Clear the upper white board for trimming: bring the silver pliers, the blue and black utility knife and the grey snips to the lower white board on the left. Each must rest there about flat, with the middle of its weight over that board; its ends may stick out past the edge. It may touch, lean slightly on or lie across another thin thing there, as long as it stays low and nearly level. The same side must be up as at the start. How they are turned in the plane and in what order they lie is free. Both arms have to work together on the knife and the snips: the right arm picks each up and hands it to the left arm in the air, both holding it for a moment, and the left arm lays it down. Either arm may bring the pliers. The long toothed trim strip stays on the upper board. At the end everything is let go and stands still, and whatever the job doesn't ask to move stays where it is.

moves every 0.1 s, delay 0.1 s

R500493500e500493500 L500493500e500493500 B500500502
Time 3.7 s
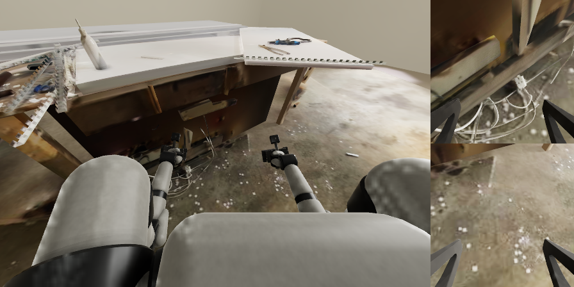C545 R583654389514565575598478501089e573601271 L440652390486565574598522499089e452600273

R500485500e500486500 L498486500e499486500
R500480500e500480500 L498481500e499480500
R500478501e500478500 L498479499e499478500
R501478500e500478500 L498479499e499478499
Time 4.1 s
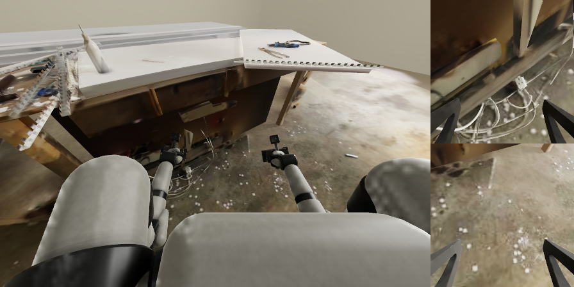C546 R586658383514565575598478501090e575606265 L442657384486565574598522499089e454605267

R500478500e500478500 L499479499e500478500
R500478500e500478500 L499479500e500478500
R500477501e500478500 L499478500e499478500
R500477500e500478500 L498478500e499478500
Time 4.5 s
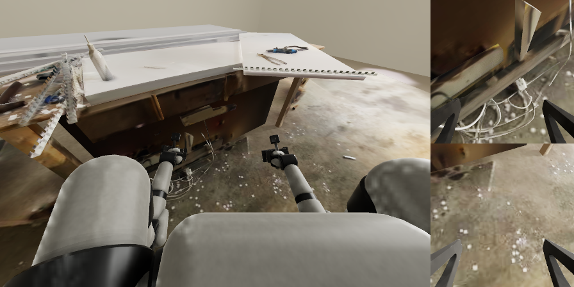C545 R585655381513565575598478501090e574603263 L441654382485565574598522500089e454602265

R500477500e500478500 L498479499e500478500
R500478500e500478500 L499479499e500478500
R500478501e500478500 L498479499e499478500
R501478500e500478500 L498478500e499478500
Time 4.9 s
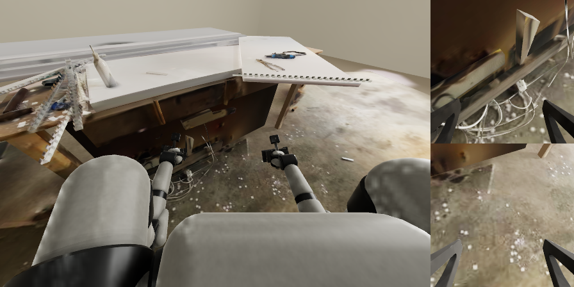C546 R586657382514565575598478500090e574605264 L442656384486565574597522499089e454604267

R500478500e500478500 L499478500e500478500
R500478500e500478500 L499478500e500478500
R500477500e500478500 L498479500e499478500
R500477501e500478500 L498479500e499478500
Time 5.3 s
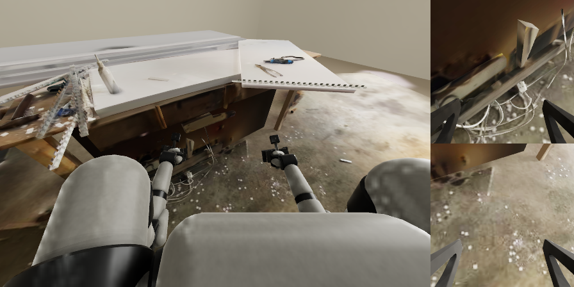C546 R589651384514565575598478501090e578599266 L445650385486565574598522499089e457598268

R501477501e500478500 L499479499e500478500
R500478500e500478500 L499479499e500478500
R500478500e500478500 L499479499e499478500
R500478500e500478500 L498479500e499478500
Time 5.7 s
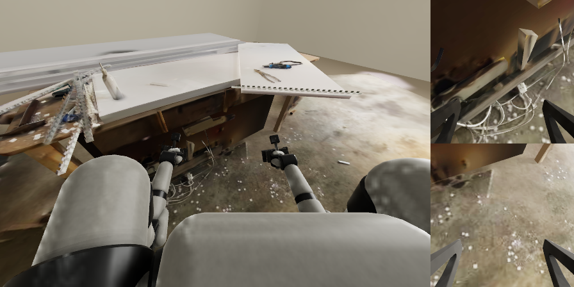C545 R587654386513565575598478502090e577602268 L443652386485565574598522500089e456600269

R500478500e500478500 L498478500e500478500
R500478500e500478500 L499478499e500478500
R500478500e500478500 L498479499e499478500
R500477501e500478500 L498478500e499478500
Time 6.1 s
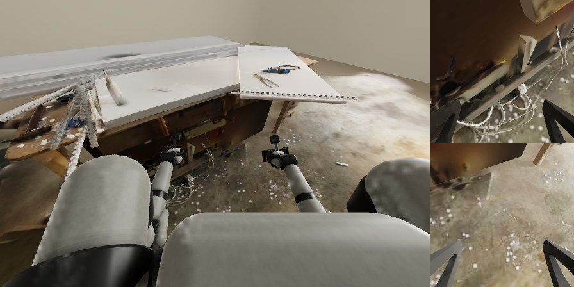C546 R588658379513565575598478502090e577606261 L444657379485565574598522500089e457605262

R500477501e500478500 L498479500e500478500
R500478500e500478500 L499479500e500478500
R500478500e500478500 L498479499e499478500
R500478500e500478500 L498479499e499478499
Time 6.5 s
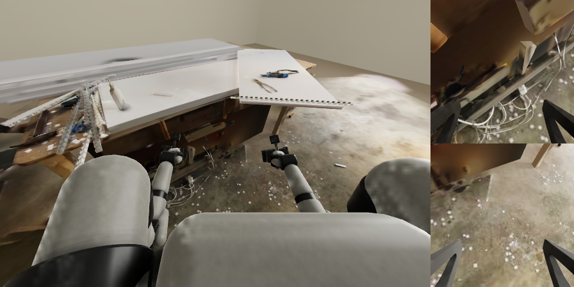C546 R585659384514565575598478501090e574607266 L442657386486565574597522499089e454605268

R501478500e500478500 L498478499e500478500
R500478500e500478500 L499478500e500478500
R500478500e500478500 L498478500e499478500
R500478500e500478500 L498479500e499478500
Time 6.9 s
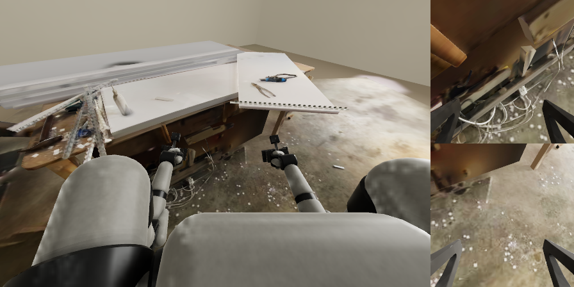C546 R588655380513565575598478501090e578602263 L444653381485565574598522500089e457601264

R500478500e500478500 L498479499e500478500
R501478500e500478500 L499478499e500478500
R501478500e500478500 L498478500e499478500
R500478500e500478500 L498478500e499478500
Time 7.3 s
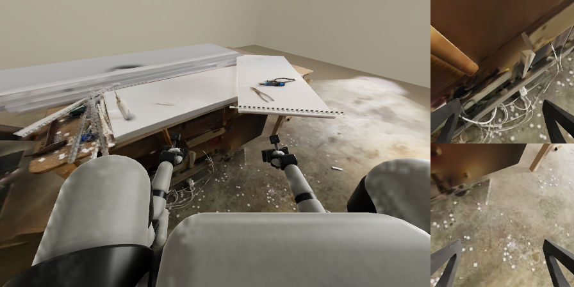C545 R588656385514565575598478501090e577604267 L444655386486565574598522499089e456603268

R500478500e500478500 L499479500e500478500
R500478500e500478500 L499479499e500478500
R500478500e500478500 L498479499e499478500
R500478501e500478500 L498479499e499478500
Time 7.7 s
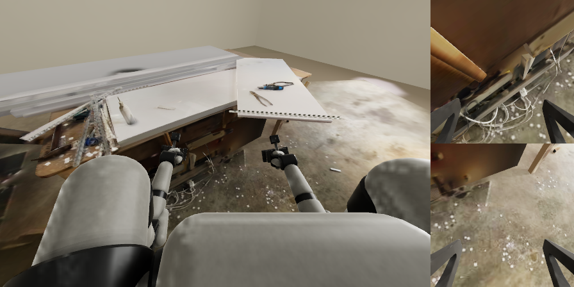C545 R585654390513565575598478502090e575602272 L441653389485565574598522500089e455601272

R500478501e500478500 L498479500e500478500
R500478500e500478500 L498478500e500478500
R500478500e500478500 L499478500e499478500
R500478500e500478500 L498479499e499478500
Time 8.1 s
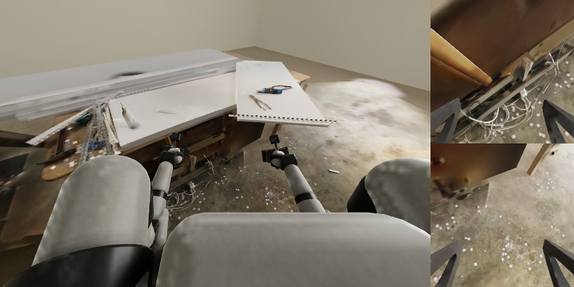C545 R587651385513565575598478502090e578599267 L444650384485565574598522501089e458598267

R500478500e500478500 L498479499e500478500
R500478500e500478500 L499479499e500478500
R500478500e500479500 L498479500e499478500
R500478500e500479500 L498478500e499478500
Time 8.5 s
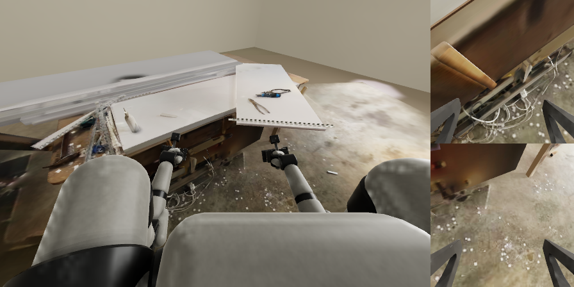C546 R588657385514565575598478501090e578605267 L445656386486565574598522499089e457604268

R500479500e500478500 L498479499e500478500
R500478500e500478500 L499479500e500478500
R500478500e500478500 L498478500e500478500
R500478500e500478500 L498478499e499478500
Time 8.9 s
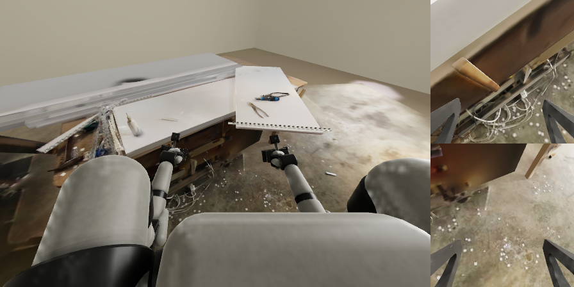C546 R585655382514565575598478501090e574603264 L441654383486565574598522499089e454602266

R500478500e500478500 L498479499e499478500
R500478500e500478500 L498478500e499478500
R500483500e500483500 L498483500e500483500
R500491500e500490500 L498491500e500490500
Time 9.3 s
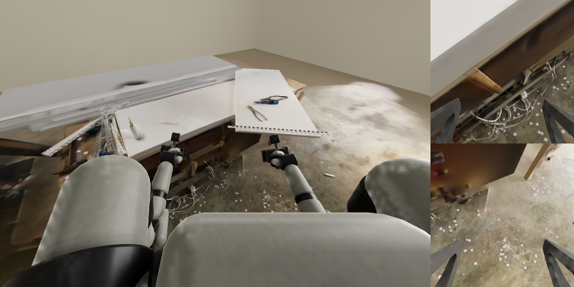C546 R581658381514565575598478501090e570606263 L437656382486565574598522499089e450605264

R500496500e500495500 L499496500e500495500
Re499497500 L499499499e500496500
Re499497500 L498500499e500497500
Re499497500 Le500497500
L499499499
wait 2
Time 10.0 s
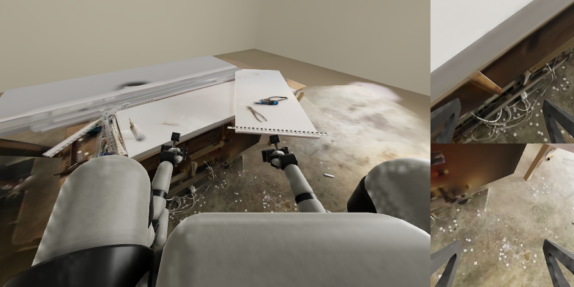C546 R581658381514565575598478501090e571606262 L437657382486565574597522499089e449605264

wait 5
R510493491499495500500 L508494497499505499500
R519488482497491500500 L516490493499509499500
R530486477496489499500 L520488491499511499500
R530491474495489500500 L521493488497512499500
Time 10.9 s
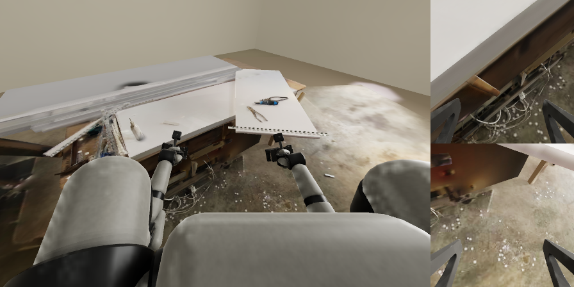C546 R585653378507565575597479510090e577605259 L441653381491565575597522492089e447605262

R527490474496489500500 L521491489497512498500
R517493483497493500500 L512493493499507499500
R516493483497492500495 L512494493499507499494
R517490480496489501495 L519493490498511498494
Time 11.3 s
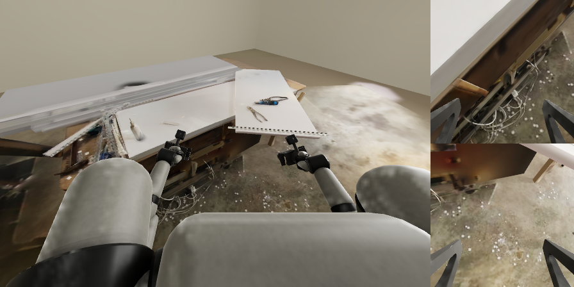C546 R594649370497569572595480523088e589601251 L448649378502567574596520479088e442604259

R530487476496489499500 L522489490498512498500
R519490484498492499500 L513493493498508500500
R514492483498491500500 L515494492498508499500
R516490479497489502500 L518491491498511499500
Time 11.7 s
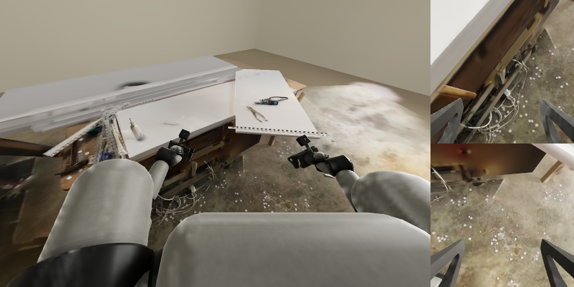C546 R603645362488572568591481536084e598595244 L455646375513569572592518466083e437602257

R528486476496489500500 L521487491498512499500
R516491485497492499500 L513493493498508499500
R514492484497491500495 L514490495499508499494
R517491478496489501495 L518488493499511499494
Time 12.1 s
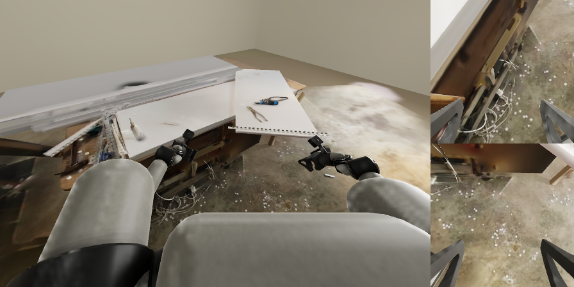C546 R610640355478574563586483549083e604589239 L461643371523570567587516453082e433600256

R528487476496489499500 L522485491499512498500
R518493483497492500500 L513489495499508499500
R517494482497492501500 L514490495499508499500
R519492478496489502500 L519489492498511499500
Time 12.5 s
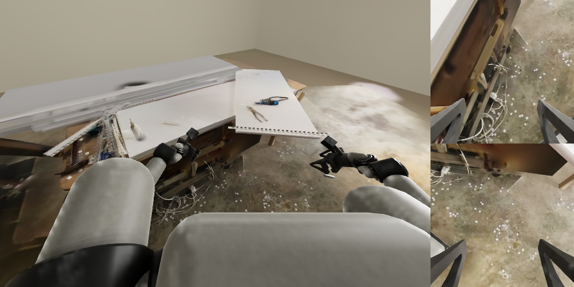C546 R618635348470577557578486561079e607584235 L468639368533571563580514442078e429597256

R529487476496490500500 L522486491498512499500
R517491484497493500500 L513489495499508499500
R516492484497492500495 L513490495499508499495
R519491478496489501495 L518489492499511499495
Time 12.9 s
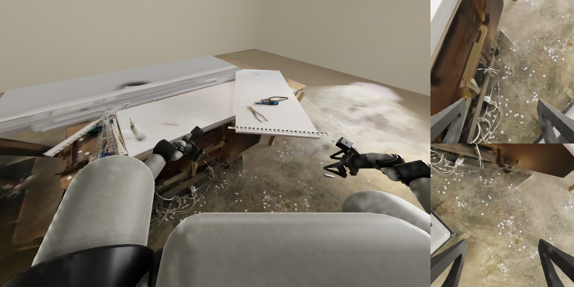C546 R626631341462579549569489571078e610581233 L475635365542572556572511431077e426593258

R529486476496489500500 L523485491499513498500
R518489485498493500500 L515488496500508499500
R517490485498493501500 L514488495499508499500
R520488479497489501500 L519487492499511498500
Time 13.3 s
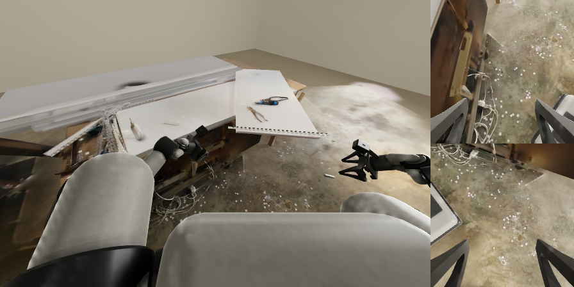C546 R634627333456580540560493580074e611577234 L482632362550572548562509422073e424590260

R529484477496489500500 L521484492499513498500
R518486487498493500500 L515488495500508499500
R517485489499492500500e510479509 L516487495500509499495
R521485482498489501500e511474512 L522486490498513499495
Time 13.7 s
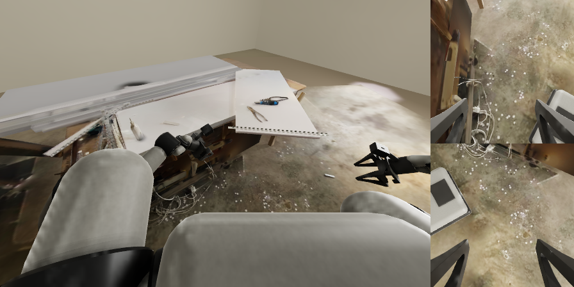C546 R642623325450581531549497587074e614573236 L489628359557572540551506414072e422587263

R526486479496490499500 L521484492499513499500
R512493489498495499500 L520483494500512499500
R504495499 L520485492499512498500
R501497501e504488501 L518487494499511499500
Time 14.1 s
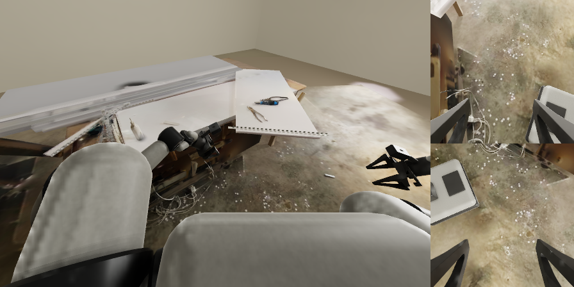C546 R649620319447582523540501592074e616567240 L498622354565571526536502407068e421583267

R500497500e504486501 L512489498500507500500e499488510
R502499499 L509492498501506500495e499490508
R502501498 L509492498501506499495
R501501498 L507495498499505499500
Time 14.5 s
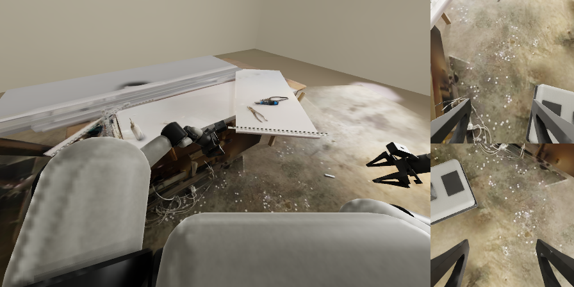C546 R648619320447582522539500592074e617564240 L503619352568571519525502403065e421580270

R500498501 L506496498499504499500
R500498501 L506494499500504499500
R500497502 L507494498500504500500
R500497501 L508495498500504500500
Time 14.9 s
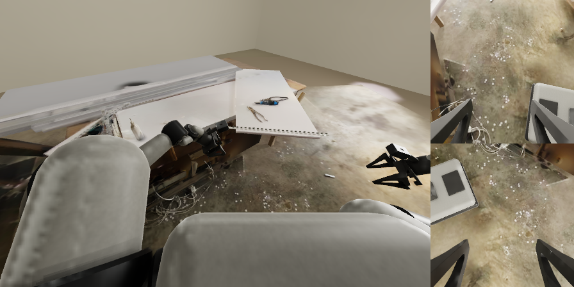C546 R648619319447582522539500592074e617564240 L505618350569571515520500402063e421578271

R500498501 L507495499500504499500
L504497500
L502498502
L502498501
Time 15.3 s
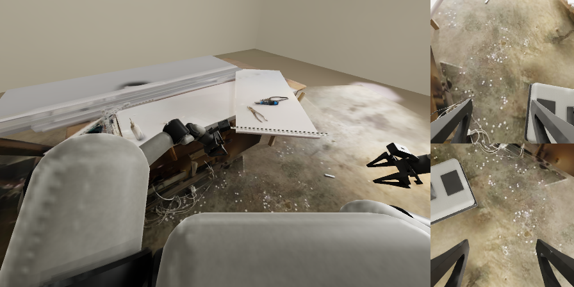C546 R649618320448582523539499592074e617564240 L507617350570571512517500401063e421578272

L502498501
L502498501
L501498501
hold
hold
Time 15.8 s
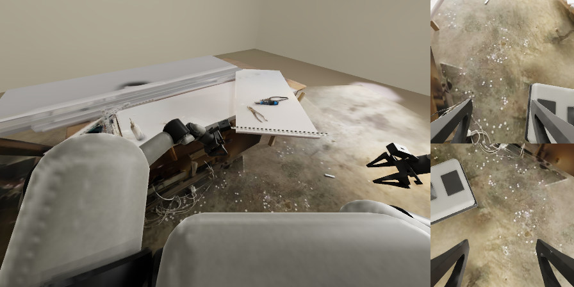C546 R649619320448582523539499592074e618564240 L507616350570570512516500401063e422578272

hold
B504497503
B508494506
B512492508
B515490509
B516489510
B517489510
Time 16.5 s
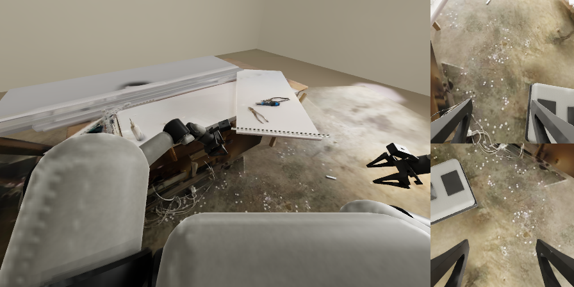C545 R654618321448582523540499592074e623563242 L513615352570570511516500401063e427577275

B517489510
B517489510
B517489509
B516489510
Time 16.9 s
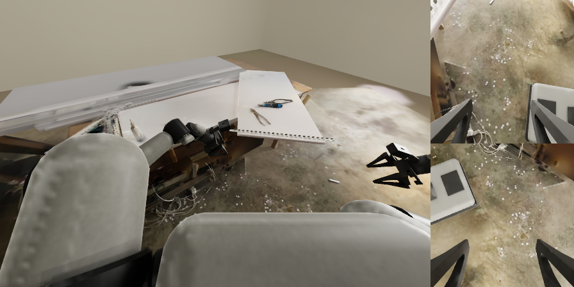C545 R658619324447582522538499592074e628564243 L516617352570570512517500401063e432578274

B516489510
B516489510
B516489510
B517489509
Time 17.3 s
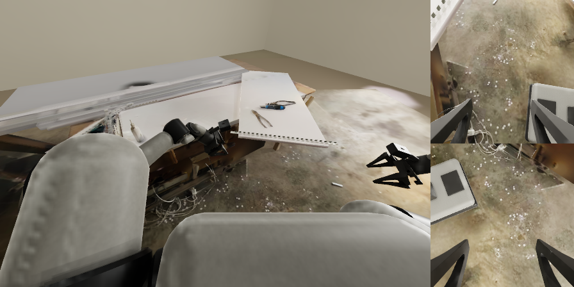C546 R657620324448582523539499592074e626565244 L515618354570570512516500401063e430579277

B517489509
B517489510
B516489510
B516489510
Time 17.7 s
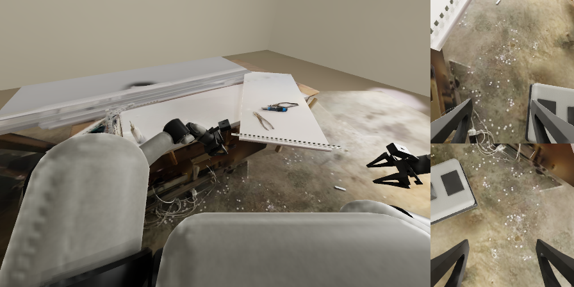C546 R654618324448582523539499592074e623563244 L512615354570570512517500401063e427577276

B516489509
B516489509
B517489510
B517489510
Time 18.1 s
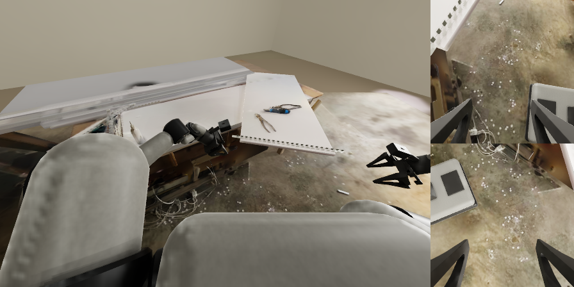C546 R652618326448582523539499592074e621563246 L510616356570570512516500401063e425577278

B517489510
B516489510
B516489509
B516489509
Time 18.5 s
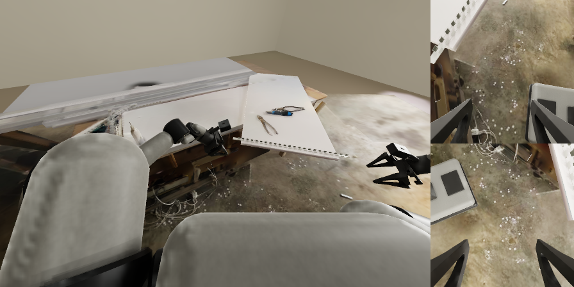C546 R654618321448582523539499592074e624563241 L513615350570570512517500401063e428577272

B516489509
B516488510
B516488510
B516488510
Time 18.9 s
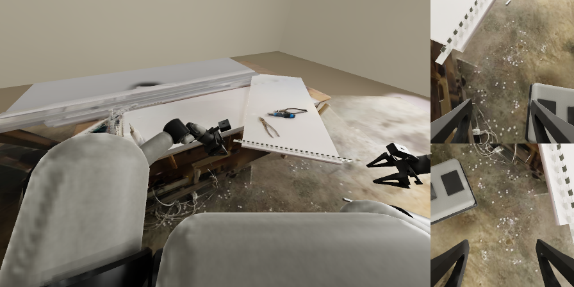C546 R657618324448582523539499592074e626563244 L515615354570570512517500401063e430577276

B516489510
B517489510
B517489509
B517489509
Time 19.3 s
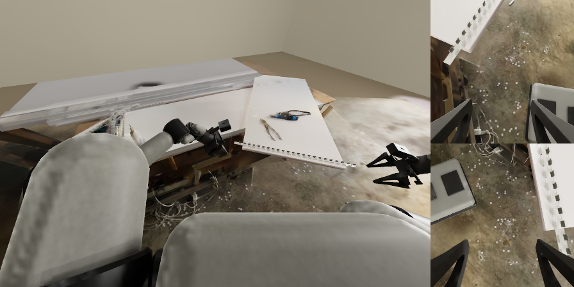C546 R652617324448582523539499592074e621562244 L510614354570570512516500401063e425576277

B516489510
B516489510
B516489510
B516489510
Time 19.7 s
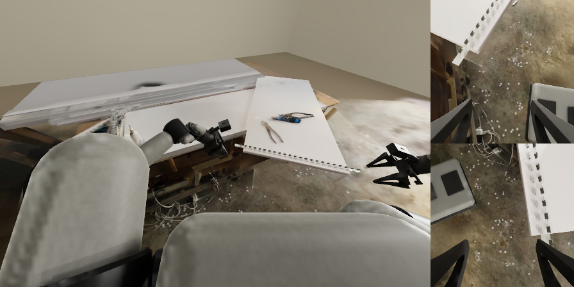C546 R655615326448582523539499592074e624560246 L514613356570570511516500401063e428574279

B516489509
B516489509
B516489509
B516488510
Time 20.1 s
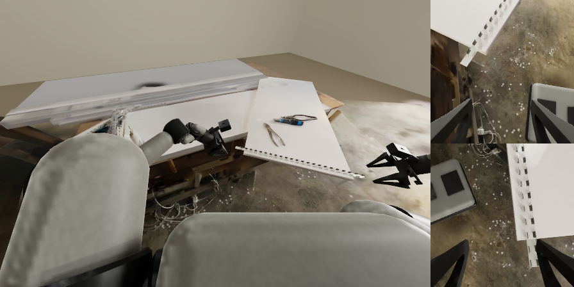C546 R652617319448582523540499592074e620562240 L510615350570570511515500401063e424576274

B516488510
B517488510
B517489510
B517489510
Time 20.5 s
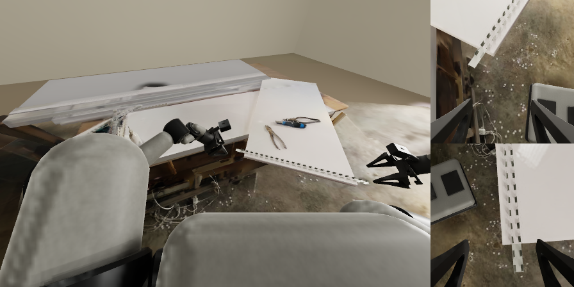C546 R654617324447582523539499592074e623562244 L512615353570570512517500401063e427576275

B516489510
B516489509
B516489509
B516489509
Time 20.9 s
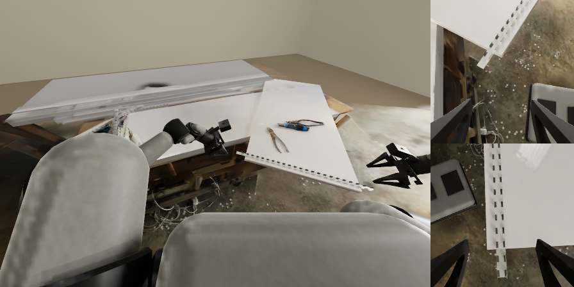C546 R655615326447582522538499593074e626560245 L513613353570570513518500402063e429574274

B516489510
B516488510
B516488510
B516488510
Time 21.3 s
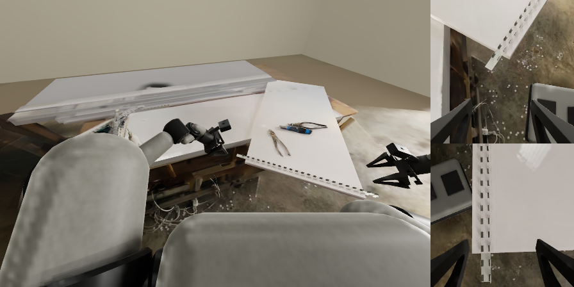C546 R654617322448582523539499592074e623562243 L512615352570570512516500401063e427576275

B516489510
B516489510
B516489510
B516489509
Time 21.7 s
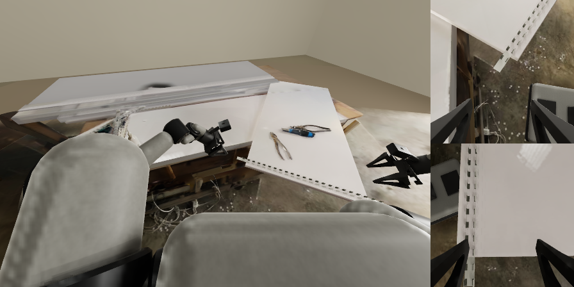C546 R655616324448582523540499592074e623561244 L513614354570570511516500401063e428575277

B516489509
B516489510
B516488510
B516488510
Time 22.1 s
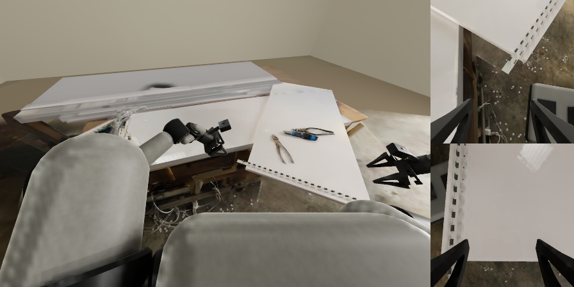C546 R654617325447582523539499592074e623562245 L513615355570570512517500401063e428576277

B516488510
B517489509
B516489509
B516489509
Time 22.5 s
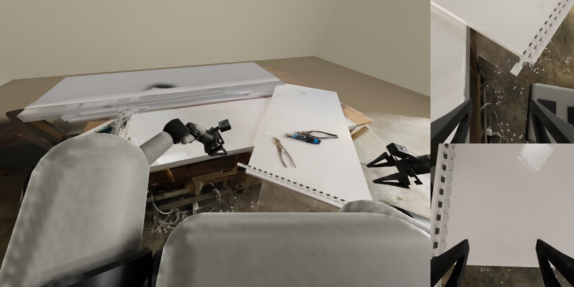C546 R655616325447582523539499592074e624561245 L513614354570570512517500401063e428575276

B516489510
B516488510
B516488510
B516488510
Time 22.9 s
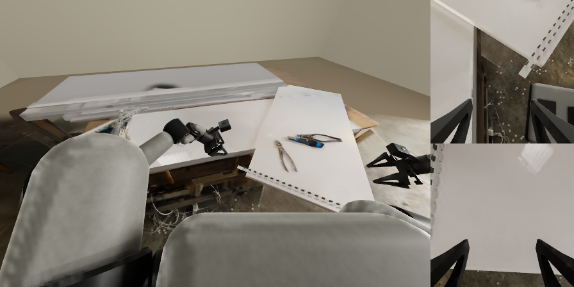C546 R654613326448582523539499592074e622558246 L512611356570570511516500401063e427572279

B516489510
B516489510
B516489509
B516489509
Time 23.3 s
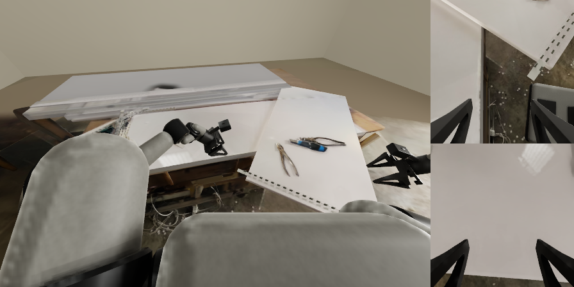C546 R655618325447582522538499592074e624563245 L513616354570570512517500402063e428577275

B516488509
B516488510
B516488510
B516489510
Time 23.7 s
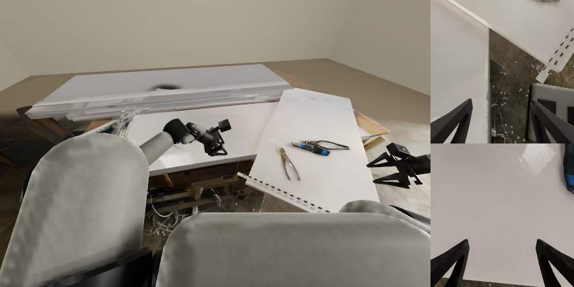C546 R649616325447582523539499592074e618561245 L507613355570570512517500401063e422575277

B516489510
B516489509
B516488510
B516488510
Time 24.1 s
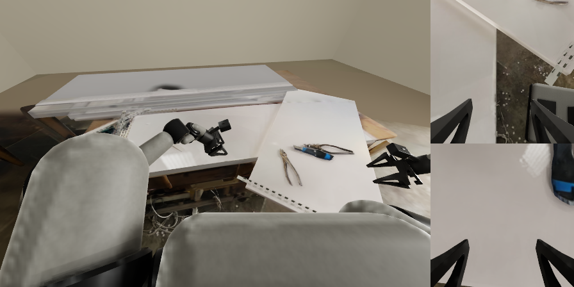C545 R651617323448582523539499592074e620562243 L509614353570570512516500401063e424576275

B516488510
B516489510
B516489509
B516489509
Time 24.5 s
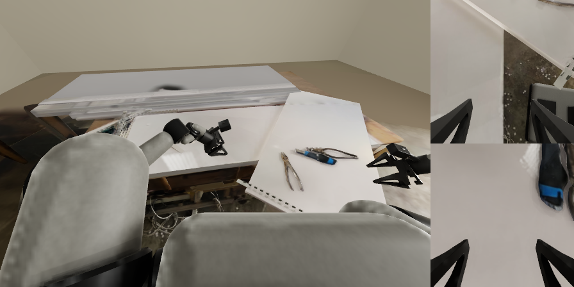C546 R655618323447582523539499592074e625563243 L514615352570570512517500401063e429577274

B516488510
B516488510
B516488510
B516489510
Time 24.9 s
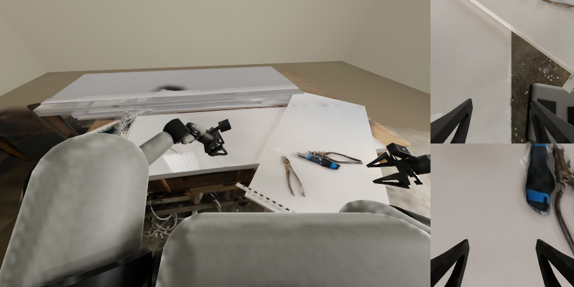C545 R654616322448582523540499592074e622561242 L512614353570570511516500401063e426575276

B516489509
B516489509
B516488510
B516488510
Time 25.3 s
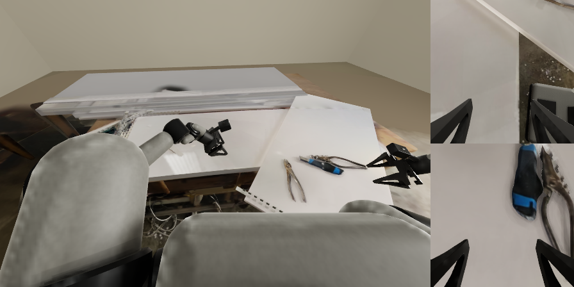C546 R651618321448582523540499592074e619563241 L509616351570570511516500401063e424577274

B516488510
B516489509
B516489509
B515489510
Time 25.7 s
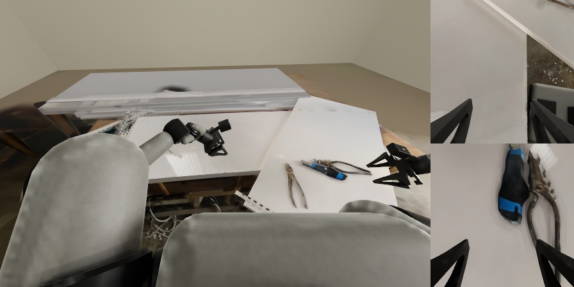C546 R652617325448582523539499592074e622562245 L511615355570570512517500401063e426576277

B515488510
B515488510
B516488510
B516489509
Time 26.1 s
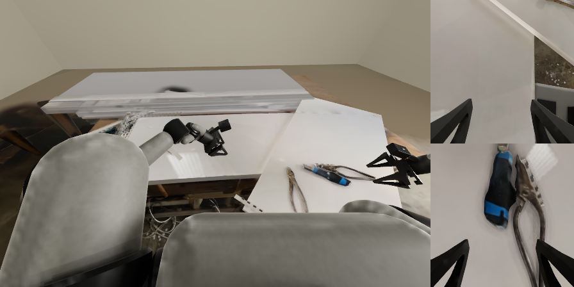C546 R657615328448582523539499592074e626561248 L515613357570570512517500401063e430574279

B516489509
B516489509
B516488510
B516488510
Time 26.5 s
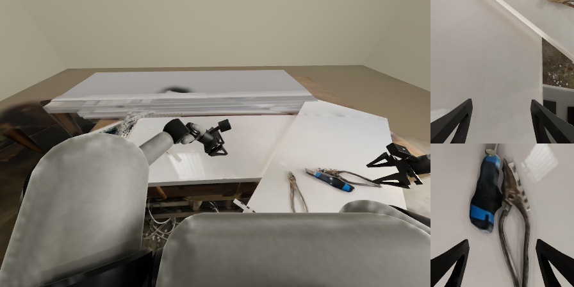C546 R654614323448582523540499592074e623559243 L513612354570570511516500401063e427573276

B516488510
B511491507
B507494504
hold
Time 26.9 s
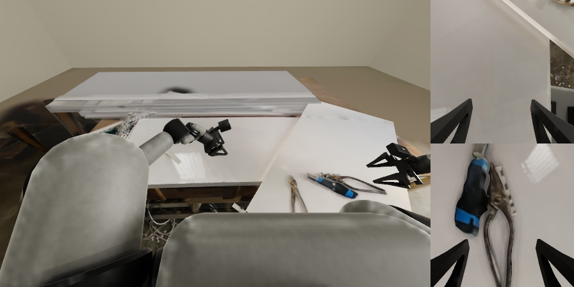C546 R653620323448582523539499592074e621566243 L511618353570570511516500401063e426579275

hold
hold
hold
R503511495499499501495
R506524491499498501495
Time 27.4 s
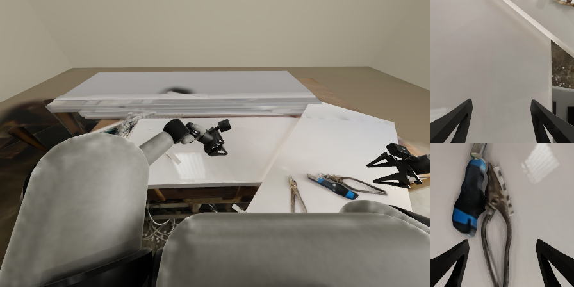C546 R653618325447582522537500593073e622562246 L511615353570570512517500402063e426576275

R508530490
R507525495501499499500
R504515504503499499500e497499522
R500508514505500499500
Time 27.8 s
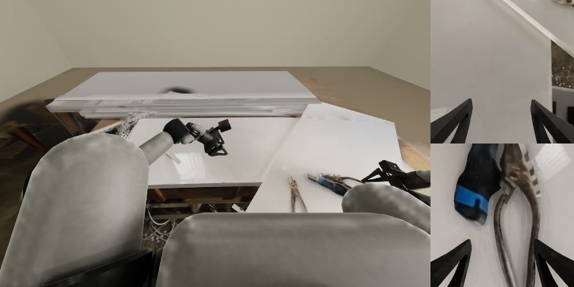C546 R655632318446582517535504593069e623560252 L511615353570570512517500402063e426576275

R498508510503500500500
R497511502
R496509499
R497508499
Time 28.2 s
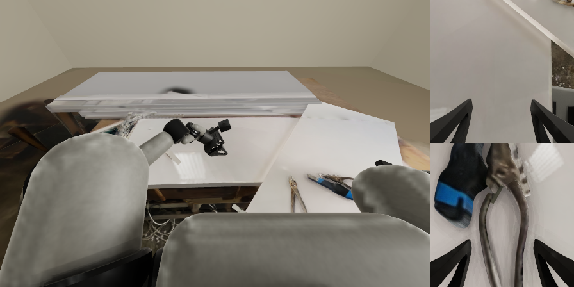C546 R655636321447582520536500593069e621563256 L511615353570570512517500402063e426576275

R499503500500500500460
R498502500500500500460e500496504
R499501499500500500460e500495504
R499500499500499500460
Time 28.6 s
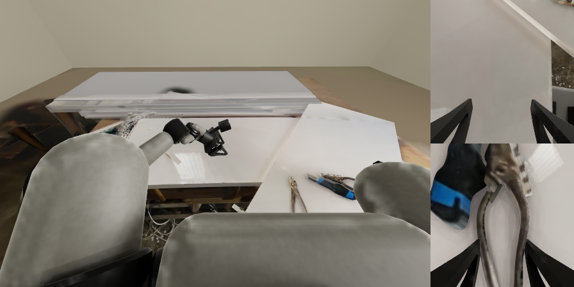C546 R655637321447582520536500593048e620563258 L511615353570570512517500402063e426576275

R500500499500500500460
R499501499499500501460
R499488500 L496498492
R499479499 L491496484
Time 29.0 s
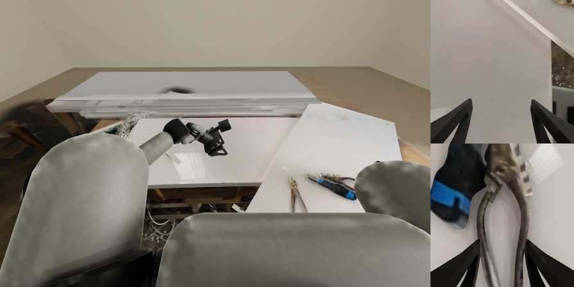C546 R654637321446582520535500594048e621561258 L511614353570570513517500402063e426576274

R499466501 L493497487
R497458504500499497490 L496502495e494491499
R498467505500498496490 Le497491502
R489479508500496497490 L498500500
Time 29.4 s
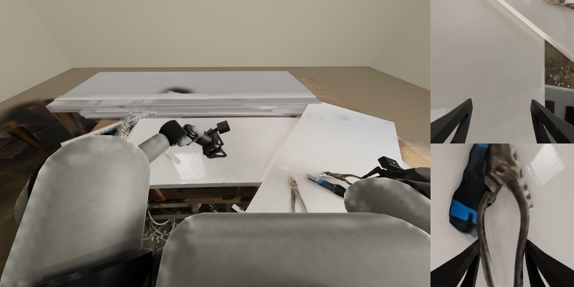C546 R652626320446582518535503594048e624545257 L510614349570570512517500401063e423574272

R473488514502496499490 L498499501
R464490514501494500490 L498499500
R469486517502495499490
R470486519503495498490
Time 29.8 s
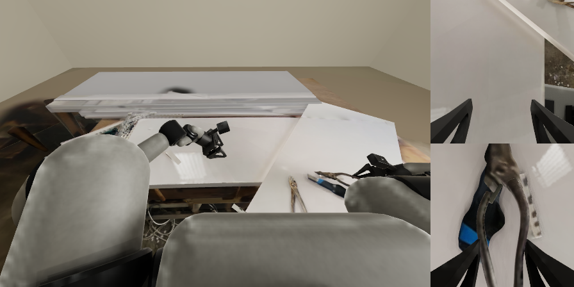C546 R640626322444581515531503595048e623536260 L509614349570570512517500401063e423573272

R468490515502495498490
R482493508501497499490 Le498492503
R482493509501497499490 Le498492503
R475494512501496498490
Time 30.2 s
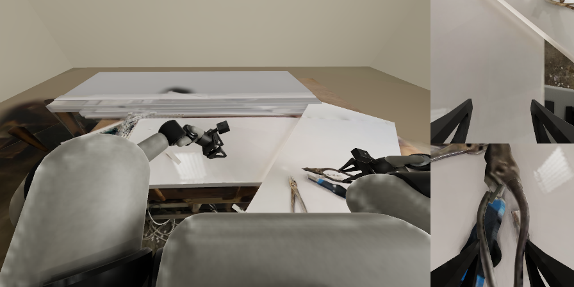C546 R628625326443581513526502597048e622529262 L509613349570570512517500401063e423572272

R465492515501494499490
R481490512502497499490
R483491512502497499490
R475493513502496499490
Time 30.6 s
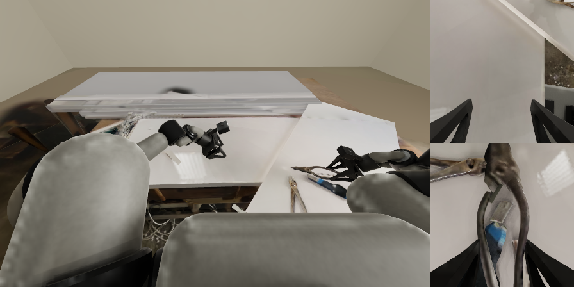C546 R618625329443582510521503598048e622527262 L509614349570570512517500401063e422572273

R463493514502495500490
R479493510502497499490
R482492511502497499490 Le499492503
R475493514501496499490e502503497 Le498491503
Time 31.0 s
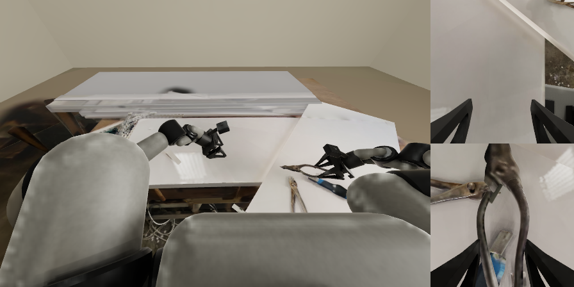C546 R607625331443582508517503599048e621526263 L509614349570570512517500402063e422571273

R463492516502495500490 L499498501
R476493510502496501490 L500498501
R478494509501496500490
R473496512501496499490
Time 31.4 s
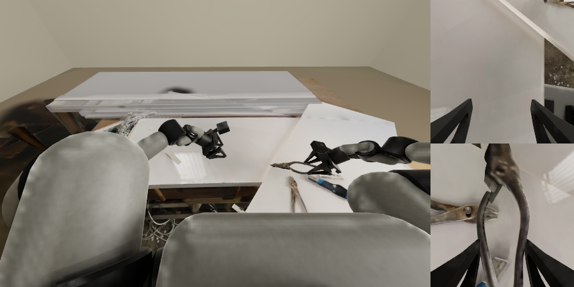C546 R597624335443582505512502599048e622529262 L509614349570570512517500401063e422570273

R462495512501495501490
R475497505501497502490
R478498505500497501490
R471497509500496500490
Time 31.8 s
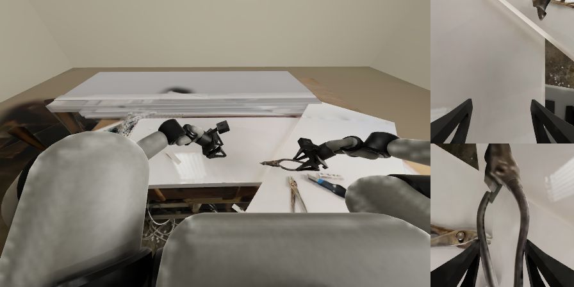C546 R586624339444582503508502600048e623537261 L509613350570570513517501402063e422570273

R460495510501495502490
R471496507501498504490 Le499493503
R471489514503497503490 Le499492503
R472486519504496500490 L499498501
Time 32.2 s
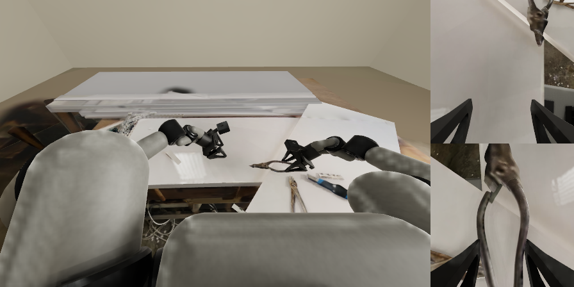C546 R575626340444583498502504600048e622559256 L509614349570570512517500401063e422569274

R461487517503495501490 L500498501
R474488511502496501490
R476488513503496501490
R472491515502496500490
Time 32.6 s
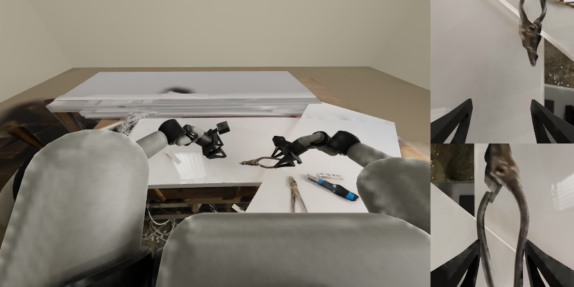C546 R564625343443582497498503600048e619565260 L509614349570570512517500401063e421568274

R461492514501495501490
R476490511502497501490
R479489514503497501490
R475492514502497500490
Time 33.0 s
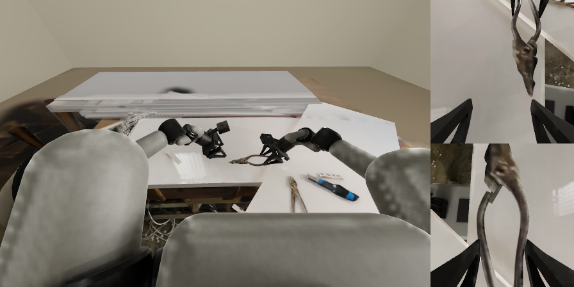C546 R552625346443582494492502600048e614570266 L509613349570570513517501402063e421568274

R468492512501496501490
R474491510501496501490
R482491511502497500490 Le499493502
R486493510 Le499493502
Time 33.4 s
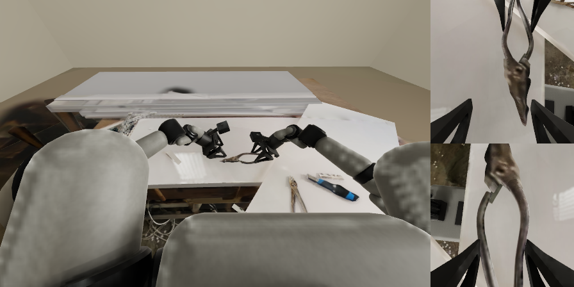C546 R542625349443582491488502599048e610573271 L509614349570570512517500401063e421568274

R485493507 L498498501
R487494506501498500490 L499498501
R491494506
R492494506
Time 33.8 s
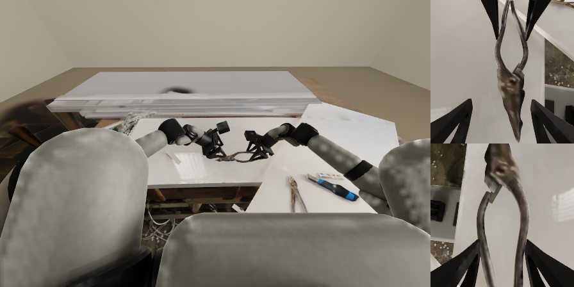C546 R537625350443582491486502599048e607574274 L509614349570570512517500401063e421567274

R492494505500498500490
R492494505
R492494505
R494494504e499493506
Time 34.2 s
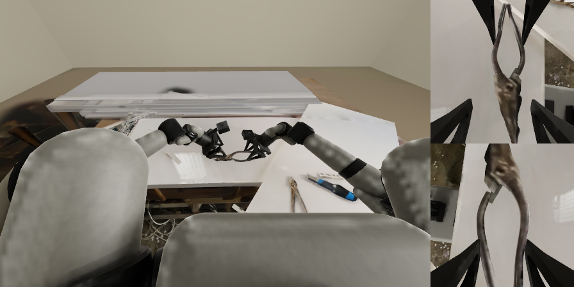C546 R535625351443582490485502599048e606575276 L509613349570570512517500401063e421567274

R497493504e501492505
R500493505
R502494505
R501494504
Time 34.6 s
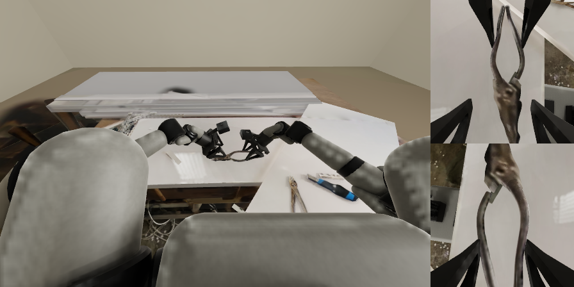C546 R533625351444582489484502599048e605574277 L509614349570570512517500401063e421566274

R501494504
R500495503
R500497502
R501498501
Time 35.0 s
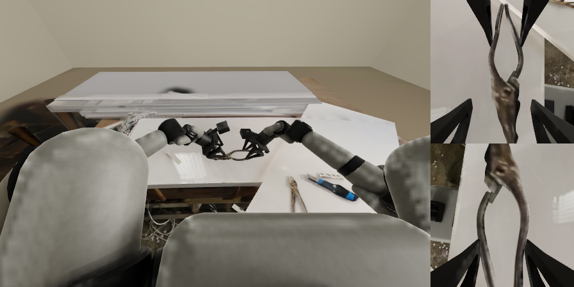C546 R533624352443582490484502599048e605574277 L509614349570570512517500401063e421567274

R501498501
R500498501
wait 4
L504507500
L507514500
L508515500
L510509500
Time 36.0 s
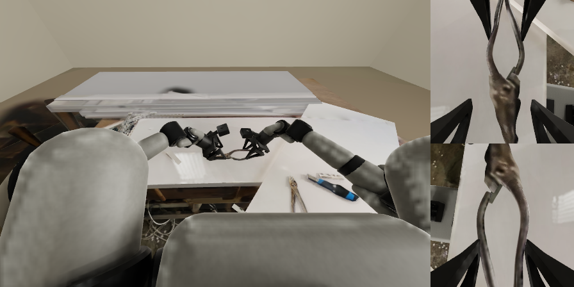C546 R533623352443582490484501599048e605574278 L510617349569571512518500402063e422568275

L508507501
L506506501
L506506500
L506506500
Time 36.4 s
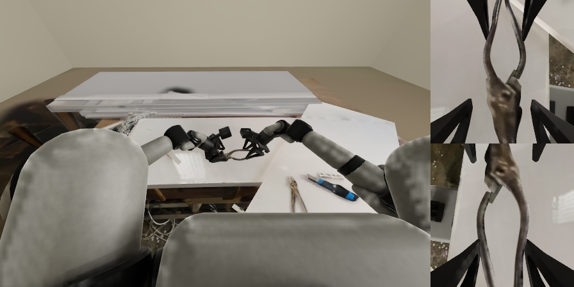C546 R533623352443582490484501599048e605574278 L512621349570571512518500402063e423570275

L506506500
L506506500
L505503500
L503501500500501500460
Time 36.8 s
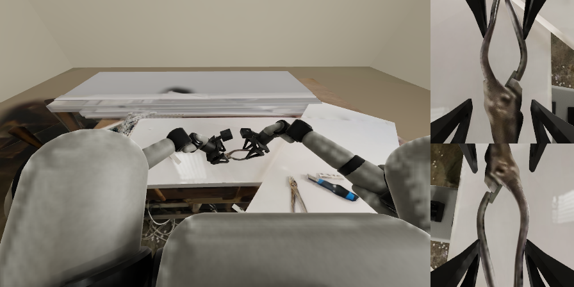C546 R533623352443582490484501599048e605574278 L513623349570571512518500402063e425572275

L502499501500501500460
L502499500500501500460
L502498500500500500463
L502498500500500500464
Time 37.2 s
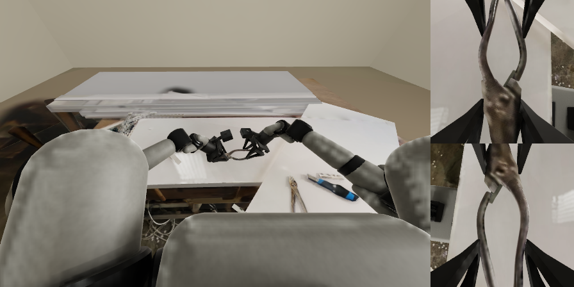C546 R534623353443582490485501599048e605574278 L513624349570571512517499402037e425572275

L503498500500500500464
L502498501
L502498500
L501498500
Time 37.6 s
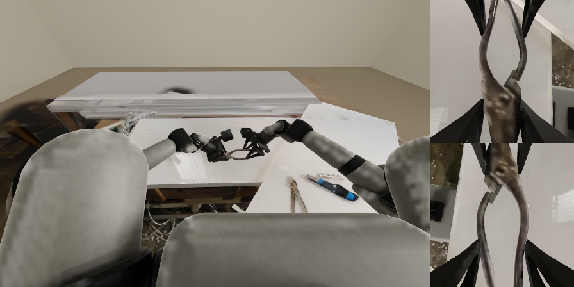C546 R534623353444582490485501599048e605573278 L513624349570571512517500402037e425572276

hold
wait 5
R500499499500500500522
R500499499500500500522
R500499500500500500520
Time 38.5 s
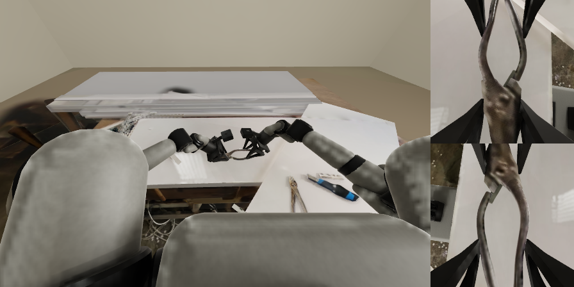C546 R534623353444582490485501599057e605573278 L513624349569571512518499402037e425572276

hold
hold
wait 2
R512493501 L487499502501501500490
R525488503 L474500503
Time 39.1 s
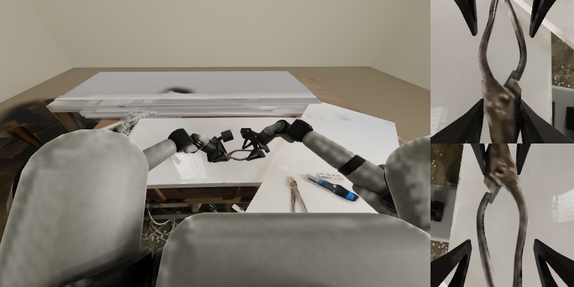C546 R534623353443582490485501599068e606573277 L514624349570571511517499401037e425572276

R535489499501502500500 L472506517500502501490
R536494492500503500500 L480511528499503501490
R534500488499503500500 L490507533501504500490
R533503486499505500500 L498499535503505498490
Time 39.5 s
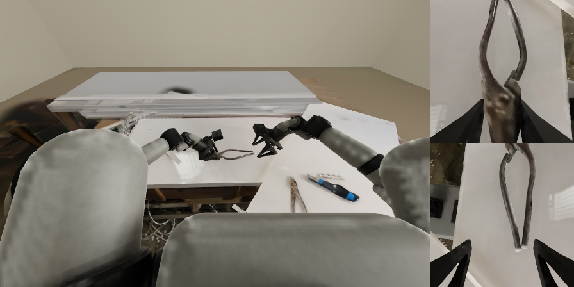C546 R549618352442581493488500599068e613567271 L503630357569572507513498401037e426572278

R533502485500506500500 L498500537502504498490
R534504482500506500500e519473477 L496503537501504499490
R522505488499504500500e512480486 L500499523502503499490
R523504488499504499500 L502499518
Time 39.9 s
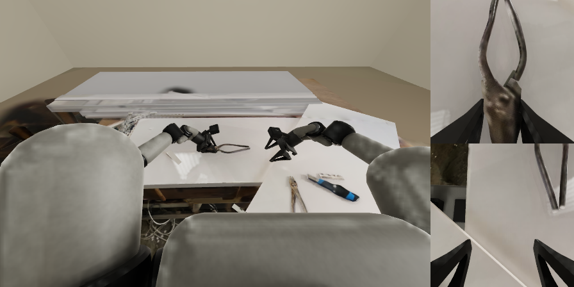C546 R561620347442581497496501600068e619559264 L500633370570572505508499400037e434574285

R527501487500505501500 L502503519501503499490
R537504483500506499500 L496508524
R522505487499504499500 L499500516
R521505486499503499500 L505500508502502499490
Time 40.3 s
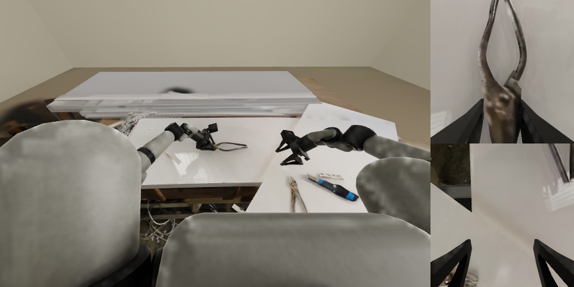C546 R570619344441581502503499600068e623549260 L499636375570572503506498400037e439575289

R525501486500505501500 L505506504
R538504483499506499500 L500514504
R528504489499504498500 L499508503
R525501491499505498500 L501503502
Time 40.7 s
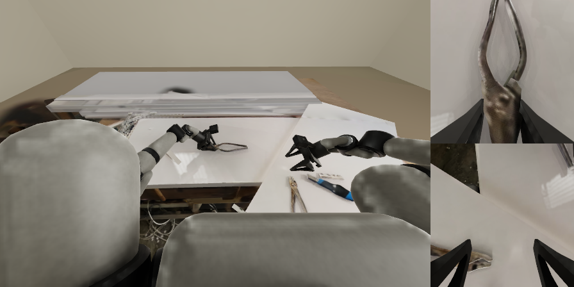C546 R580621338440580506509500600068e623533260 L500640377570571503504500400037e443576291

R528499489501506500500 L503501502
R538501485500507499500 L502503502
R526497495501505499500 L500501501
R523497495501504500500 L500501500500500500527
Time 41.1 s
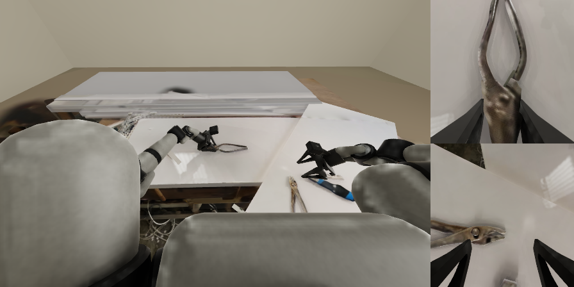C546 R590623332440579509516501599068e621524261 L500641377571571503504500400037e444577292

R528498491501505501500 L500501500500500500527
R538501486500508499500 L500501500500499500523
R523498493501505499500 L498502499499499500505
R522497494501504500500 L497502499
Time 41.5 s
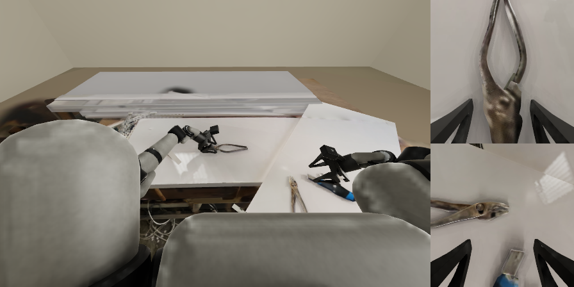C546 R600623327440579513523501597068e620521260 L501641377571570503503501400062e444577292

R528497491502505501500 L498501500
R538501485500507500500 L498501500
R523500492500504500500
R521499492500504500500 L498493500
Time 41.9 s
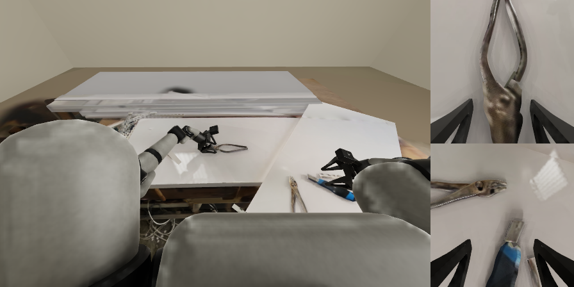C546 R611623324441578519530500595068e620520260 L501641377571570503504500400062e444577292

R527499487500505501500 L497487500
R537501483499507500500 L498483499
R522500490500504500500 L496490499
R519501490500504500500 L496486499
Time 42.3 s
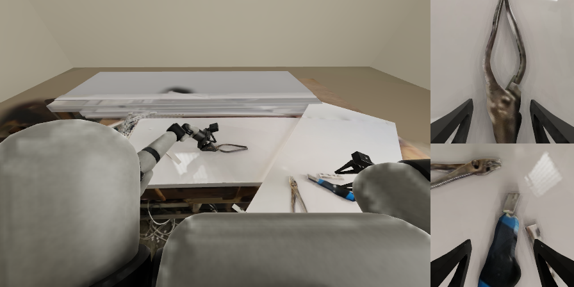C546 R622623320442578524537499593068e620521259 L500637378571570504504501400062e443576291

R524500488500505501500 L497481497
R529502485499506501500 L496478499
R520502489500504501500 L497483499
R514502491500503501500 L498486498
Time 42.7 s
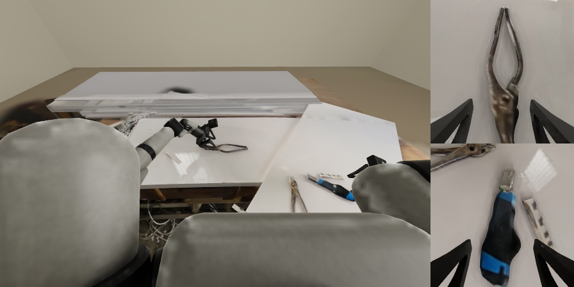C546 R632623316443578528542499591068e621522259 L499631378571570504504501400062e440573291

R512502492 L499487497
R511502493500502501500 L498488498
R509501494 L498490498
R507501495500502501500 L499492498
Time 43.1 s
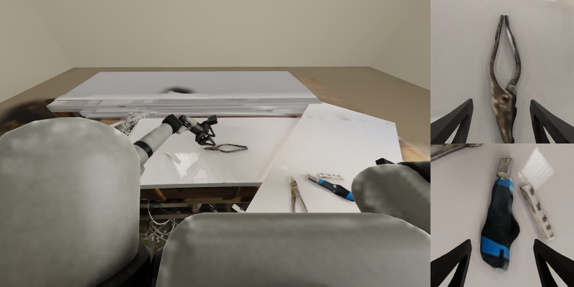C546 R637623314444577529545499589068e621525258 L499626378571570504504501400062e438572290

R506501496 L500493498
R506501495 L500492498
R506501494500502501500 L499492498
R506501495 L499493498
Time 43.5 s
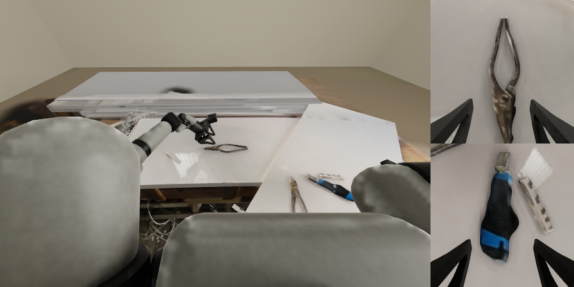C546 R640623313444577531547499588068e621526258 L498624378571570504504501400062e437571290

R503501497 L500496498
L500498498
L500498498
L500498498
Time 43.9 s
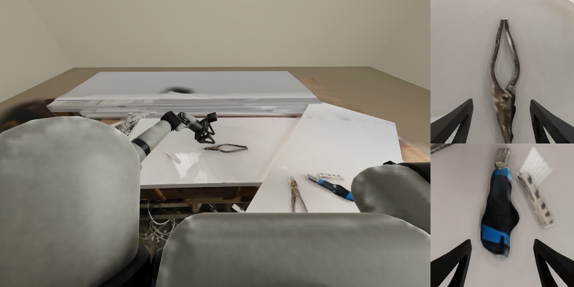C546 R641624312444577531548499588068e622527258 L498623378571570504504501400062e436570290

L500498498
L500498499
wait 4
R496509498499501500500
R492520496499502500500
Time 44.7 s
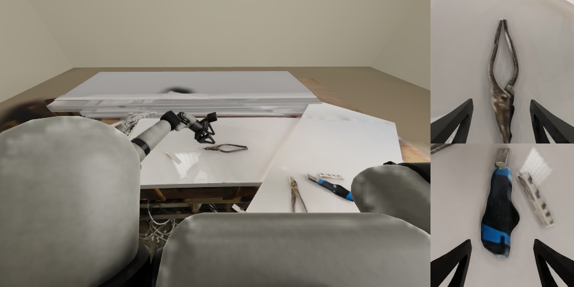C546 R641624312444577532548499588068e622528258 L498623377571570503504500400062e436570290

R491526497
R490526500499501500500
R494518502
R497512501
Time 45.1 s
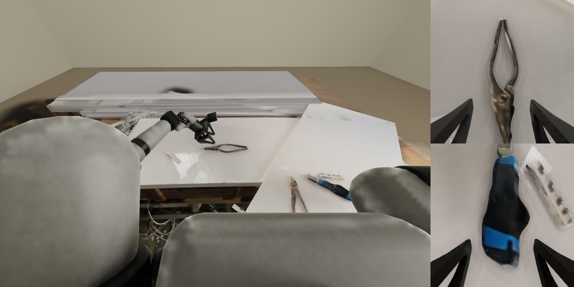C546 R638633311445577532550500587068e623532257 L498623377571570503504500400062e436570290

R499509501
R500507501
R502507500
R503506501
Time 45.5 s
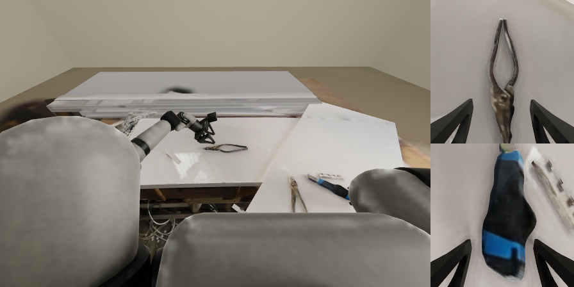C546 R636637311444576532549500587068e623535257 L498623377571570503504500400062e436570290

R502504501500501499460
R502504500500501499460
R502504499499502499460
R502502498499502499460
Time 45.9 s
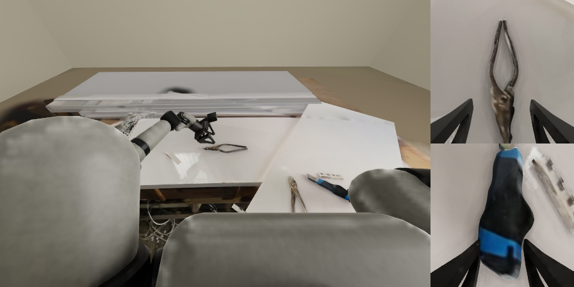C546 R636637311444576532549500587046e623536257 L498623377571570503504500400062e436570290

R501501499500502499460
R501501498499501499460
R502490498 L504496490
R502478498 L508493481500499501500
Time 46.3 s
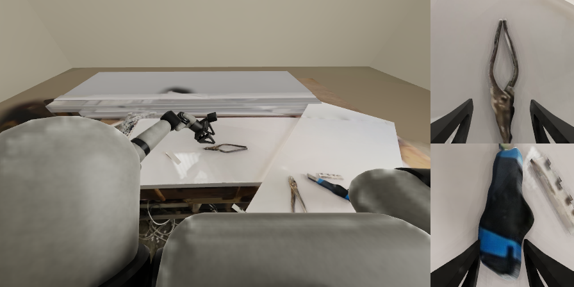C546 R636637311444576532550500587046e623534257 L499622376571570502504500400062e435569289

R498469501 L510492474501499502500
R496460511502498498490 L508495469500498503500
R495468511502498499490 L505497477
R485481511501497499490 L504496480
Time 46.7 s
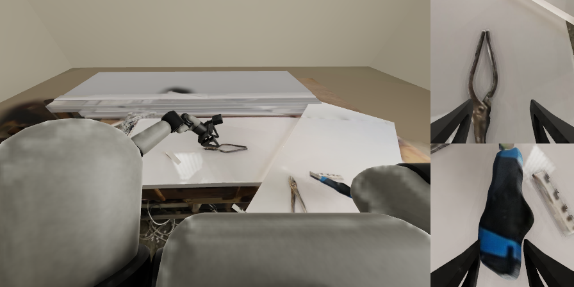C546 R635626311444577531549500587046e621526258 L504618365570572503504501400062e429568284

R472491512500495500490 L505494477500498502500
R467493514500494500490 L510493472
R470492517501494499490 L508494476500498502500
R470492519502493498490 L505496479500498502500
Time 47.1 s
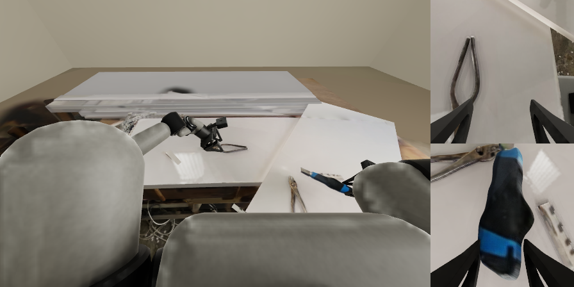C546 R624625314441576526544503590046e620521258 L508615357568573504505501400062e425566281

R469494518501493498490 L506495480
R468496516501494499490 L503498489
R468495517501494499490 L500501497
R467495517501493499490 L498502501
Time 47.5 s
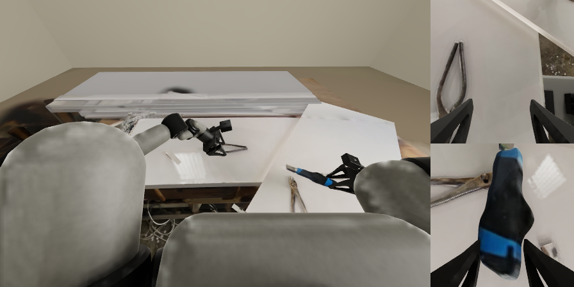C546 R611624320440577521535502594046e620520259 L510613350568574505506501400062e423564278

R466495518502493499490 L498501501
R465496517502494500490 L498501501
R465497516501494500490
R465496517501493500490
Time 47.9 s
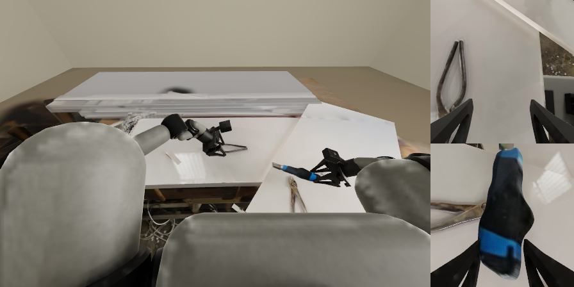C546 R597624326438577516527502596046e621521259 L510613350567574505506501400062e423564278

R464496517501493500490
R464496515501493500490
R463497514501493500490
R464498514500493500490
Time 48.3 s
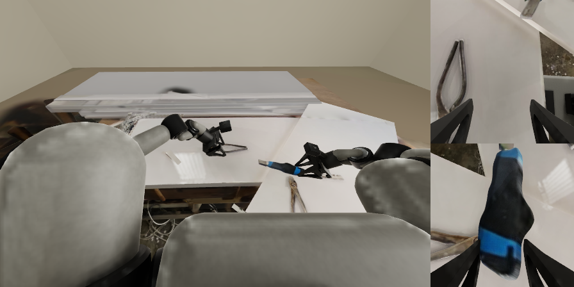C546 R584623332437577511518501598046e622528259 L510613350567574505506501400062e423564278

R463497514500493500490
R463498513501493501490
R462498513501493501490
R463497514501494501490
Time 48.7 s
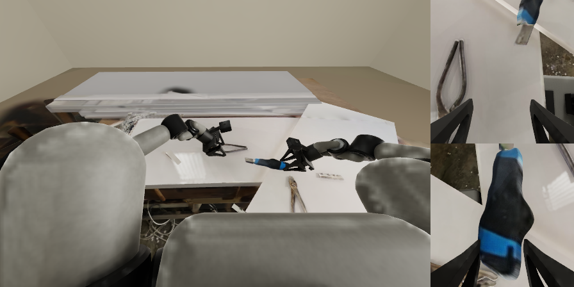C546 R570623338437578505508501600046e623541260 L510613350567574505506501400062e423564278

R461495516501493501490
R462493518502493501490
R462490520502494501490e485531518
R464493518501494501490
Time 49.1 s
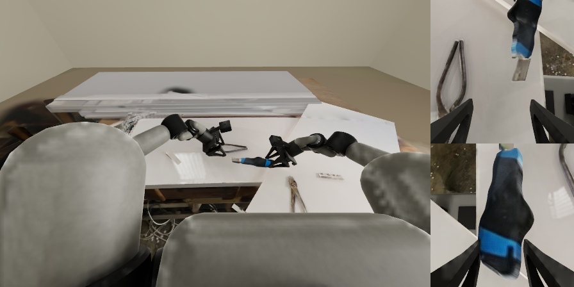C546 R555624342436577498499502600046e620559262 L510613350567574505506501400062e423564278

R467492519502494500490
R471492518503495500490
R478493514502496500490
R484495511
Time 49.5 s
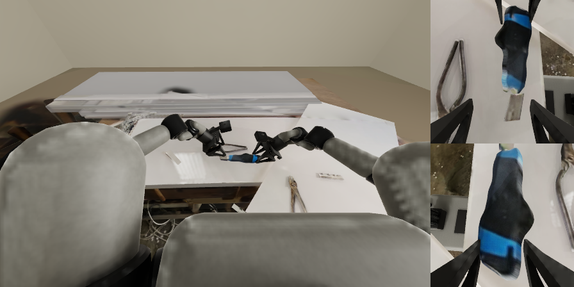C546 R542623348436576493490501599046e613568270 L510613350567574505506501400062e423564278

R486496509501498499490
R488496508
R490496507501498500490
R493496506
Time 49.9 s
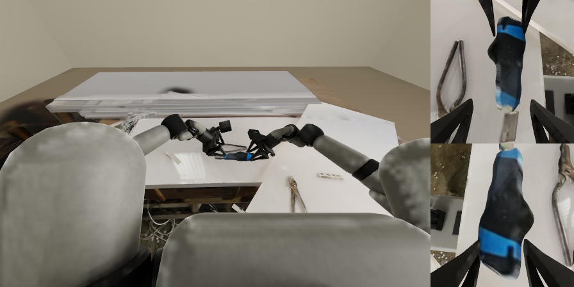C546 R537623350436576491487501599046e610571273 L510613350567574505506501400062e423564278

R493496505
R493496505501498499490
R494497506
R494497506
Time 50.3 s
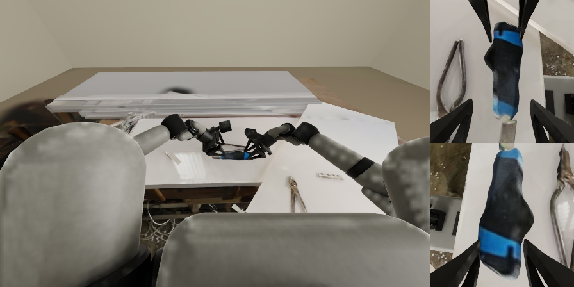C546 R535623351436576490485501599046e608572275 L510613350567574505506501400062e423564278

R496496504
R499497503
R502498502
R501497502
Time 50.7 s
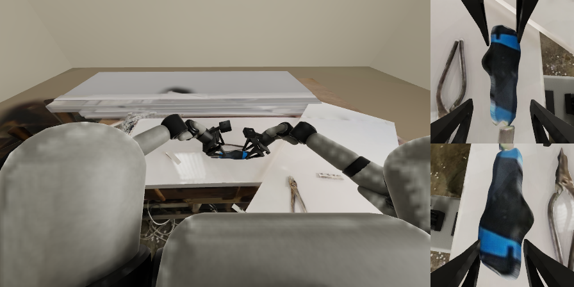C546 R533623351436576490485501599046e607572276 L510613350567574505506501400062e423564278

R501497502
R501497502
R501498502
R501498501
hold
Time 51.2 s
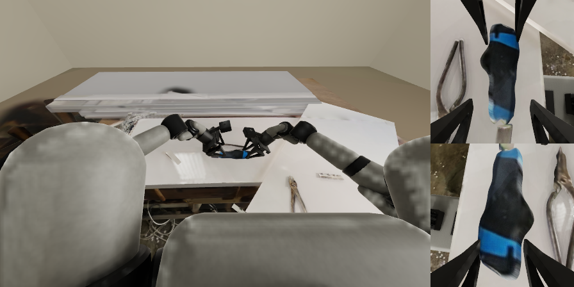C546 R533622352437577490485501599046e607572277 L510613350567574505506501400062e423565278

hold
L504507500
L506514501
L508516500500502501500
L510509500
L509504502
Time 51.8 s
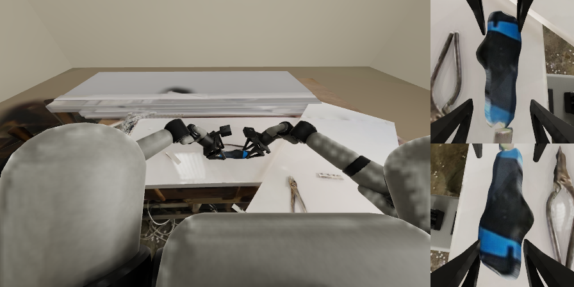C546 R533622352437577490485501599046e607572277 L510619350566575504507500400062e424567278

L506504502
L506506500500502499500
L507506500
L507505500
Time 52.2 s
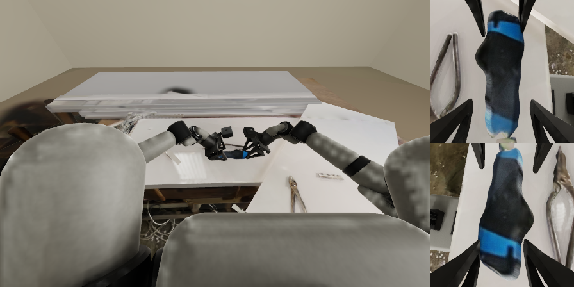C546 R533622352437577490485501599046e607572277 L512622351566575504506500400062e425568279

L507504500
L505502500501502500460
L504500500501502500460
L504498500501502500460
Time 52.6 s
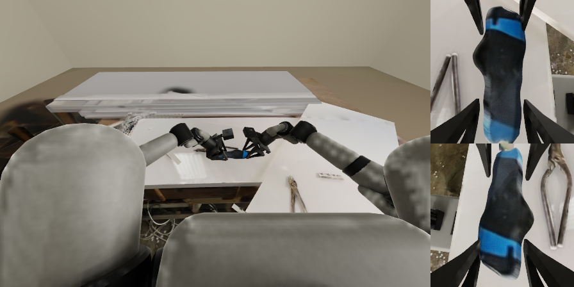C546 R533622352437577490485501599046e607572277 L513624351566575504506500400042e426570279

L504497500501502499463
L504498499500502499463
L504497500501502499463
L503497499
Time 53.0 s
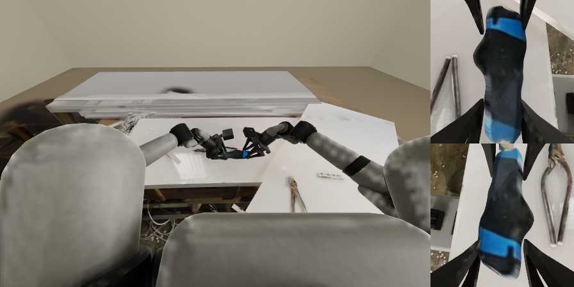C546 R534622352437577490485501599045e607572277 L513624351566575503505500400038e427570280

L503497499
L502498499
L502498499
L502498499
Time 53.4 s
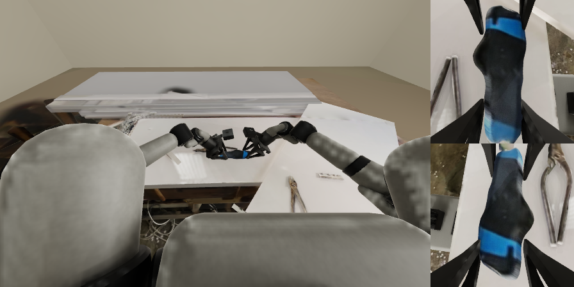C546 R534622352437577490485501599045e607572277 L513624351566575503505500400038e427570280

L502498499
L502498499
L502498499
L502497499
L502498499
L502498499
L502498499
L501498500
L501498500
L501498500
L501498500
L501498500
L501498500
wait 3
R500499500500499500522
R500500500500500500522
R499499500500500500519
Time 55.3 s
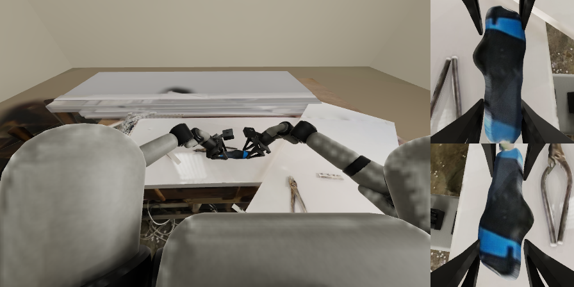C546 R534622352437577490485501599055e607572277 L514623350567574503503501400038e427570280

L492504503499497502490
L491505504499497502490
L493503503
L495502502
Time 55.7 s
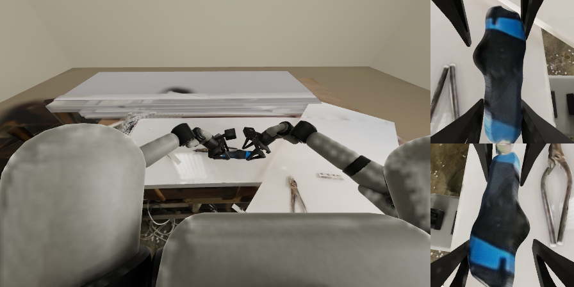C546 R534622352437577490485501599065e607572276 L515623350568574502502501400038e427570280

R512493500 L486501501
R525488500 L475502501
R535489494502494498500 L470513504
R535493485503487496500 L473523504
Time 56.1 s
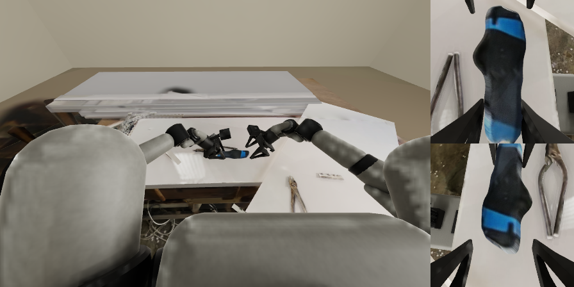C546 R539619353437577490484499599065e609570275 L509624351567574504504501400038e425569278

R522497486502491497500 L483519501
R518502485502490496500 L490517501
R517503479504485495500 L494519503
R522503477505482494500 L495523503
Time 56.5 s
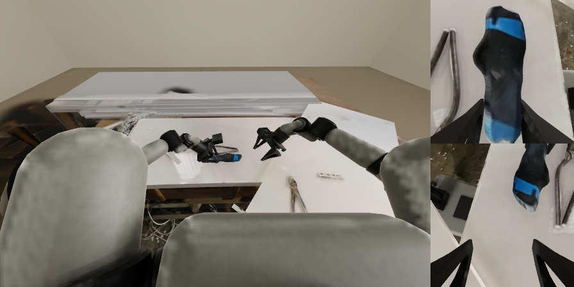C546 R547618347443580484467495594065e614564272 L502632352567574503505500400038e424571276

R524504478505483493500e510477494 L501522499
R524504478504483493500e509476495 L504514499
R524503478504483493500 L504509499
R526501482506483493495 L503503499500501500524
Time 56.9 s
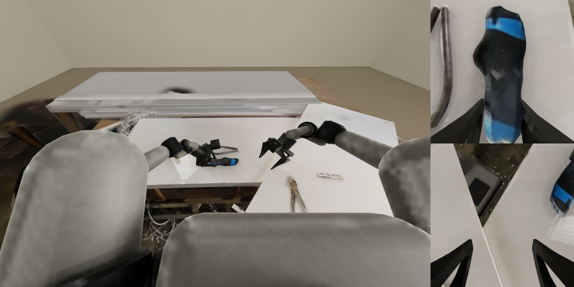C546 R554620337454585476443493582065e617558269 L501641352567574503505499400038e426574276

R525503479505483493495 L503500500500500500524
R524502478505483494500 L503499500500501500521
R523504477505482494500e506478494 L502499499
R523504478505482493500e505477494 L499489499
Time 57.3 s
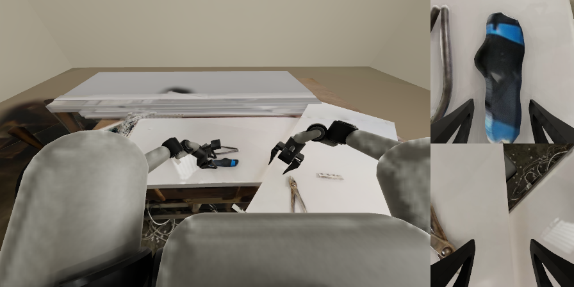C546 R564621329467591473424491564060e620551267 L501641353567574503505500400060e426574276

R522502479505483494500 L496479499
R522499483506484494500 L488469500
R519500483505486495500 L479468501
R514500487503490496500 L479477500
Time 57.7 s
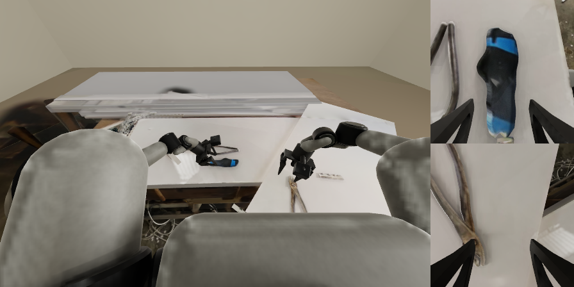C546 R572622321481595474410494543060e621544265 L500633352568573502504500400060e424571275

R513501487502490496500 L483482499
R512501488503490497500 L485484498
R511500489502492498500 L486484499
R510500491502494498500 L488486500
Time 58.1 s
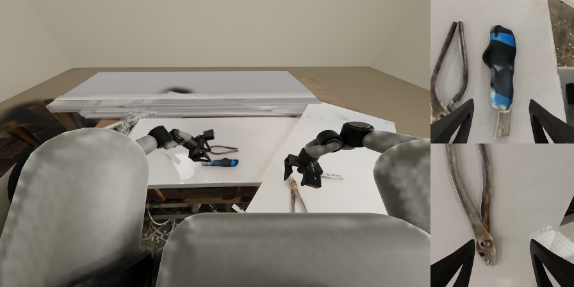C546 R576622317489596476405496530060e622540263 L493626352567574503505499400060e420565273

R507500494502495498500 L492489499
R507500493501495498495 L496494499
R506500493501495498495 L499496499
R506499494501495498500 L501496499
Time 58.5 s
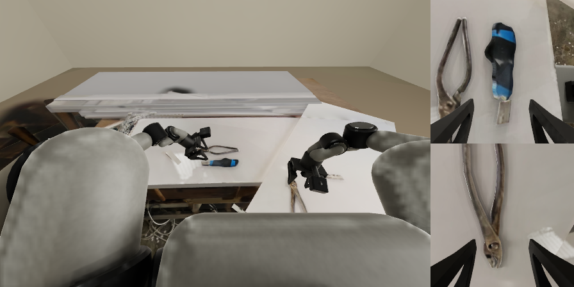C546 R579623314493597478403498523056e622537262 L490623352567574503505499400060e418562273

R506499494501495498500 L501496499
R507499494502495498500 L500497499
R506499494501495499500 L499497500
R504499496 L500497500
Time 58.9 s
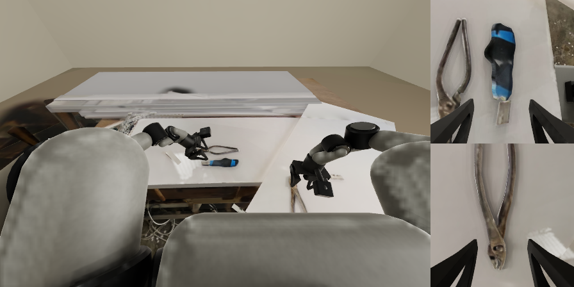C546 R581623312496598479401500516055e623535261 L490623352567574502505499400060e418562273

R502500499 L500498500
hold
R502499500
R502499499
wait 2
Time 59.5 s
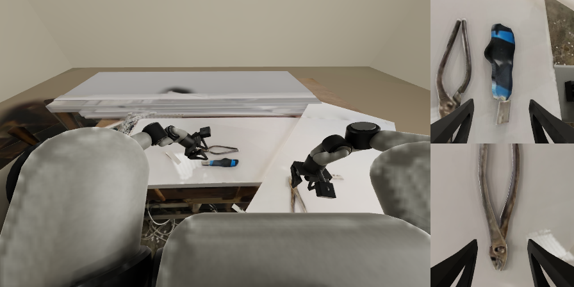C546 R581623312497598479401500515055e623535261 L490623352567574502504499400060e418562273

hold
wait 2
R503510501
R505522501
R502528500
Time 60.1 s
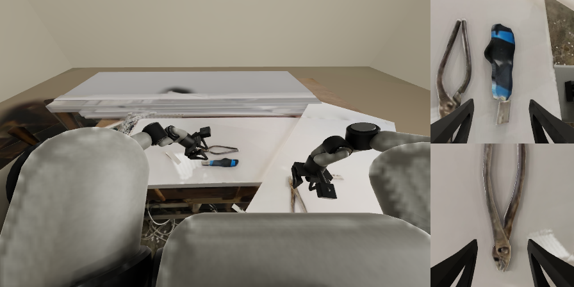C546 R583626312498598480401501514055e623536261 L490623352567574502504499400060e418562273

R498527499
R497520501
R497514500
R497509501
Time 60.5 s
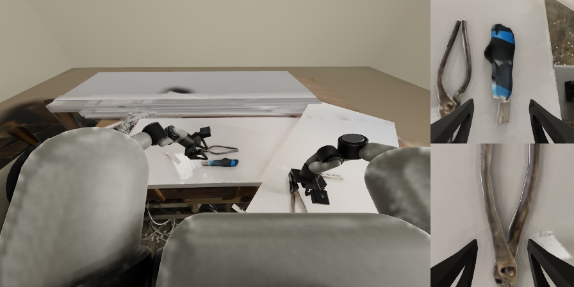C546 R584635311498598479401501514055e623545261 L490623352567574502504499400060e418562273

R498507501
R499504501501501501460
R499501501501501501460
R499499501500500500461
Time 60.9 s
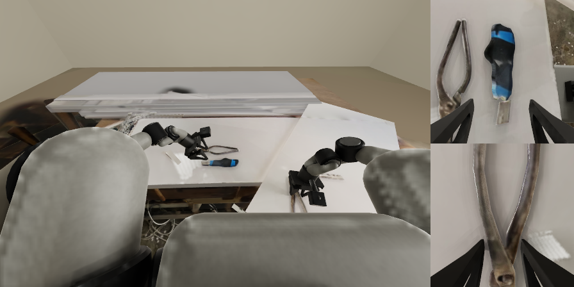C546 R583638312497598479401500514036e622547261 L490623352567574502504499400060e418562273

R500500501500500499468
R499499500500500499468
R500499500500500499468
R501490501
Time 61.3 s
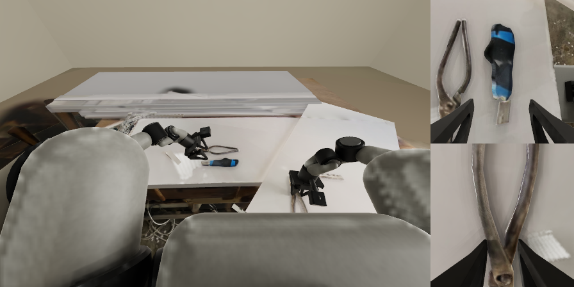C546 R584638312497598480401500514033e622547261 L490623352567574502504499400060e418562273

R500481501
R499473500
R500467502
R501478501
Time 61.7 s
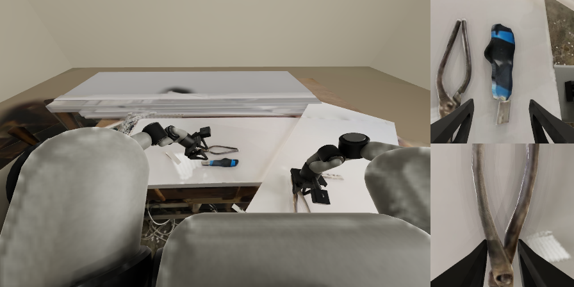C546 R583632311497598479401500514033e623542261 L490623352567574502504499400060e418562273

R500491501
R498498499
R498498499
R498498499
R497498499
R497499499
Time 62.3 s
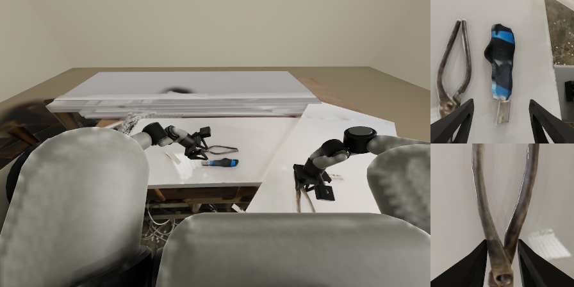C546 R584628312498598480401501514033e623538261 L490623352567574502504499400060e418562273

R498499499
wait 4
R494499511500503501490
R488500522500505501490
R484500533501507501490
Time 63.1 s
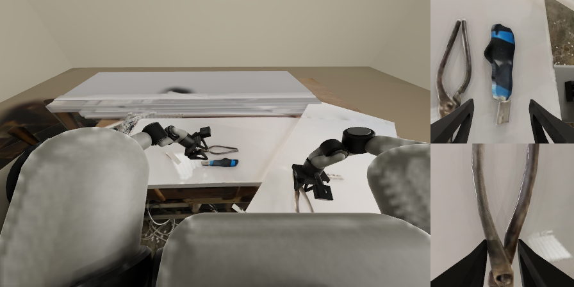C546 R582628313497598478401501516033e622541262 L490623352567574502504499400060e418562273

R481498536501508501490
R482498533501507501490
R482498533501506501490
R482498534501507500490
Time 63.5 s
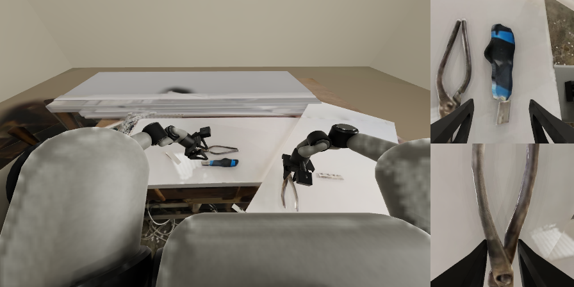C546 R576629325495598479404501526033e619552267 L490623352567574502504499400060e418562273

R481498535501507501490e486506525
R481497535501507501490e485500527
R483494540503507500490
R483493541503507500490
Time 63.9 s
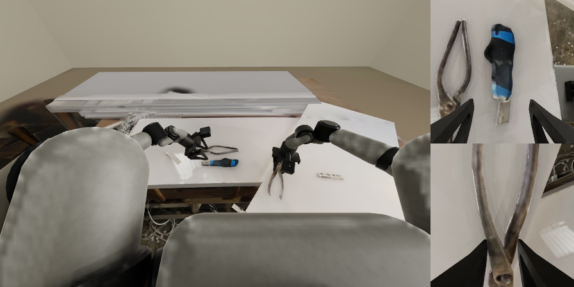C546 R568630339491597479407500538033e612558277 L490623352567574502504499400060e418562273

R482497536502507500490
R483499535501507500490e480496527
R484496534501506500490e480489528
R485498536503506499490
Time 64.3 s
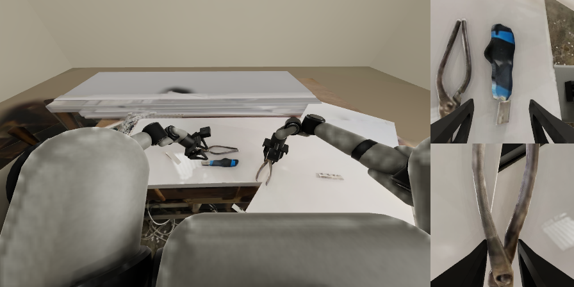C546 R562631349490597478411501546033e606561285 L490623352567574502504499400060e418562273

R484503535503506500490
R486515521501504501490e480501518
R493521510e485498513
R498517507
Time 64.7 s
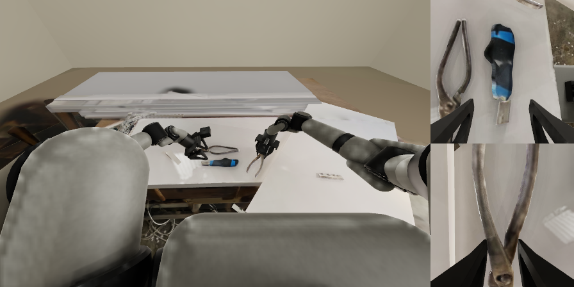C546 R557636358488597480415500552033e598561292 L490623352567574502504499400060e418562273

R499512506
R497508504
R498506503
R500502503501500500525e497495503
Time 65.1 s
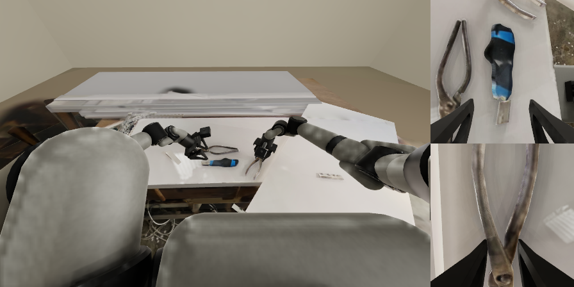C546 R557642359489598481415501552033e595563294 L490623352567574502504499400060e418562273

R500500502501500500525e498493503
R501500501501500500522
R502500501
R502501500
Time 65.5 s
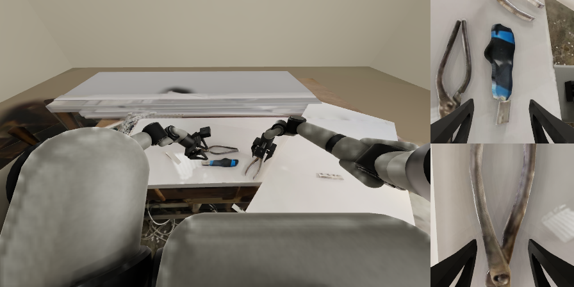C546 R556642360488598482414499552056e595561295 L490623352567574502504499400060e418562273

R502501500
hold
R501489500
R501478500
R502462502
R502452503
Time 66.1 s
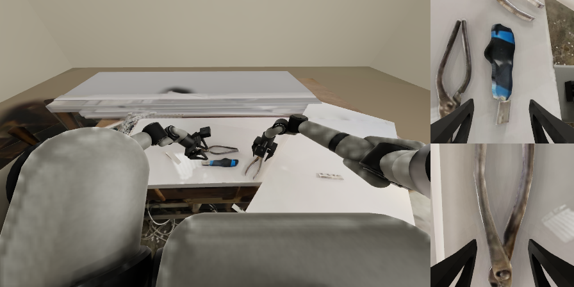C546 R556637360488598482415499553056e596559294 L490623352567574502504499400060e418562273

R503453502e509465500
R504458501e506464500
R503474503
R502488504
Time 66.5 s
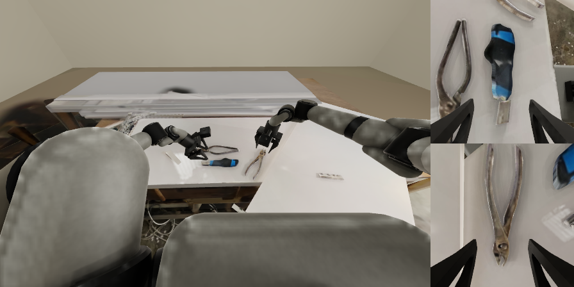C546 R556621360488598482415499552056e600548294 L490623352567574502504499400060e418562273

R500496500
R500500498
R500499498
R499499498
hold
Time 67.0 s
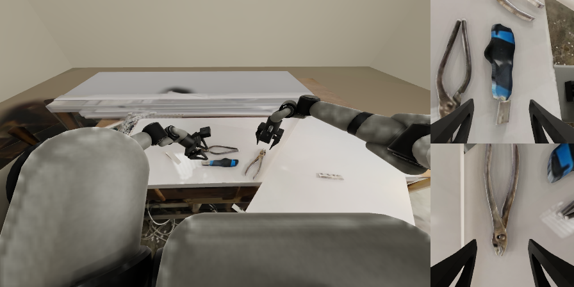C546 R557619361488598484415499552056e600546294 L490623352567574502504499400060e418562273

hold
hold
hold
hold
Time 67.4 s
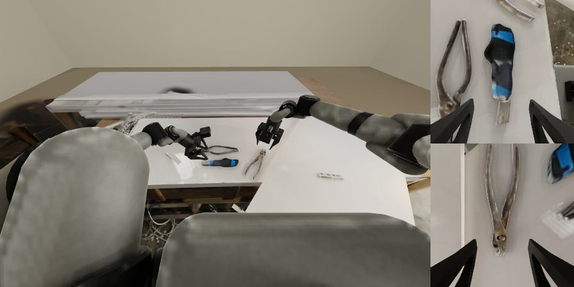C546 R557619361488598483415499552056e600546294 L490623352567574502504499400060e418562273

hold
hold
hold
hold
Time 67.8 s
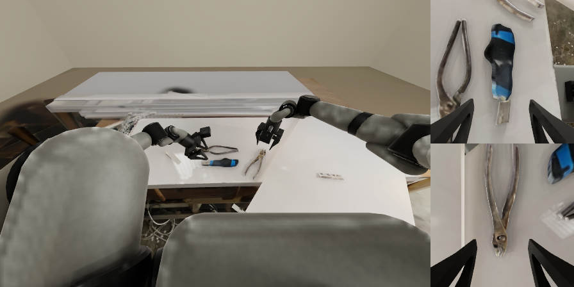C546 R557619361489598483415499552056e600546294 L490623352567574502504499400060e418562273

hold
hold
hold
hold
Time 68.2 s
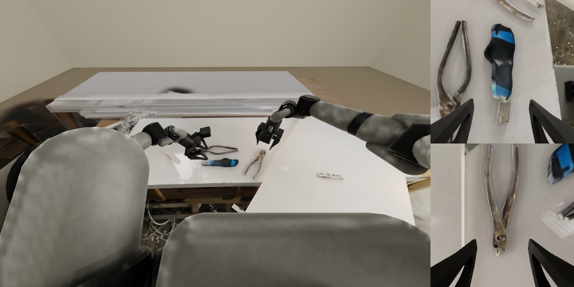C546 R557619361489598483415499552056e600546294 L490623352567574502504499400060e418562273

done
